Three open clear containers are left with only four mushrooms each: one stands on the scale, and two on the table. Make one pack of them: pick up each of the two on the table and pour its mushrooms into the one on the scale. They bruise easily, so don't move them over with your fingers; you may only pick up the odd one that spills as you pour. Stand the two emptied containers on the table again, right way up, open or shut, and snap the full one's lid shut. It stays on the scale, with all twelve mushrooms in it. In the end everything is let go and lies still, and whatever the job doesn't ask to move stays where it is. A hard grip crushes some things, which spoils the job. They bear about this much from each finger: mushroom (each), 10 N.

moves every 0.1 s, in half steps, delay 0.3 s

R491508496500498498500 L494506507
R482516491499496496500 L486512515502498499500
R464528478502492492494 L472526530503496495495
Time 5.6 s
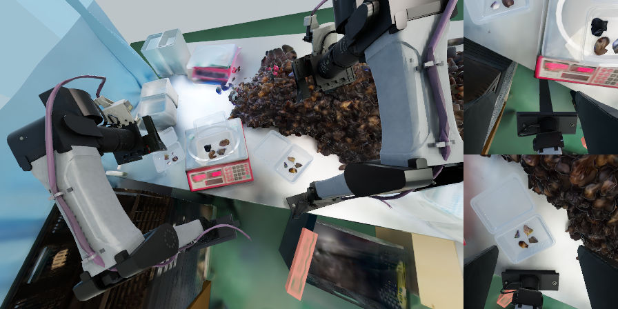C565 R547597335485587546596502527087 L418597296487588545596499529087

R450532469504488491494 L458536543506494493495
R459524467506492491500 L463534538506496491500
R463526466508494492493 L463536538506496491494
R461534465509494490493 L459536541509496490494
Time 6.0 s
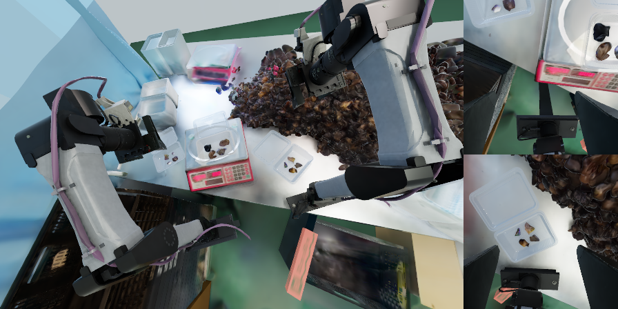C565 R542604332485590542594500534082 L414601300487588546595498531083

R457542458509492488500 L452542543511496490500
R473526470508498492500 L467536531506498491500
R479526470510498492494 L468536527506498491494
R477532467515496491494 L461536531510498492494
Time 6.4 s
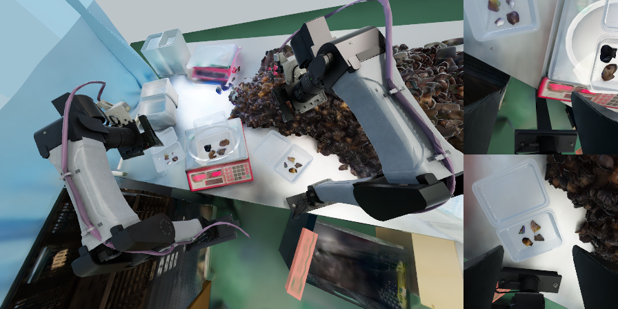C565 R533612326486590541590495543075 L406608306488587548593493535077

R470544455513492491500 L448548534511496490500
R481528468512498493500 L465540524506498491500
R485530469514498493493 L465542522508500492494
R484538467516496494493 L459540525512498493494
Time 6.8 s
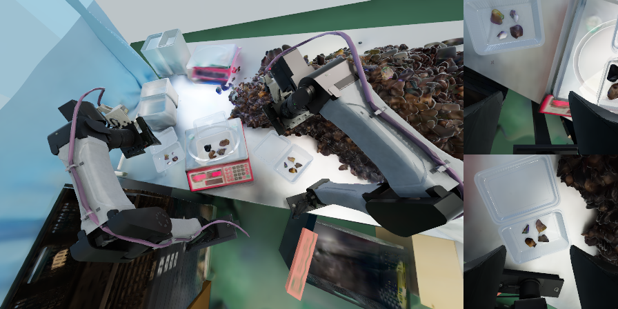C565 R528619319487590543586489549070 L399615311490585551592488538072

R482550456516492494500 L448550524513496491500
R491532471514498495500 L465544516506498491500
R495534472515498498494 L466544512506500491494
R493540469519496499494 L459544514512498493494
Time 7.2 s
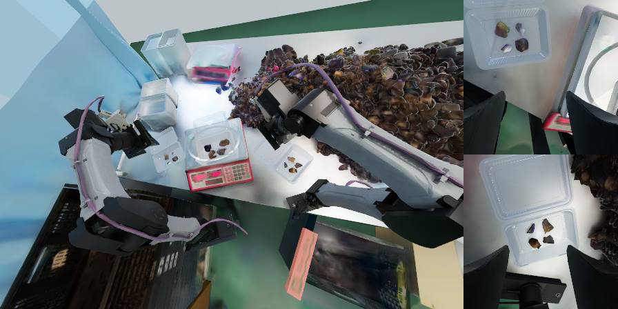C565 R524628312488588545581483555063 L391622314490583554590483541066

R494552457519492497500 L447554513512496493500
R497534472517496498500 L465546508508498492500
R502536478518496501493 L467548506508500492494
R500544475522494504493 L461546507512500493494
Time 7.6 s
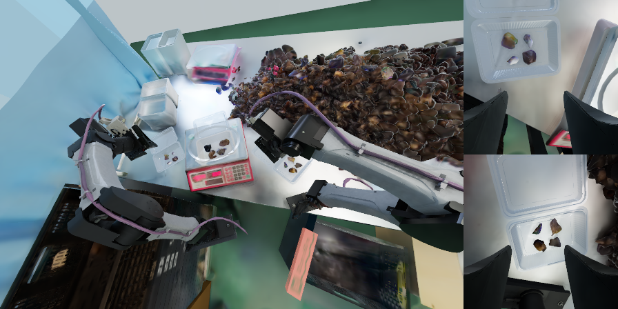C565 R522637305487586549576477561058 L384630316491582557587479544061

R505558464522490502500 L450556502512498493500
R504538476518496503500 L465548499508500492500
R506532483517498504493 L468550496510500492494
R503532486521496507493 L464550497514500495494
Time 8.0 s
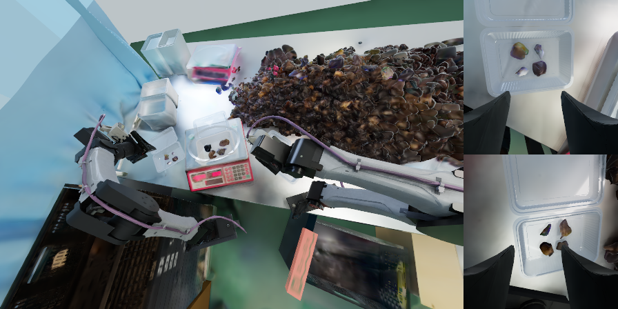C565 R521646298484583554570471566051 L377639316492580560585474546055

R506540483519494505500 L458556493514498495500
R504528491517498504500 L471550493508500494500
R502514499515502508500 L481540493508500494494
R500504502512504509500 L480530497511502497494
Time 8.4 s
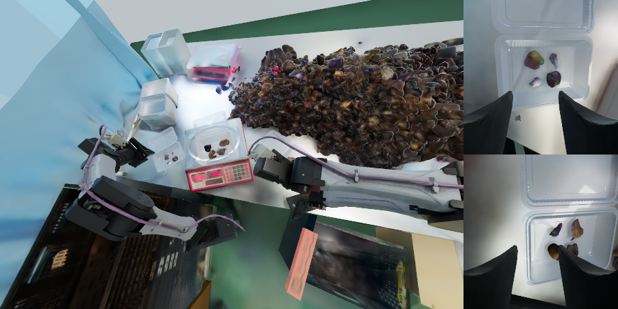C565 R523655293480579557565467569045 L370648315491577563583470548050

R500502502510504509500 L481528495511502499500
R497502503511502507500 L483528494507502496500
R497500503509502506500 L488524497507502498500
R497498503509502506500 L488518499506502500500
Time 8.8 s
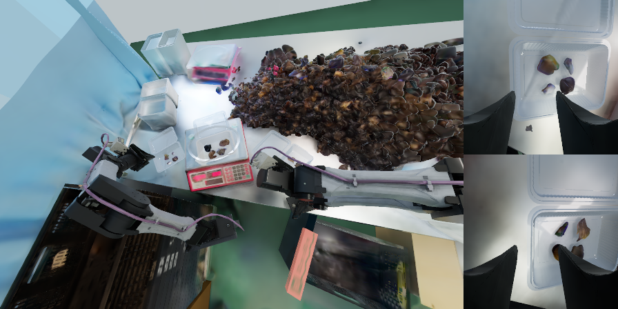C565 R524658292479577560564464568045 L367654314491575566581467548044

R495496505506504508500 L492510500506502500500
R495494505506504508500 L492512500506502500500
R495492505506504508500 L490514499506502500500
R497492505507504506500 L488518497505502497500
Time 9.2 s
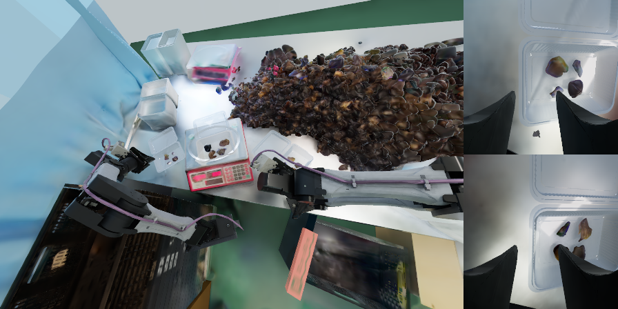C565 R524659291478576561563463569045 L365657313492574566580465549044

R496492507507504506500 L491516496
R496494507505504505500 L492510498
R497494505505502505500 L493502502506504501500
R499496504 L495500505506504501500
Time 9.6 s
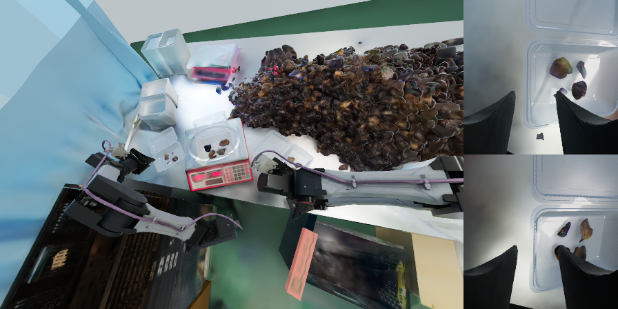C565 R524659291478576562564463568045 L364659312492574567579464549044

L495500503506504501500
hold
hold
hold
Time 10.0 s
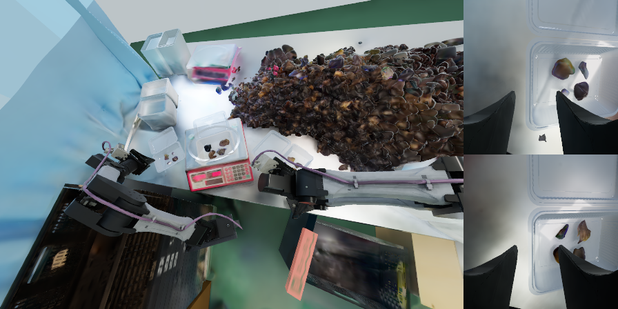C565 R523658292477574563565463566045 L364659312493573568580463548044

hold
hold
hold
hold
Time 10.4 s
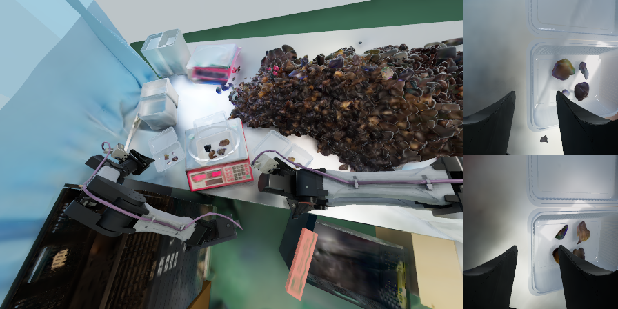C565 R523658292477574564565463566045 L363659312493572569580463547044

R498516501 L501516504
R497534505 L502530509
R506552510 L510550511
R515562512498500493500 L517562513
R522560512496500491494 L520556509497498495495
R521552507496498491494 L522546510497498495495
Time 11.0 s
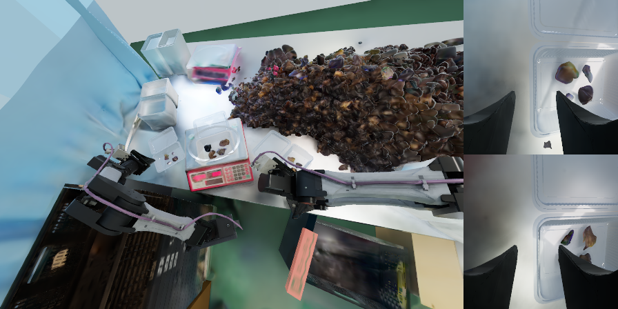C565 R521662293473572564567466566045 L362663313492571570581464546044

R514534502496496491494 L516534504495496495493
R511522499496496493500 L510524501495496495500
R506512500495498495483 L504514499497496497484
R504508499497498497485 L502510499497496497487
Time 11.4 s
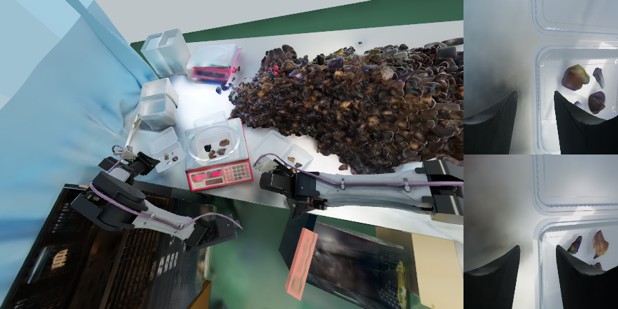C565 R524670295475572565567464565038 L365671315493571570581463545038

R503506497497498497477 L502512499497496497478
R501506496497498497485 L502510499497496497485
R501506494497498497488 L501508496497496497485
R500502494497498497493 L500506494497496497493
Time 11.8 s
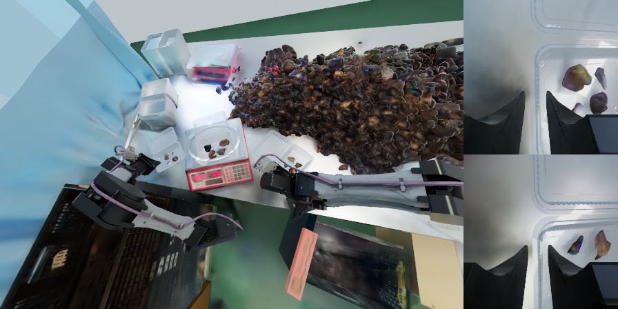C565 R524671295476572565566464565013 L365671315493571570582463545015

R502500492497500497494 L498504493497496497494
R502498492496500499494 L496504491497496497494
R503480488493500502494 L494482482497496497494
R506464485490500508494 L493462471497496497494
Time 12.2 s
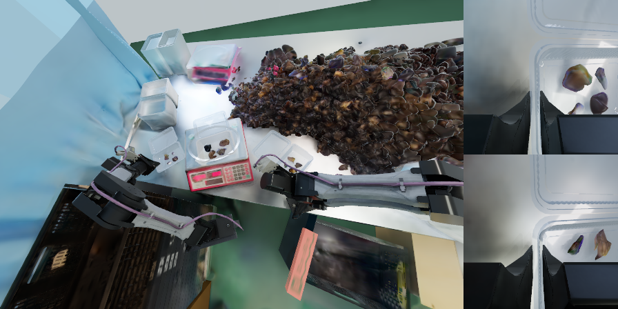C565 R524671295476572565566464565008 L365671315493571570581463545008

R497436487488500515494 L489418464495496503494
R479408493490500524494 L478376464497496512494
R471382501494500525494 L463334474500496525494
R473412501497498518494 L450348495507496531494
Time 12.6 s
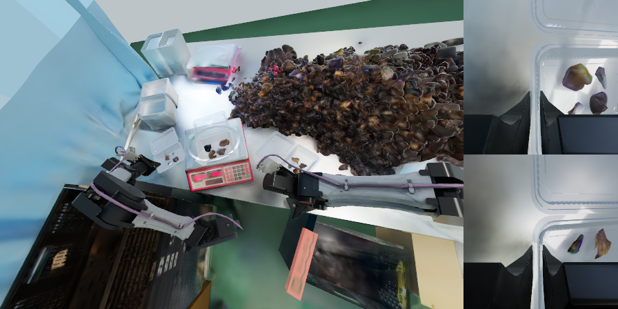C565 R530669293479576562564463567008 L369671311499574567579459546008

R477410502498498514494 L457338506506498534494
R487392503498498510494 L475366500500500525494
R484360506501498513494 L478374498498498522494
R480384507503498513494 L476396504502500523494
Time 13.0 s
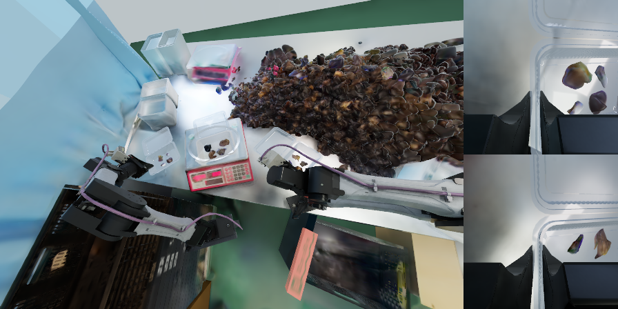C565 R527656292473575560568471567008 L366655307495575566580464548007

R484426504502498509494 L480420507505500522494
R493460502 L486440505504500517494
R496464501 L488446505504498516494
R493460502 L488446505505498514494
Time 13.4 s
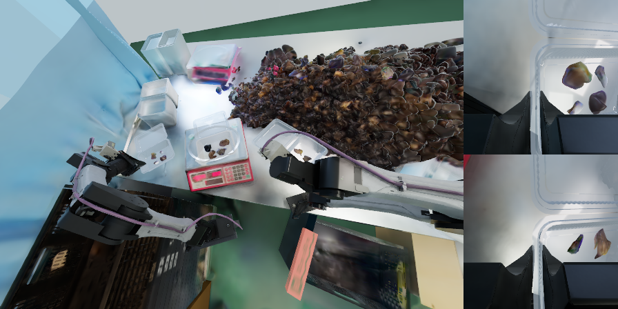C565 R526639293469574560569474567008 L365646306492576564581468548007

R491460502 L490446506505498514494
R491464502503500505494 L490450506505498512494
R493470502 L493462504504498509494
R495474503 L498484501
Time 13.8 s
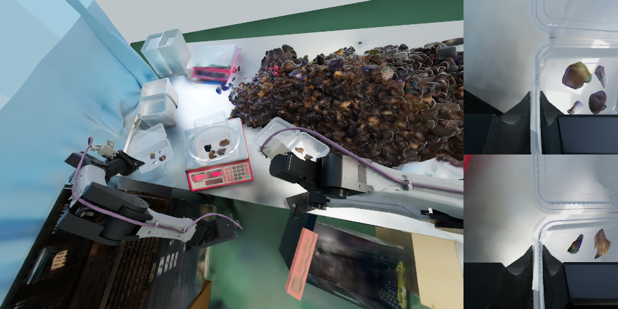C565 R526637293470574560569473567008 L364644306490576564582470549007

R495476505
R495476505 L502506499
R495476505 L502506500
R493476502 L502506500
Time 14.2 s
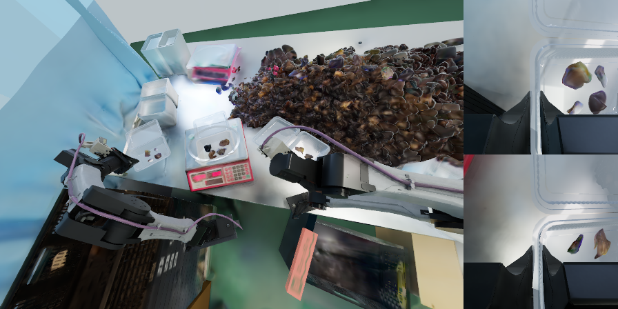C565 R526636293470574560569473567008 L362638307486574566583473549007

R495482503 L502506500
R498490501 L502506500
R500496502 L502506500
L502506500
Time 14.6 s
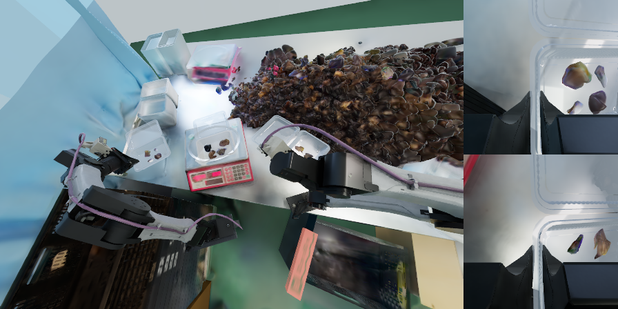C565 R526634293469573561569474567008 L362638306485574566583473549007

L502506500
L502506500
L502506500
R487492501498500501494 L502506500
R477486502 L502506500
R446470503492500500494 L502506500
R421456502488500499494 L502506500
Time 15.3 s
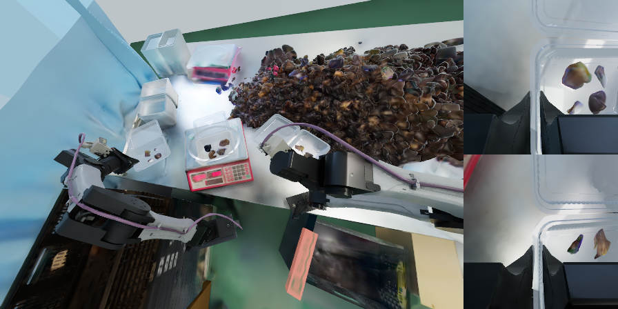C565 R525633293469573561570474567008 L362638306485574566583473549007

R409458500487500503494 L502506500
R413468494486500505494 L502504500
R418474491484500506494 L502504500
R442478491488500507494 L502504500
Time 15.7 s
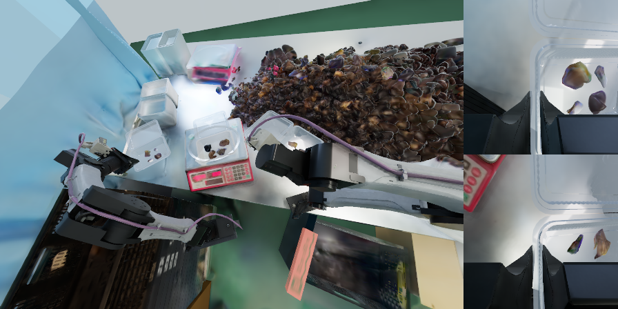C565 R514626296472575559569473567008 L362638306485574566583473549007

R440486491487500509494 L502504500
R433490489487500509494 L502504500
R416488489485500511494 L500504498
R437494488487500509494 L500504498
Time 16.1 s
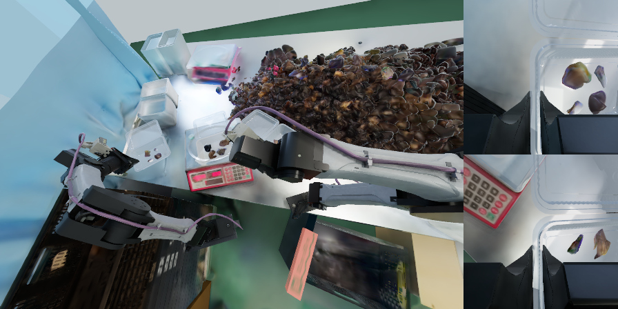C565 R503622296471577557570477568008 L362638306485574566583473549007

R435492489489500512494 L500504500
R426488489489500512494 L500504500
R412488490486500513494 L500504498
R433496489487500509494 L500504498
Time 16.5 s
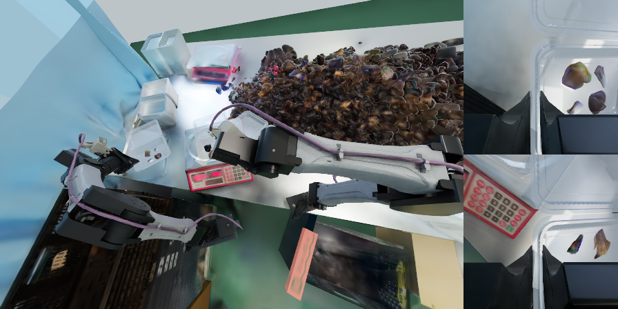C565 R492620296469579554571481568008 L362638306486574566583473549007

R433496489487500511494 L500504500
R424490489487500511494
R412488490486500513494
R435496488487500509494
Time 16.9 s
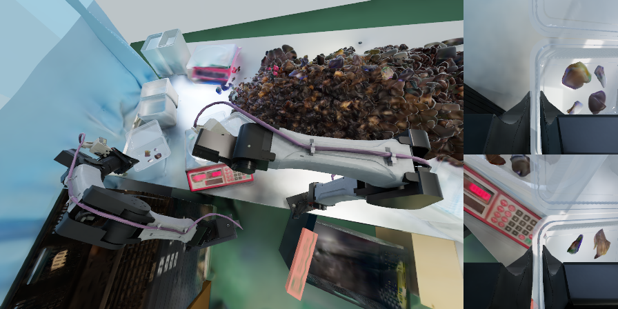C565 R480618297467579551572486568008 L362638306486574565583473549007

R438496490485500511494
R430490492482500514494
R416486497480500515494
R441496495483500510494
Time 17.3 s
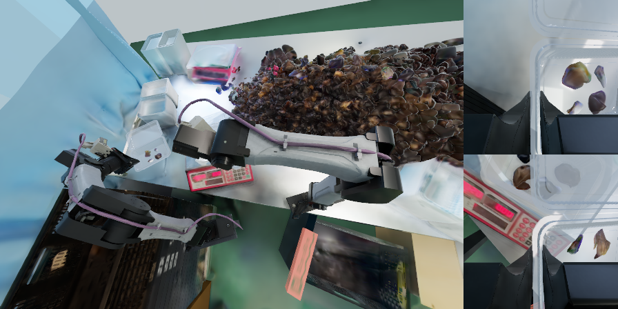C565 R468616297463579549574493567008 L362639307486574565583473549007

R440498499481500512494
R434490508478502515494
R420484515474502520494
R444496508478502515494
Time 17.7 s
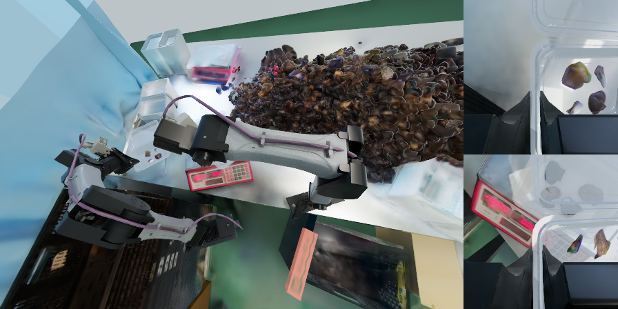C565 R456613297458579544573501568007 L362639307486574565583473549007

R445494505475500516494
R434486506472500522494
R438484509474500522494
R446486509467500525494
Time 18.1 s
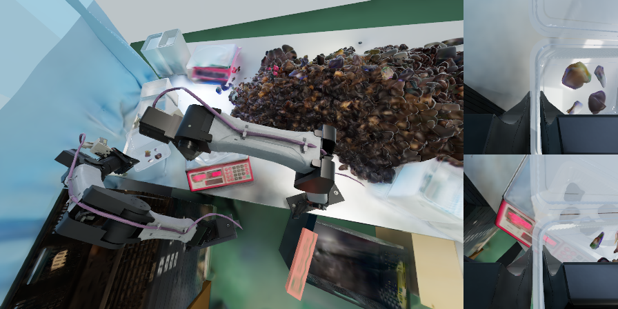C565 R446610300451578539574514566007 L362639307486574565583473549007

R450482508462498529494
R460474510458496535494
R468470511457496539494
R488472507455494538494
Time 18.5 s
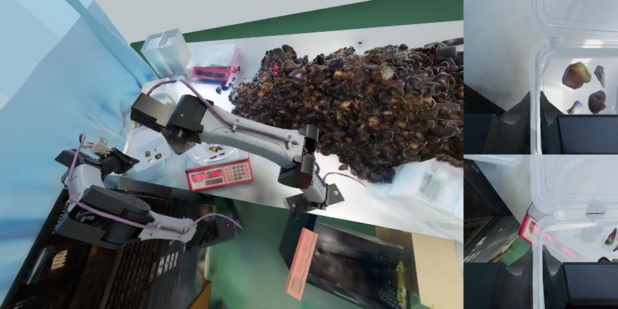C565 R436606303441575531572531562007 L362639307486574565583473549007

R510478502452492535494
R529468499451490537494
R538450497454490542494
R548448498457490541494
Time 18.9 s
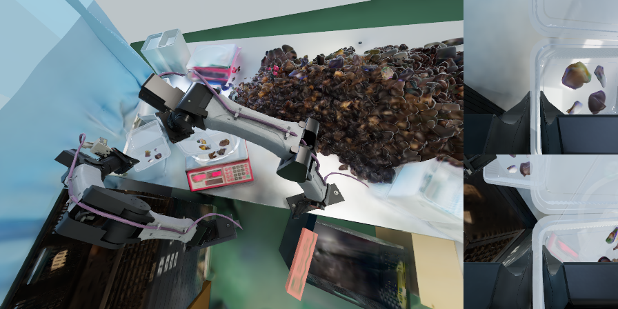C565 R430605309428566520565555553007 L362639307486574565583473549007

R552458497457488539494
R554470499458488537494
R554480497457488532494
R556484498457486532494
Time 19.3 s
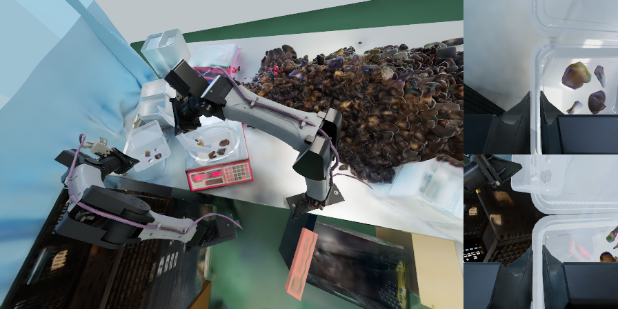C565 R435599315414550511550576541007 L362639307486574565583473549007

R557484496459486533494
R559486496459486533494
R561488497459486531494
R558488492460486527494
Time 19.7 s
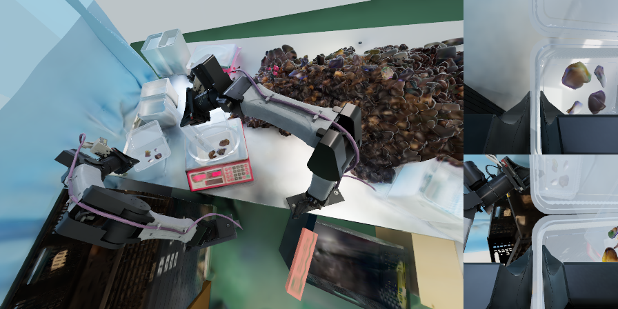C565 R440597322406534505534590528007 L362639307486574565583473549007

R554492489464486522494
R544486482469486515494
R535478478477486511494
R527460474486488507494
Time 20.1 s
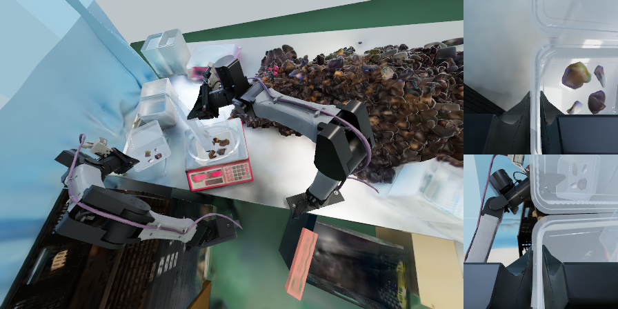C565 R446596327402517501517597515007 L362639307486574565583473549007

R523448475491490502494
R520442476498490501494
R517428482504492507494
R517440482506492510494
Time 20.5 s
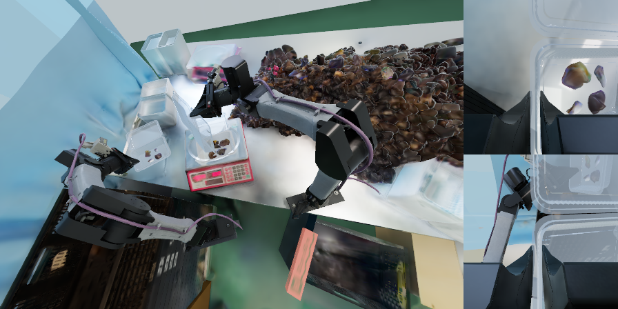C565 R448595326401517497517599504007 L362639307486574565583473549007

R517458482504492507494
R517468482503492505494
R517468482505492505494
R517468484504492507494
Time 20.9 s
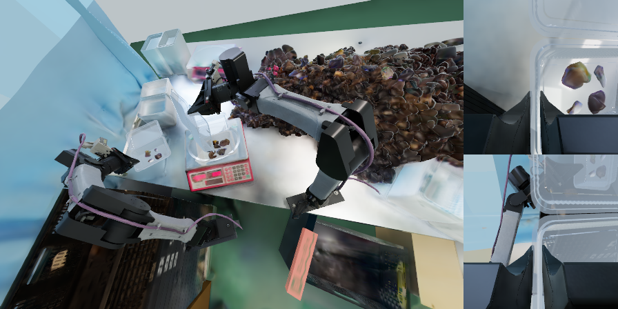C565 R448590326401516497516599505008 L362639307486574565583473549007

R517470484504492507494
R516472486505494505494
R511478490503496505494
R505488495
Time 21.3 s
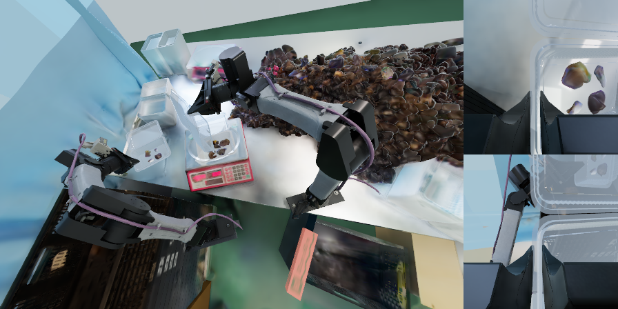C565 R449589325401516495515599505008 L362639307486574565583473549007

hold
R500504502
R499504504
R499504504
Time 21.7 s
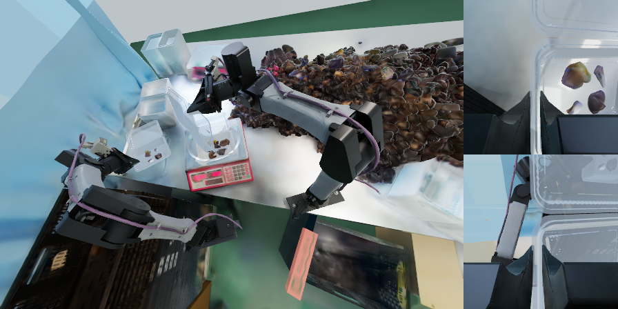C565 R450586323401513493513599507008 L362639306486574565583473549007

R500504502
R500504502
R500504502
R500504502
R498506501
R498504501
R500506502
R500506502
R503506497503500495494 L507488506498502501494
R506506491509500490494 L512478511495504503494
R511504482519500484494 L521452524494508509494
R515488475531500485494 L517422537494510517494
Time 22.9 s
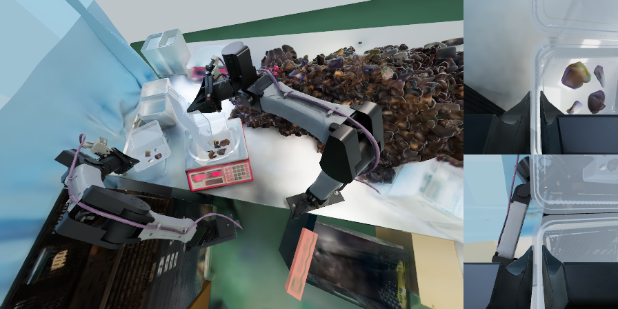C565 R450586323401514493514599506008 L363639306486575565582472549007

R515480475536498487494 L508410541494508523494
R515474473540498488494 L510406540495510528494
R513480466543496484494 L516410535493510529494
R513488466541494484494 L519410532493512529494
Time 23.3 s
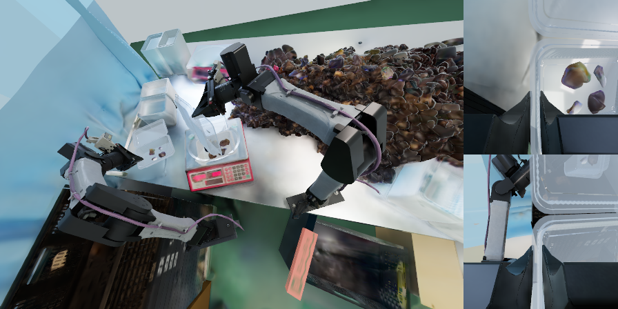C565 R454590321404527494527596507008 L370634311491578562585474546007

R521492468544494480494 L529410530495516536494
R531498469543494478494 L537416526494520540494
R528498472540494481494 L537424516494518538494
R537502474542494482494 L540410512499520543494
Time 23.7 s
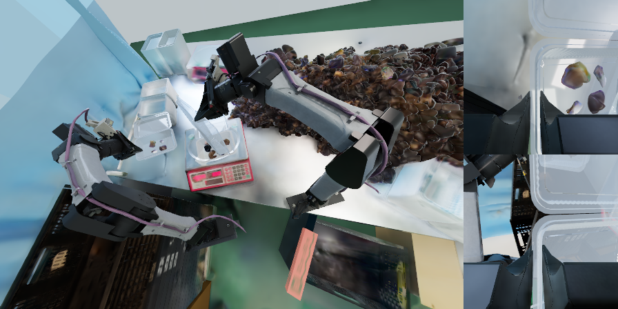C565 R457589316408540496538590520008 L376625317490581558590483540007

R548510473542494480494 L545400509503522546494
R548512475538494481494 L542404507504520542494
R553520472539494477494 L548412504503520544494
R557534469536494472494 L551422503501518546494
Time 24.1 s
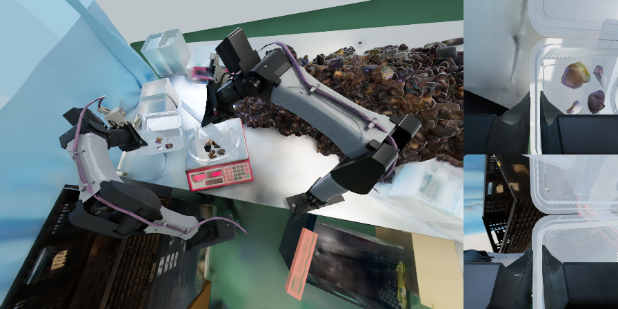C565 R464591312414551501549581533008 L386621320488583554596496528007

R550540474530494473494 L546430499502516542494
R553546477530494471494 L551440494502516542494
R560554476531496467494 L553448493501514544494
R555552477526496470494 L547454493500512541494
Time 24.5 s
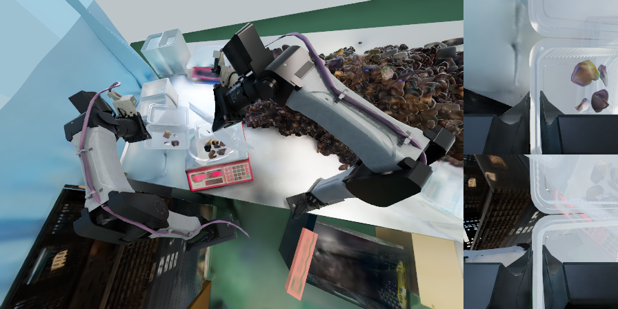C565 R473591307420559509555569547008 L397612324483580557598512514007

R561552480529496468494 L547448493504512542494
R567558482529496466494 L547446493505510545494
R562558485525496467494 L541450492504508540494
R565560488527496468494 L540448490506508543494
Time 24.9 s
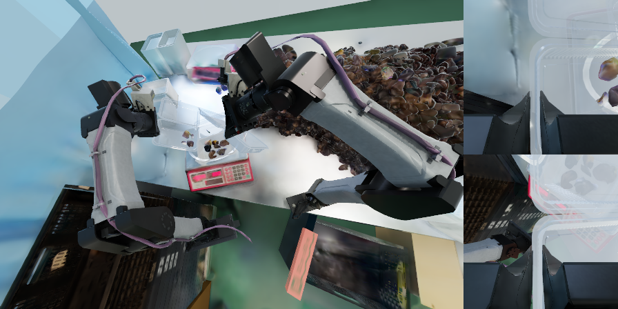C565 R482595303427567516562555556008 L409609325477578558596527502007

R569566489529496466494 L536448489507506545494
R567564486527496468494 L535450486506504543494
R571562489527496466494 L531448485509500546494
R575566490528496464494 L529448485511498546494
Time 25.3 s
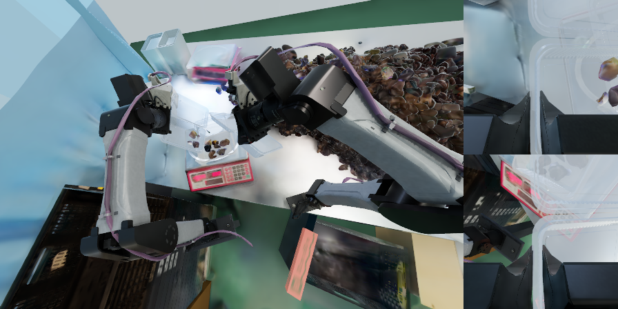C565 R492602300436573524568538563008 L420606326470574561590543492007

R570566491525496465494 L523450481509496544494
R572568492528498464494 L518450480511494544494
R574570492528498462494 L516448479513492547494
R570568493526498463494 L514450479512492542494
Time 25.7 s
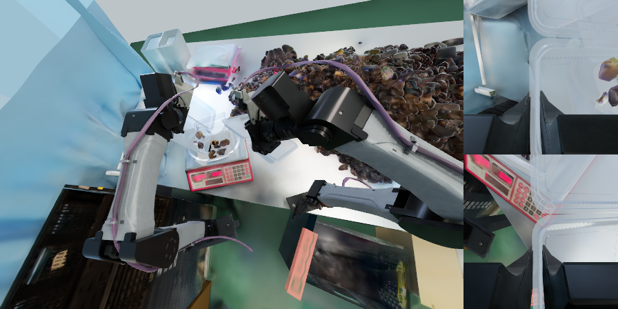C565 R502609297445577533570521568008 L430604326462567564580559486007

R565574498525500465494 L508450477512490540494
R560582499528500464494 L505450479514490541494
R560586499528500464494 L508452477514490541494
R555586504529500466494 L508454475514490541494
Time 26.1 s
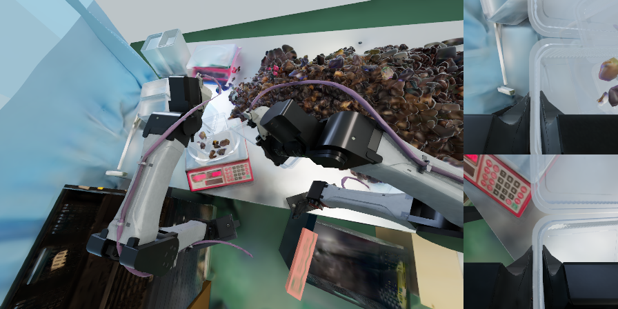C565 R512617294455579542571503571008 L437602326452558566568572485007

R552586505531502469494 L506454475514488541494
R550584505528504470494 L506458475513488538494
R541586508525506473494 L510460476510488540494
R532588512524508477494 L516462477511488544494
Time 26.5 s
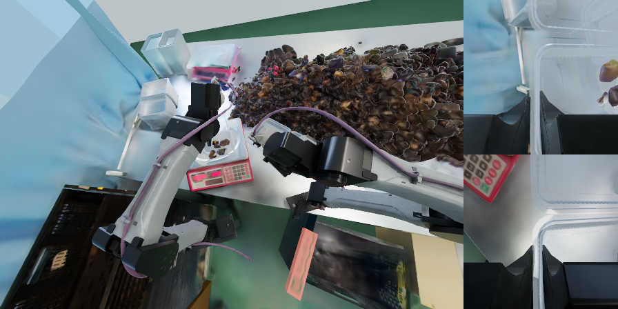C565 R520630292464579551567483573008 L443601326444546569554583488007

R526572511519506482494 L509466480509488537494
R522574510515506483494 L512474478506488541494
R516580508513506489494 L518476480508488543494
R517568506509504488494 L515478481507490539494
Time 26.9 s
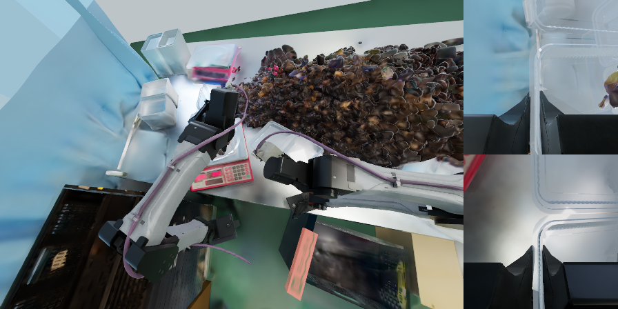C565 R524643291471576558565471571008 L448599325439534571540591491007

R521574505507504487494 L509478480503488538494
R515580506507502489494 L505478479501488535494
R522574504505502487494 L503478480501488529494
R527572501504500484494 L499474479498488524494
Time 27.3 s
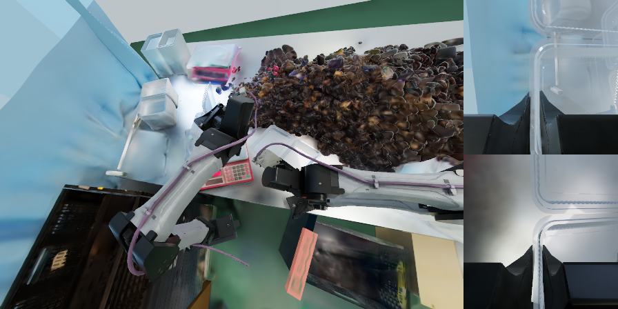C565 R523652292471574561566469568008 L453598325435521573526596495007

R520564501505500489494 L494470482499490518494
R522564502503500486494 L496466484503490513494
R525548500504500484494 L493470486503490511494
R523536500503500486494 L493464486504492507494
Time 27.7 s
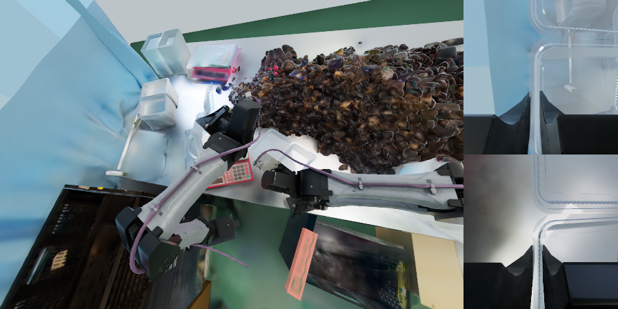C565 R523662292471573562566469568008 L455597324432515572517598495007

R520528501503500488494 L493456488505492505494
R520528501505500489494 L493452488505492503494
R522528502503500488494 L495444488508492502494
R524526502503502488494 L494442490513492499494
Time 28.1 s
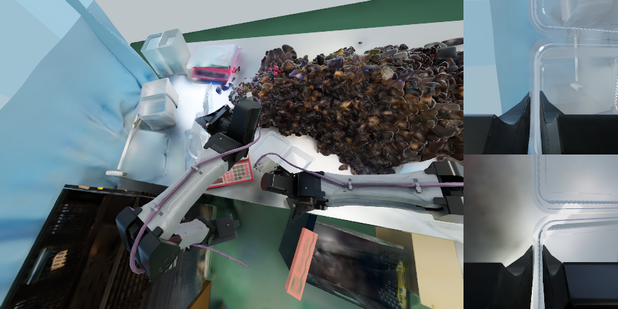C565 R523667292472574562566468568008 L455596324432514571513599493007

R522522502503502488494 L494444492513492499494
R523520500503500488494 L494446490511492499494
R522518502505500489494 L492444490511492499494
R522518502504502491494 L494452490511492497494
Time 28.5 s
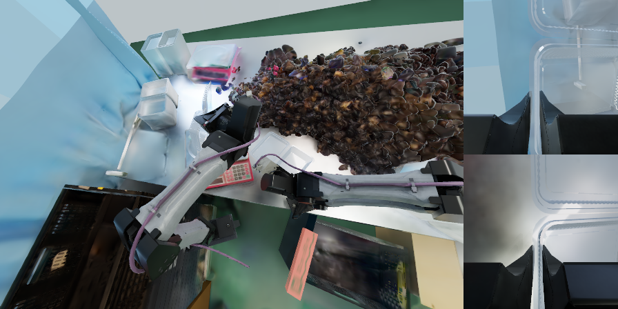C565 R523668292472574562566468568008 L455594324431514571512599492007

R522516502504502491494 L494460492513492497494
R516512500502500492494 L496466493513492497494
R511508499 L496466493513492497494
R506506500 L494468492511492499494
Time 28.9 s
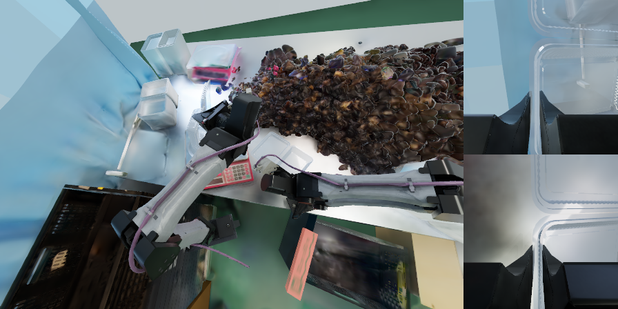C565 R524669293474574563565465567008 L455591323431515571512599491007

R504504499 L494468492511492499494
R502504499 L494472490511494499494
R502504499 L496480493506496500494
R500502498 L497488495
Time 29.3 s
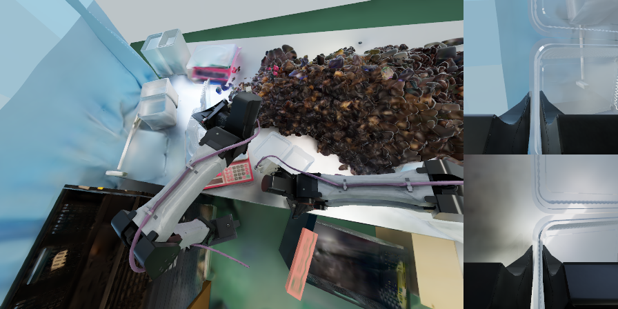C565 R525670293476573563565464567008 L455589323431514571513599493007

L499490496
L499494498
L499494498
L499496498
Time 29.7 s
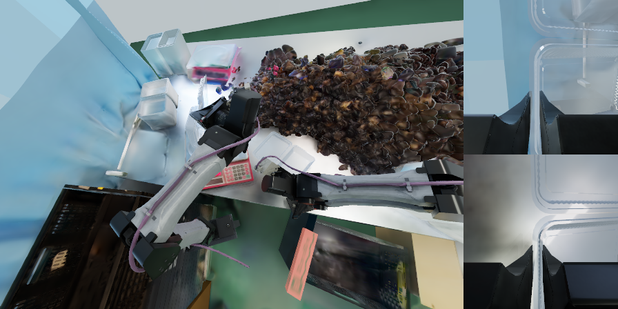C565 R526670293476574563565463567008 L454587323429512569513599496007

L499496498
L499496498
L500496498
hold
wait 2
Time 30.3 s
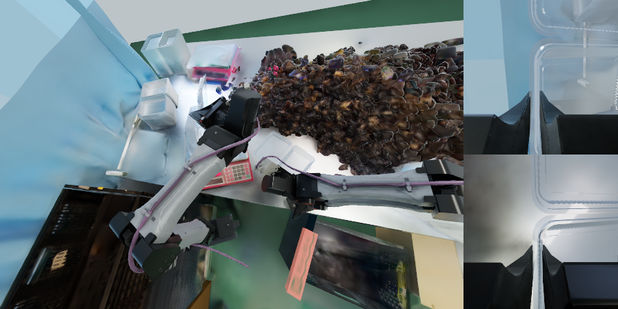C565 R526670293476574563564463567008 L454587322429512569513599497007

hold
R499500498500500500507 L487500503500498494494
L474500504499496487494
R499498498500500500514 L448502509503492474494
R498494500500502502514 L426508516504488460494
R498492501502502500509 L436512517506490462494
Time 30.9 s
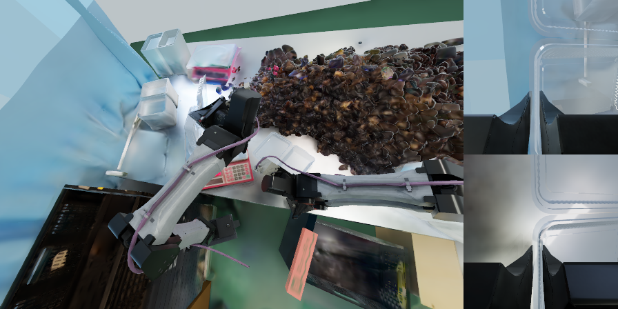C565 R526671293476574563564463568008 L453586322429513569512599494007

R492480500503502503517 L440516518509492457494
R486468498505502503517 L437522519503492455494
R480464499505502505510 L440520518502492459494
R473442499506502508500 L440522518505490458494
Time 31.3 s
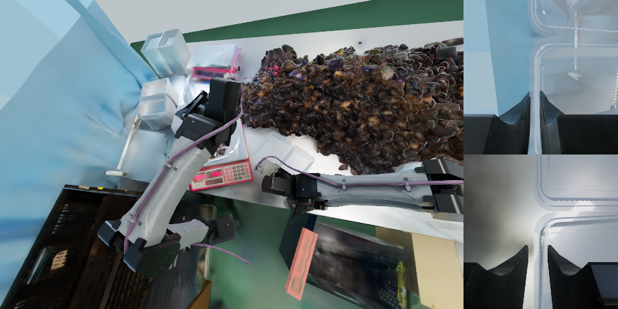C565 R527671291478576561563463568028 L442584322427524564528596496007

R467418500510504509500 L436536517503492457494
R463414501512504511500 L440538518500492461494
R460406510513506514500 L439544513500492461494
R469402517514508510500 L437548511502490461494
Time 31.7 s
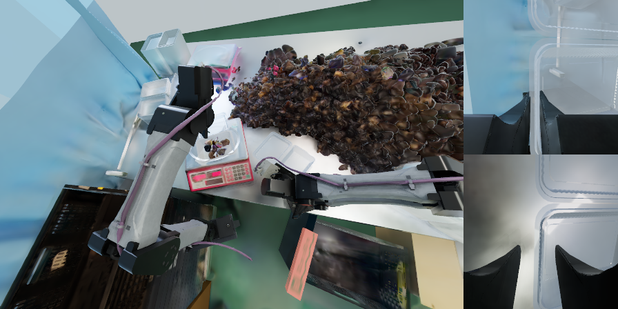C565 R527666289479578560560462570037 L429584322429537560546589501007

R470402519514508510500 L438552509501490463494
R467412523504510507500 L436552506500490461494
R470422527497510505500 L433550505500488459494
R472434528491510504500 L436548508502488459494
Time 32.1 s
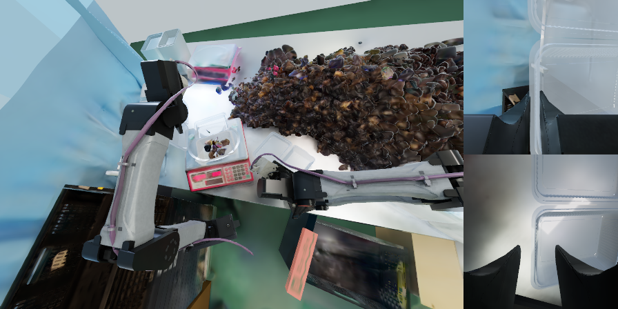C565 R523654289479576561562462569037 L417587322431547555561579508007

R474444530483508504500 L436554508502490459494
R471446534476506506500 L436556508503490457494
R471450534474504506500 L438554507502490459494
R469446540472500511500 L438558507505490458494
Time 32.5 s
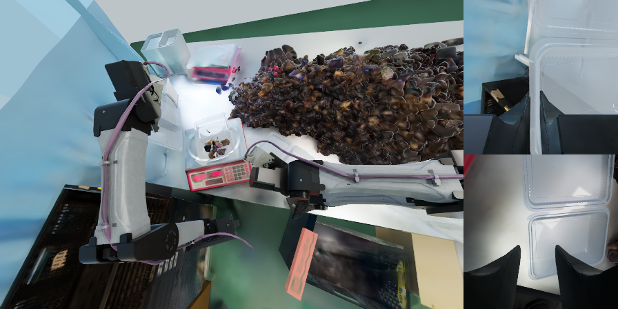C565 R520645292484580557567466566037 L404590320435557551572568516007

R469444548471498515500 L439564503507490456494
R471442548475496518500 L444564500507490458494
R470442554478492521500 L449570499508488459494
R469442558480492524500 L453572498510488459494
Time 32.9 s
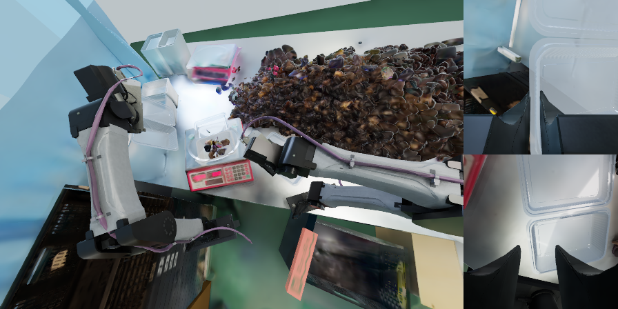C565 R517639299485588545575481564037 L392595318442566548581554525007

R469438564481492526500 L450576495510488459494
R458442566480492528512 L448582493511486457494
R450446566482492530512 L448592493511486457494
R444450564482492530506 L450594493511488455494
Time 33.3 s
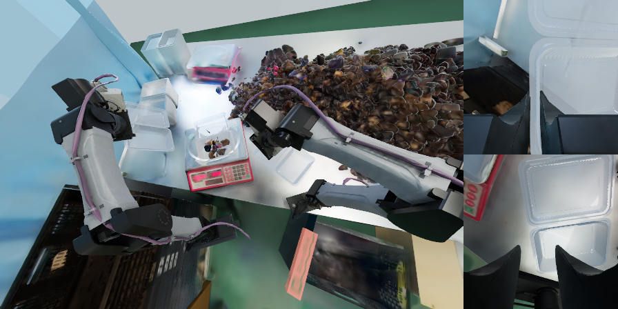C565 R513631308477592532578498563037 L381600315448571547585539535007

R443456562482494530511 L461606492509490455494
R438460565481494532511 L469616494509492455494
R436464566481496532507 L475622494510494453494
R441468568481496532512 L484630496510496453494
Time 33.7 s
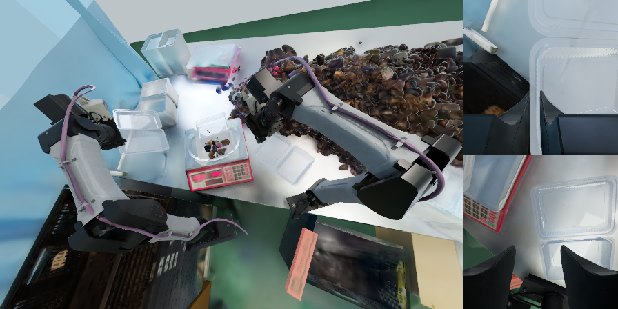C565 R506626319464591521578516561053 L371607312454574548586524545007

R445472569484498531511 L492634498509498455494
R449472570484498531506 L502638499511502455494
R462476550490498524500 L509614498508502461494
R468480552489498526511 L510614494508502461494
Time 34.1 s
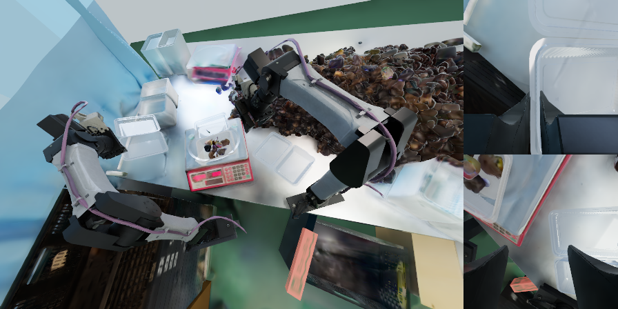C565 R497623330452587511575535557071 L365620311463577552586508550007

R470480560489500528511 L509616496510502461494
R467484574486502531506 L508630494510500459494
R475490556488500524500 L513618491506500460494
R471494550489500526506 L520618493506500460494
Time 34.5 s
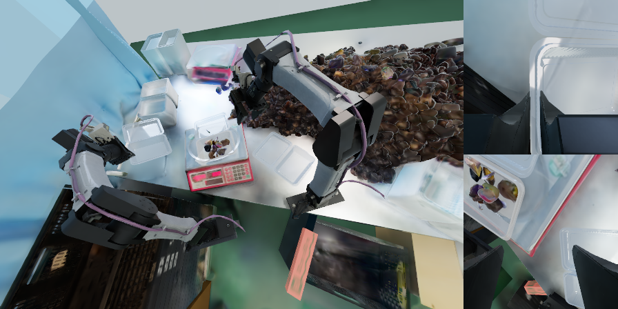C565 R491622339441581504570548553082 L363632311471577558587495549007

R463492555493502529506 L522616495510502461494
R458496566494504533500 L522628493512502460494
R471498550493504527500 L526612488508500461494
R463506546490502531500 L532610489506500462494
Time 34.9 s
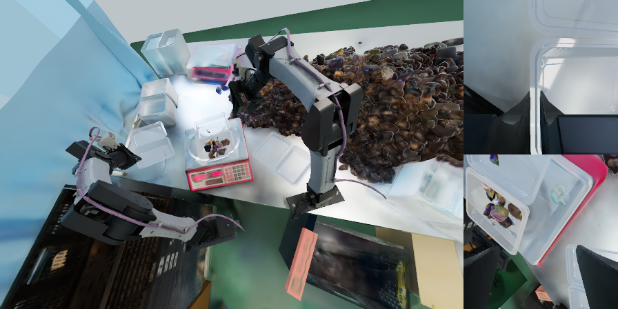C565 R486623348432573499564560548087 L362644311479576562586484549007

R455506546494502533500 L532600496506500469494
R451510545494502533500 L532602496505500470494
R468510527490502524500 L534592488502500469494
R477516517486500521500 L533576484501500473494
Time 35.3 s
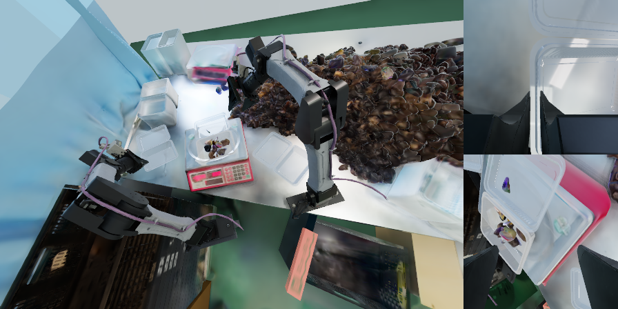C565 R480626356422562499555570546087 L361656312486574565584474547007

R480522513487498519500 L528560487502500478494
R482526514485498517500 L526556486501500480494
R487528511486498513500 L527556484499498479494
R489524510489500512500 L529558483497498479494
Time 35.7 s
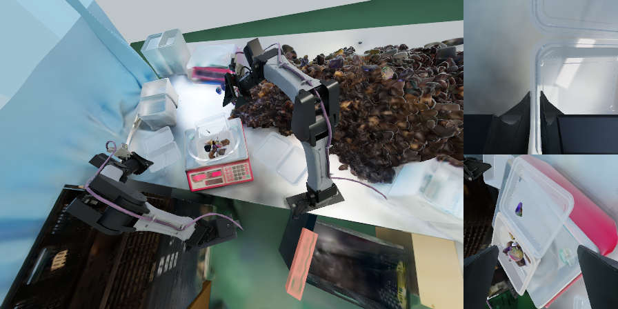C565 R473627361414551499545577545087 L363662312489574567583470547007

R492522508491500510500 L527556484497498479494
R497518505492500506500 L527554484497498481494
R496522507490498506500 L527552484499500481494
R494524509492498508500 L527550484499500481494
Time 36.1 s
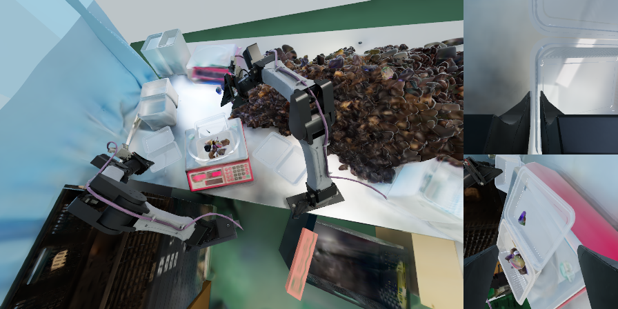C565 R470629363411545497540581543087 L363663313490574567583469547007

R493524511494498509500 L527548484497500481494
R497516505495500505500 L527548484497500481494
R501514502 L525548484497500481494
R503514503 L522540485498498483494
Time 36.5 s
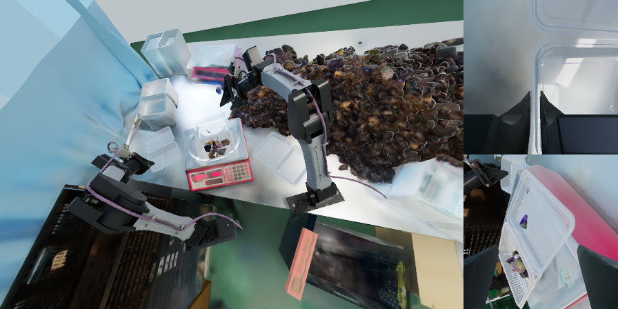C565 R469630363409542495536584541087 L363664313490574567583469547007

R503514503 L515522489499498489494
R503514505 L507506498
R503514505
R503512505
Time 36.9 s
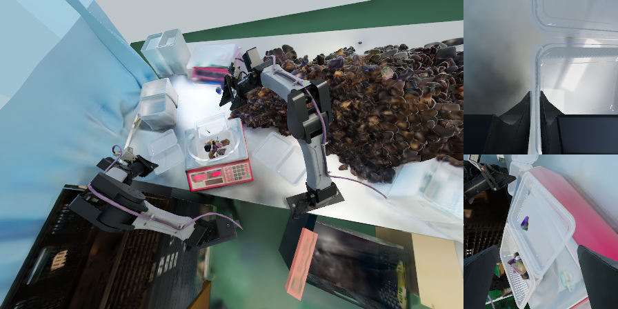C565 R469630363409541495536585540087 L366670310495575566580463548007

R503510503
R503506503
R503502503
hold
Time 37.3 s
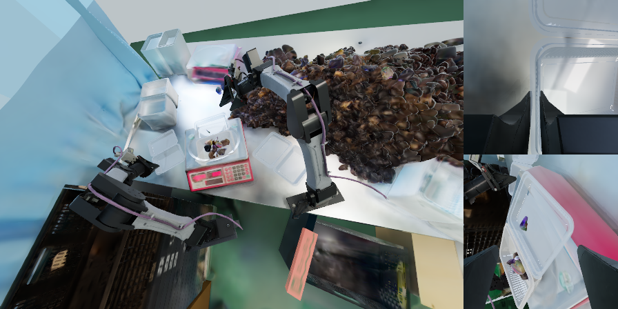C565 R469632363409541494535585539087 L366670311496575566580463547007

hold
hold
hold
R500512502498500500500 L498500500500500500514
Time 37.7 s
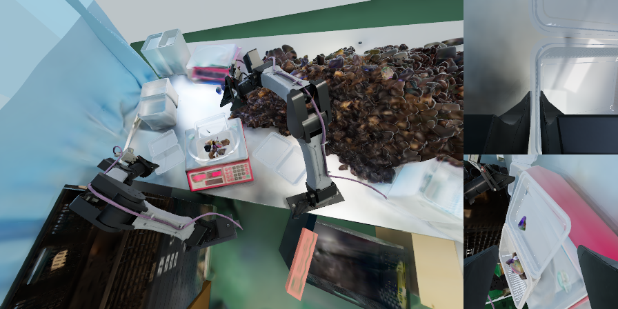C565 R469632364409541494536585539087 L366670311496575566580463547007

R499522504496500499500 L498498500500500500505
R499544506490500498500 L498494500500500500520
R500558508487500495500 L496492499500500500514
R495552503489498495500 L485468492500500500520
R487536501495498497500 L476444488502500500510
R479506495502496500500 L461412492509500506506
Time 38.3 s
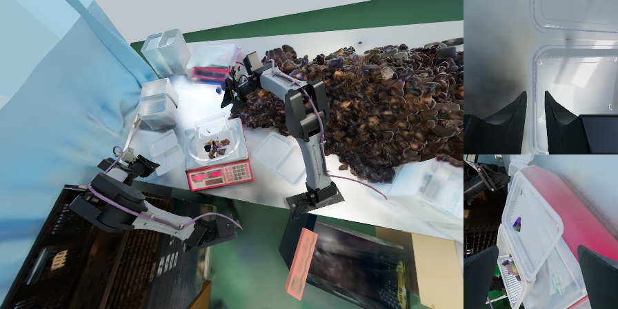C565 R469638364409541493536586535087 L366670310496575566580463547029

R471490491506494501500 L455390497515502512500
R468488488506492501500 L462378496519504513500
R467488485504492501500 L469386500519506515500
R450486479506488501500 L470378503522506518500
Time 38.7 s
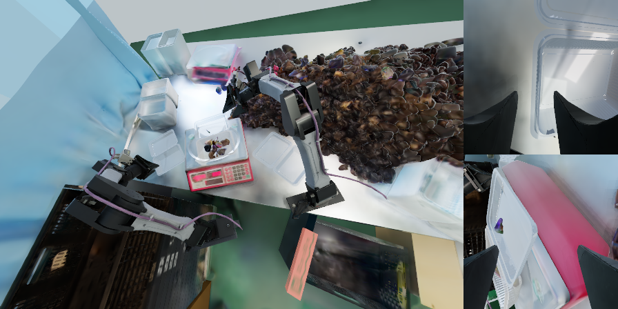C565 R469645364410543491538587531087 L365665307500577564576458550039

R439480474509486504500 L472370497524504519500
R438474476511486505500 L475392500520504518500
R446470478511488505500 L482414506514504516500
R463458491513492505500 L490438508511506515500
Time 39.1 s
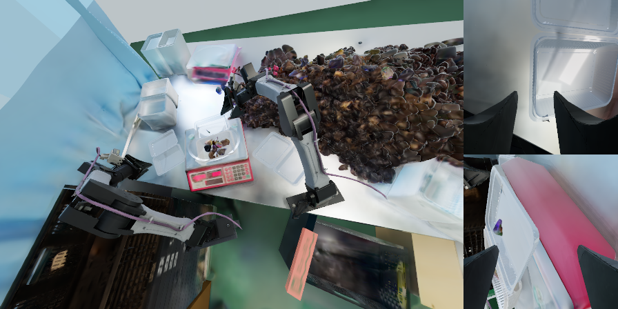C565 R464646362411543487537587533087 L362655305500572569575455548039

R476450496513494507500 L492450506507504514500
R484438500515496508500 L490450506507504514500
R486430497516496508500 L490450506507504514500
R487432495516496508500 L490454506507504514500
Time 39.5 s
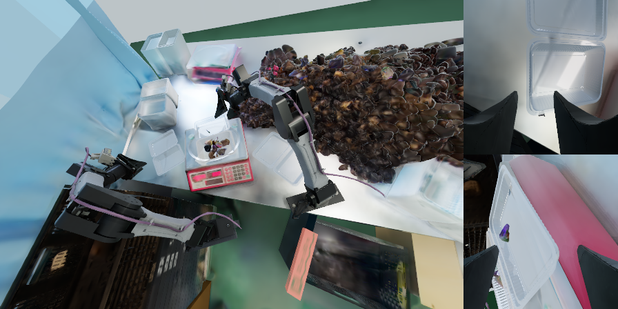C565 R459644359411542484534586537087 L361650305499570571576454546039

R487422495518498509500 L493466504506502510500
R487412493520498509500 L498486501
R489404493520498511500
R490400491522498512500 L500506500
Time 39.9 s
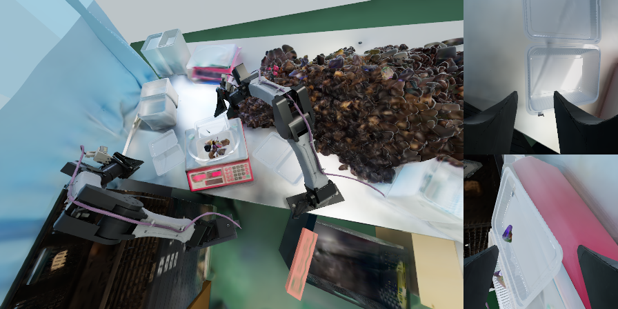C565 R459644359411542484534586537087 L360644306496567574579457544039

R490404491520498511500 L500506500
R490410489518498509500 L500506500
R493416488516498508500 L500506500
R493414488518498509500 L500506500
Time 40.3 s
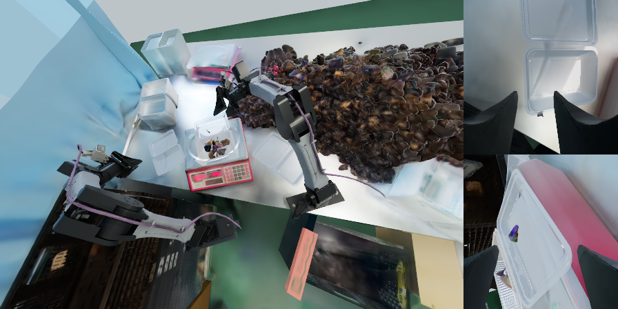C565 R458639360410541486532586540087 L360644306496567574579457543039

R493414488518498509500 L500506498
R493418488516498508500 L500504500
R493426488515498508500 L500506498
R492432490513498507500 L500506498
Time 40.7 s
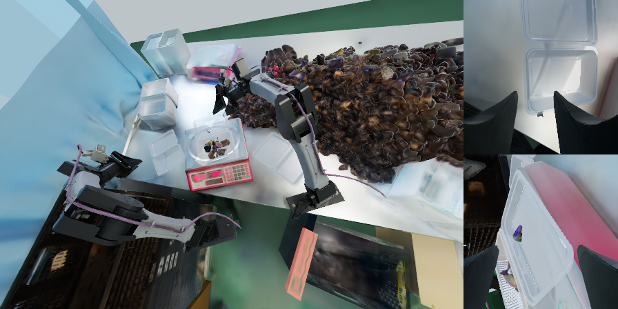C565 R459637360409540486531585542087 L360644306496567574579457543039

R492434490513498507500 L500504498
R492434490513498507500 L500504498
R492438490513498505500 L500504500
R492452492511498505500 L500504500
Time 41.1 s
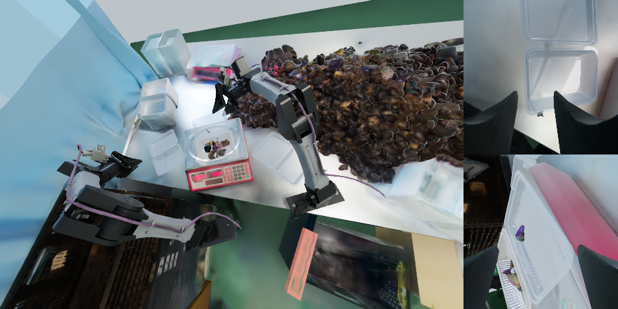C565 R459635360409540487531585543087 L360644306496567574579457543039

R493476496506498501500 L500504500
R496496501 L500504500
R500508502 L500504500
R499512504 L500504500
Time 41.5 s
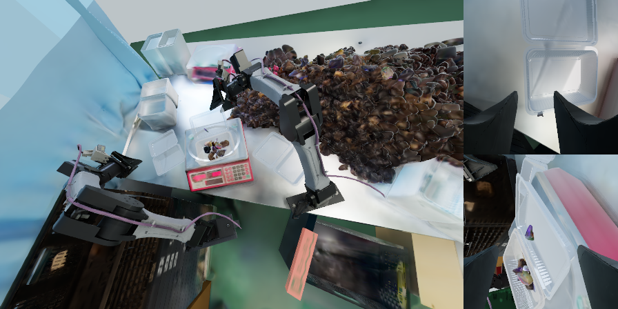C565 R457627358408537488527583548087 L360644306496567574579457543039

R499514504 L500504500
R499514504 L500504500
R499514504 L500504500
R499514504 L500504500
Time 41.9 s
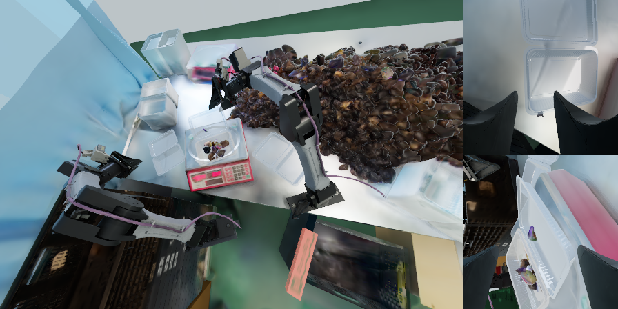C565 R457626358408537488527583548087 L360644306496567574579457543039

R501514504 L500504500
R499514504
R500514502
R500514502
R500514502
R500510502
R500506500
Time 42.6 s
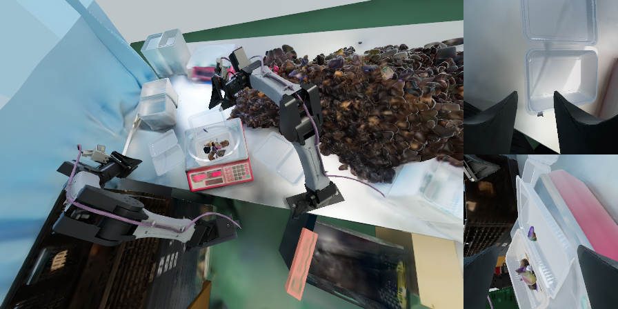C565 R457626358408538488528583548087 L360644306496567574579457543039

hold
hold
hold
R500506500
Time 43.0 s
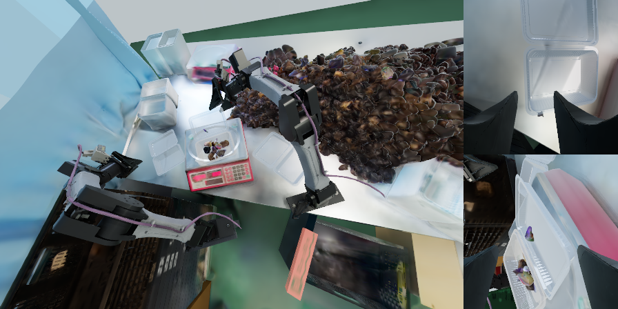C565 R457628358408538488528583548087 L360644306496567574579457543039

R500512500498500500500
R500522500494500499500
R499532498493500496500
R498532491493498496500
R496528484493498496500
R493520478492496498500
R492518473492496498500
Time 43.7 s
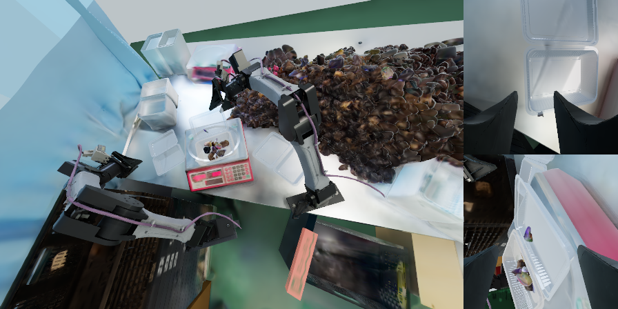C565 R457629359409539487529583547087 L360644306496567574579457543039

R494496474498496500500
R500478475500496502500
R505450470506500501500
R509426463510502501500
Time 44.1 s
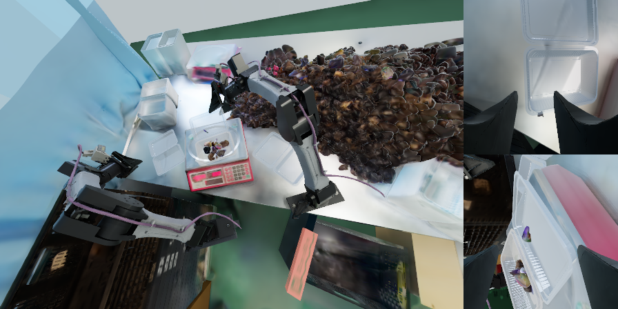C565 R455631356409539485529584546087 L360644306496567574579457543039

R515400442515504500500
R519382426519504499500
R524394413516504496500
R525418411512504493500
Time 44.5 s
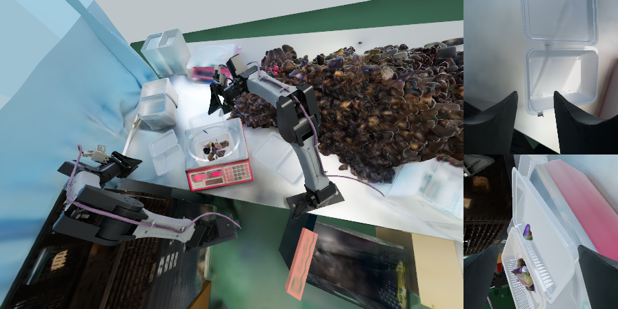C565 R456628353410541486530582548087 L360644306496567574579457543039

R524450423507504489500
R524476430503504488500
R522488438501504488500
R521492441501504488500
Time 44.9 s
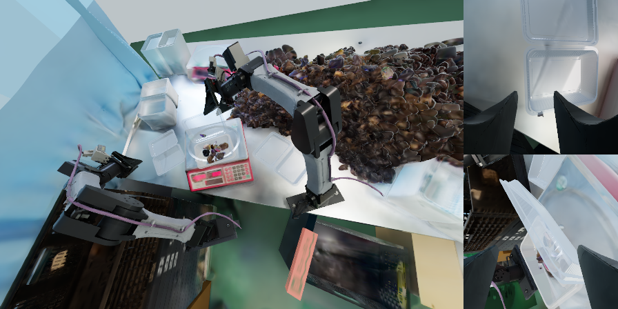C565 R458613340411544490532578554087 L360644306496567574579457543039

R519486449502502492500
R520484455501502494500
R517486467
R516488469501502496500
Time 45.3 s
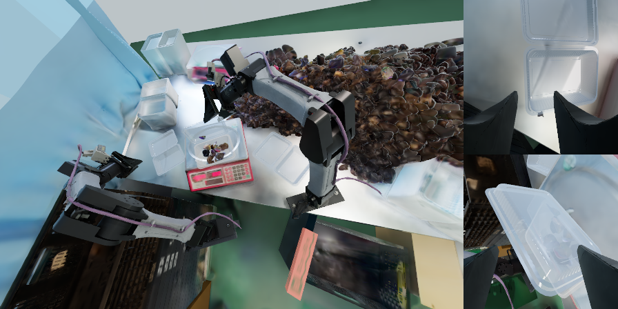C565 R460613332414550490537575554087 L360644306496567574579457543039

R516490469
R516490469501502496500
R514488469
R514490469501502496500
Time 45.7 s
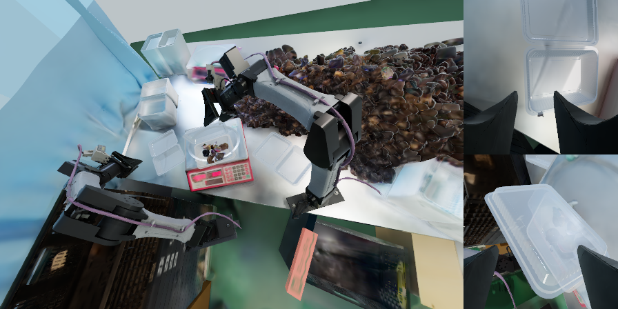C565 R461613328415552490539574554087 L360644306496567574579457543039

R514490469
R514488477
R513488481
R512488485
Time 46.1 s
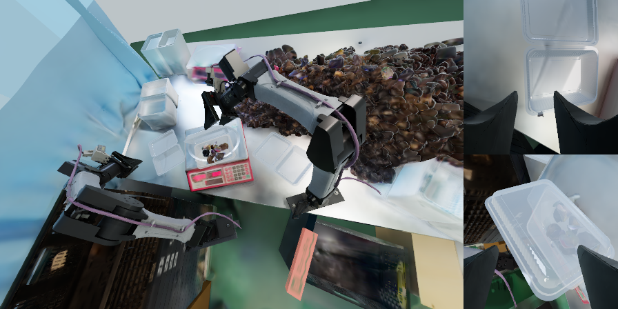C565 R461613325416554490540573555087 L360644306496567574579457543039

R512488485
R512486485
R512486485
R509486488
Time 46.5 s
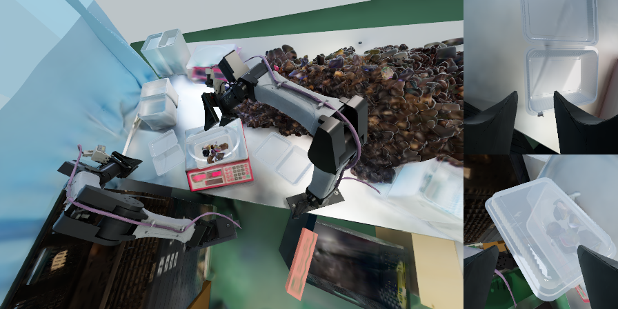C565 R461614325417554490541573555087 L360644306496567574579457543039

R506492491
R503500497
R500504498
R500504500
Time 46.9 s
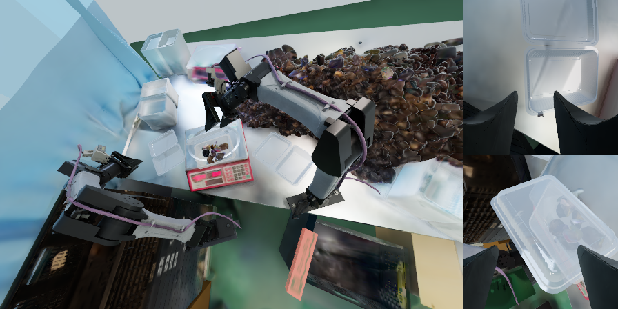C565 R463611323416554491541573555087 L360644306496567574579457543039

R500504500
hold
hold
hold
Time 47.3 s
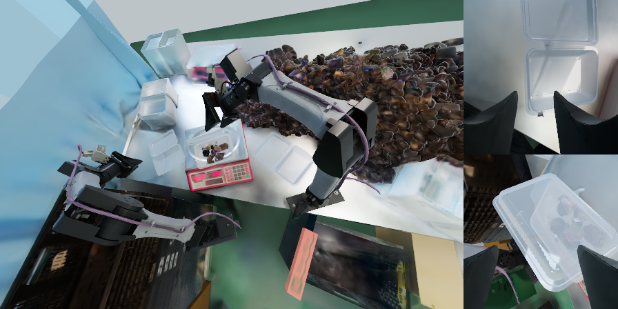C565 R463612323416554491541573555087 L360644306496567574579457543039

R500506492499500498500
R501508482497500497500
R502520459494500492500
R502522443495500488500
R502532436493498486500
R503542441491496485500
R503536464494498490500
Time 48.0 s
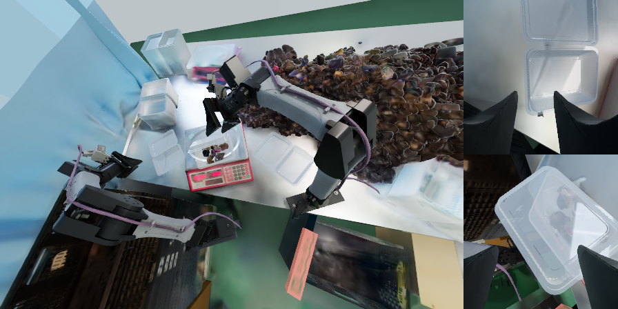C565 R463616317419558488544573552087 L360644306496567574579457543039

R503540480492500490500
R501540490492500490500
R500542494492498490500
R497544497492498490500
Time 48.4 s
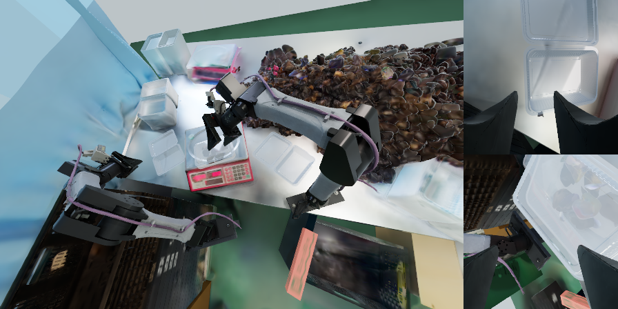C565 R464623308424563482548572549087 L360644306496567574579457543039

R496540501494500492500
R497536503494500492500
R495526511495502495500
R496524517497502495500
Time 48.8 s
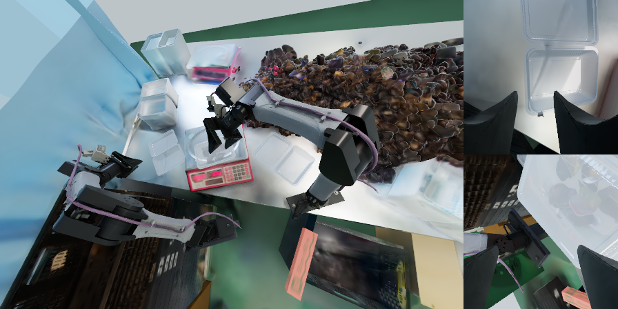C565 R464626306426565480550572548087 L360644306496567574579457543039

R496524530497506495500
R497524545497508497500
R496522548499508498500
R494522554499510496500
R498508549506508500500
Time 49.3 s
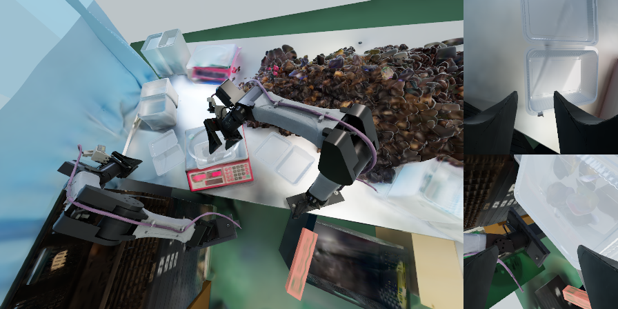C565 R464626307426565480551572547087 L360644306496567574579457543039

R500492541510508502500
R510456540512504503500
R521418540513502505500
R531378549511496505500
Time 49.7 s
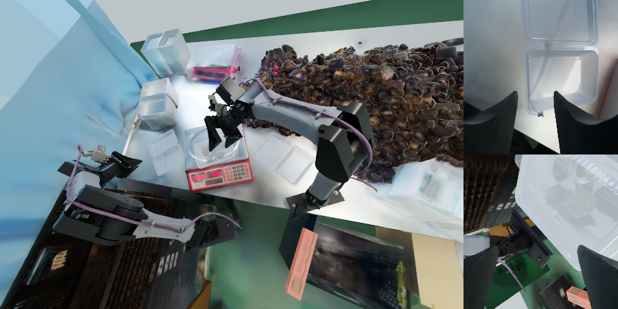C565 R464626309425564480551574544087 L360644306496567574579457543039

R538360553509488504500
R525386554508486508500
R512428551510486511500
R499470535506488508500
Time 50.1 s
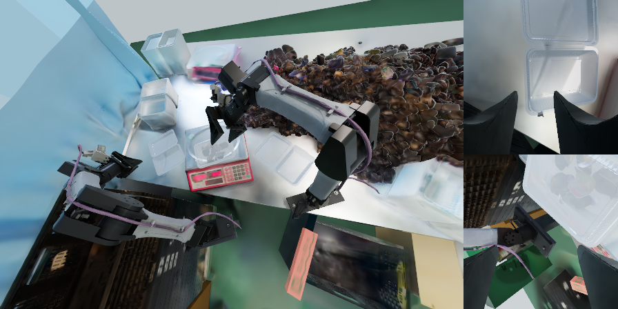C565 R472609311430568480556571542087 L360644306496567574579457543039

R493488527506492510500
R493496521504494509500
R493496519502496507500
R493496519502498507500
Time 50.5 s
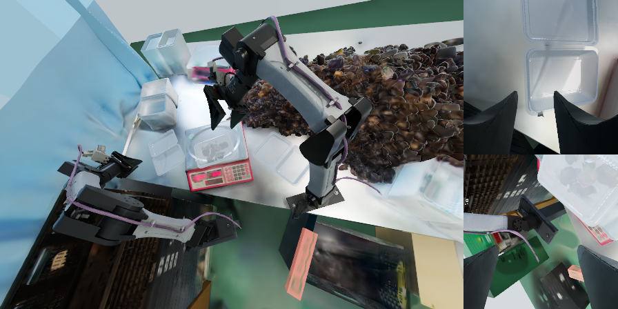C565 R474601316430568478553571547087 L360644306496567574579457543039

R493498519502498507500
R496500516
R495498511
R497498505
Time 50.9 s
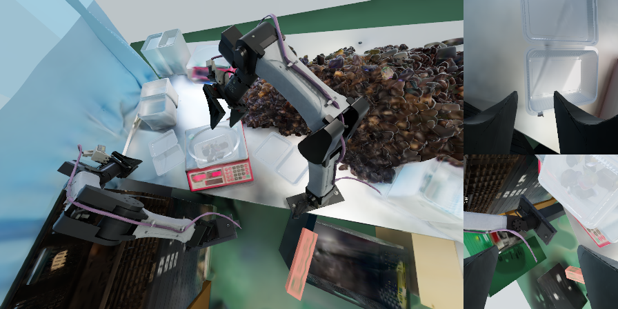C565 R474600317429567477552571548087 L360644306496567574579457543039

hold
hold
hold
hold
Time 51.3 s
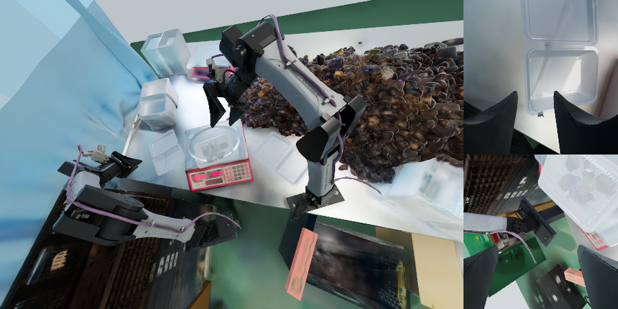C565 R473600318428566477550572548087 L360644306496567574579457543039

R496510493500504492500
R491520485500506485500
R485542471502512469500
R479562453501514455500
R481572444504520445500
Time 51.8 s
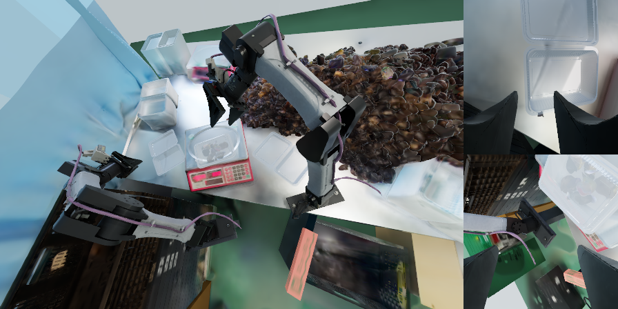C565 R473601319428566479551571549087 L360644306496567574579457543039

R486574449509526442500
R494574457516530444500
R497572464522534446500
R503566466530536448500
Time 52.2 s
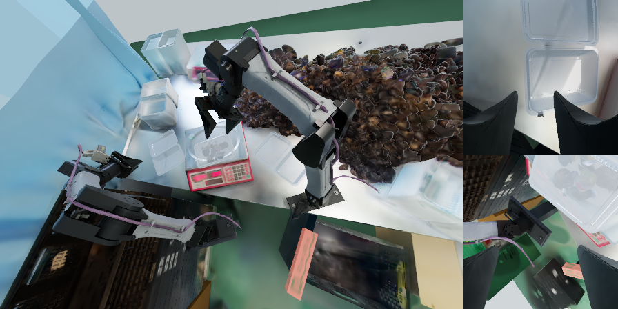C565 R467609310443580481565558548087 L360644306496567574579457543039

R504556468535536453500
R507550473541538459500
R508542477547538462500
R511532480551538470500
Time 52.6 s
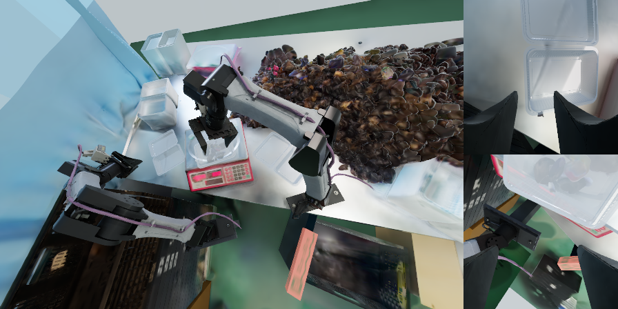C565 R464620301463593495581535546087 L360644306496567574579457543039

R511522482556538475500
R511522488556536483500
R510518494556534490500
R517536506545528493500
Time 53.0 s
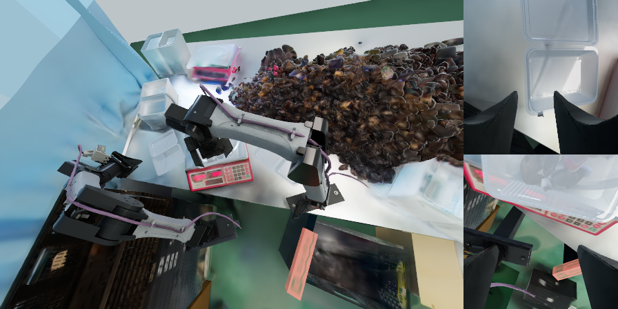C565 R462627294479596517590512541087 L360644306496567574579457543039

R519548515535522499500
R524556520523516498500
R524552519517512496500
R519532521515508498500
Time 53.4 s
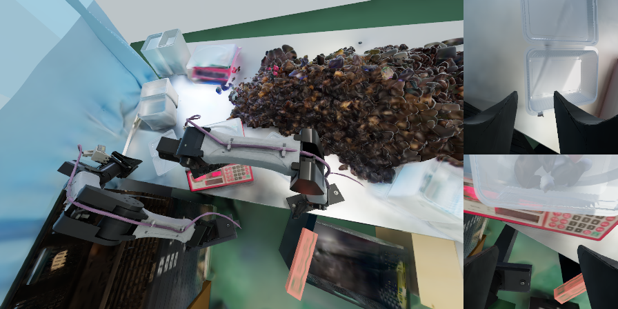C565 R460635291485592537594501534087 L360644306496567574579457543039

R517516529513506499500
R517504537513508499500
R522498545511510497500
R525498546509510496500
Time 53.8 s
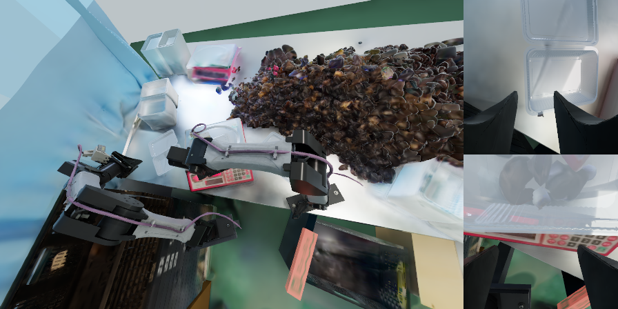C565 R460643293486591540595500531087 L360644306496567574579457543039

R523498541510508494500
R520496526510506494500
R517494515509504496500
R518476503509504496500
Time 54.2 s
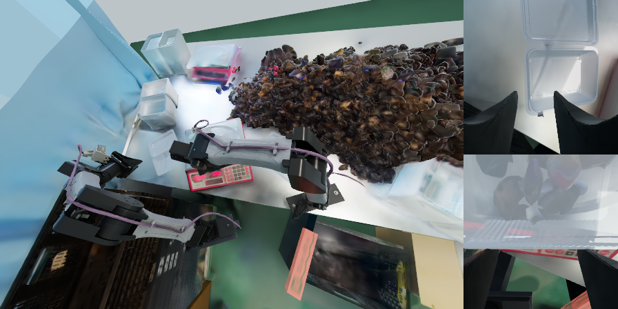C565 R461643298487590541596501528087 L360644306496567574579457543039

R520458493509504496500
R515416489511504499500
R504378493513504505500
R495382497514504510500
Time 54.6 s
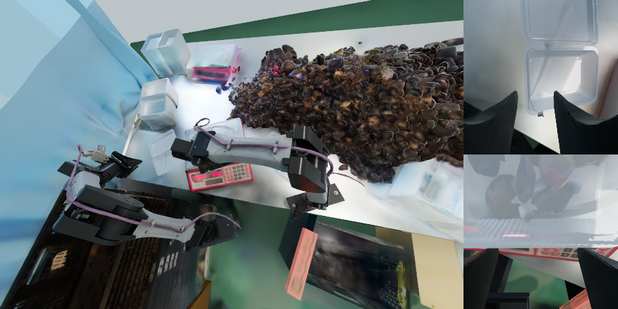C565 R464643298491591540596497527087 L360644306496567574579457543039

R496410501513504507500
R501456502510504501500
R499484504511504499500
R501502504510504494500
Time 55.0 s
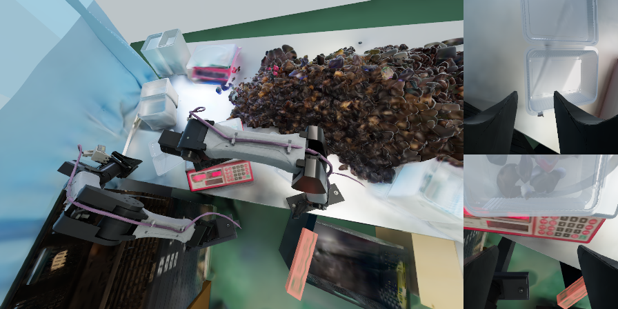C565 R464624296488590541596500527087 L360644306496567574579457543039

R503504503510504494500
R503500503509504496500
R505498503511504497500
R505498505509504496500
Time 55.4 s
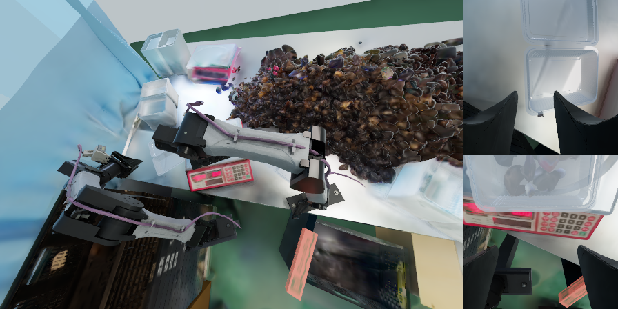C565 R463623296488590541596501527087 L360644306496567574579457543039

R505500505507504498500
R501500504
hold
hold
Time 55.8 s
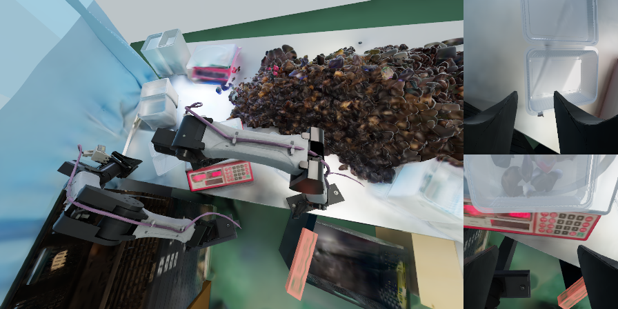C565 R464623296490589545597498526087 L360644306496567574579457543039

hold
hold
hold
hold
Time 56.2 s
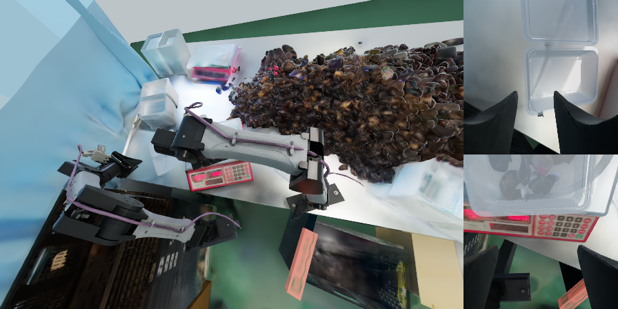C565 R464623297490588546597498525087 L360644306496567574579457543039

hold
hold
hold
hold
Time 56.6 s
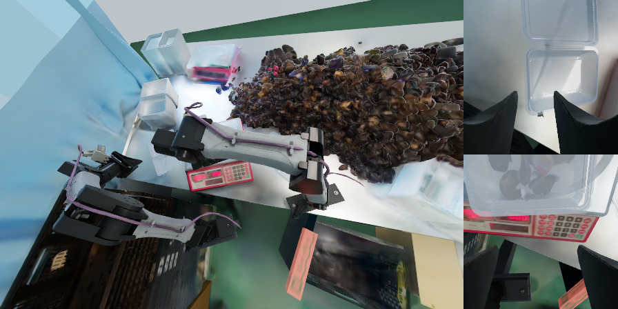C565 R464623297490588546597498525087 L360644306496567574579457543039

hold
hold
hold
hold
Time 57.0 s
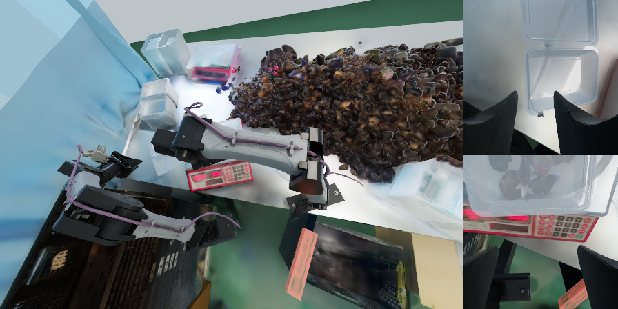C565 R464623297490588546597498525087 L360644306496567574579457543039

hold
hold
hold
hold
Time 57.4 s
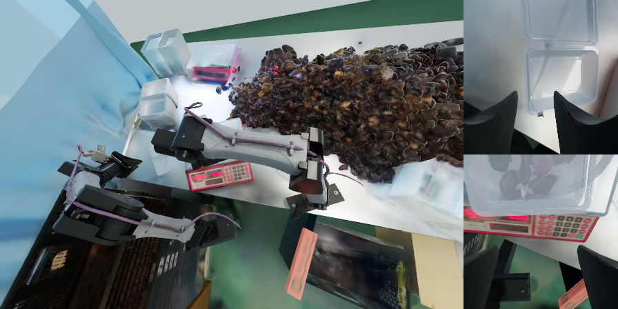C565 R464623297490588546597498525087 L360644306496567574579457543039

done
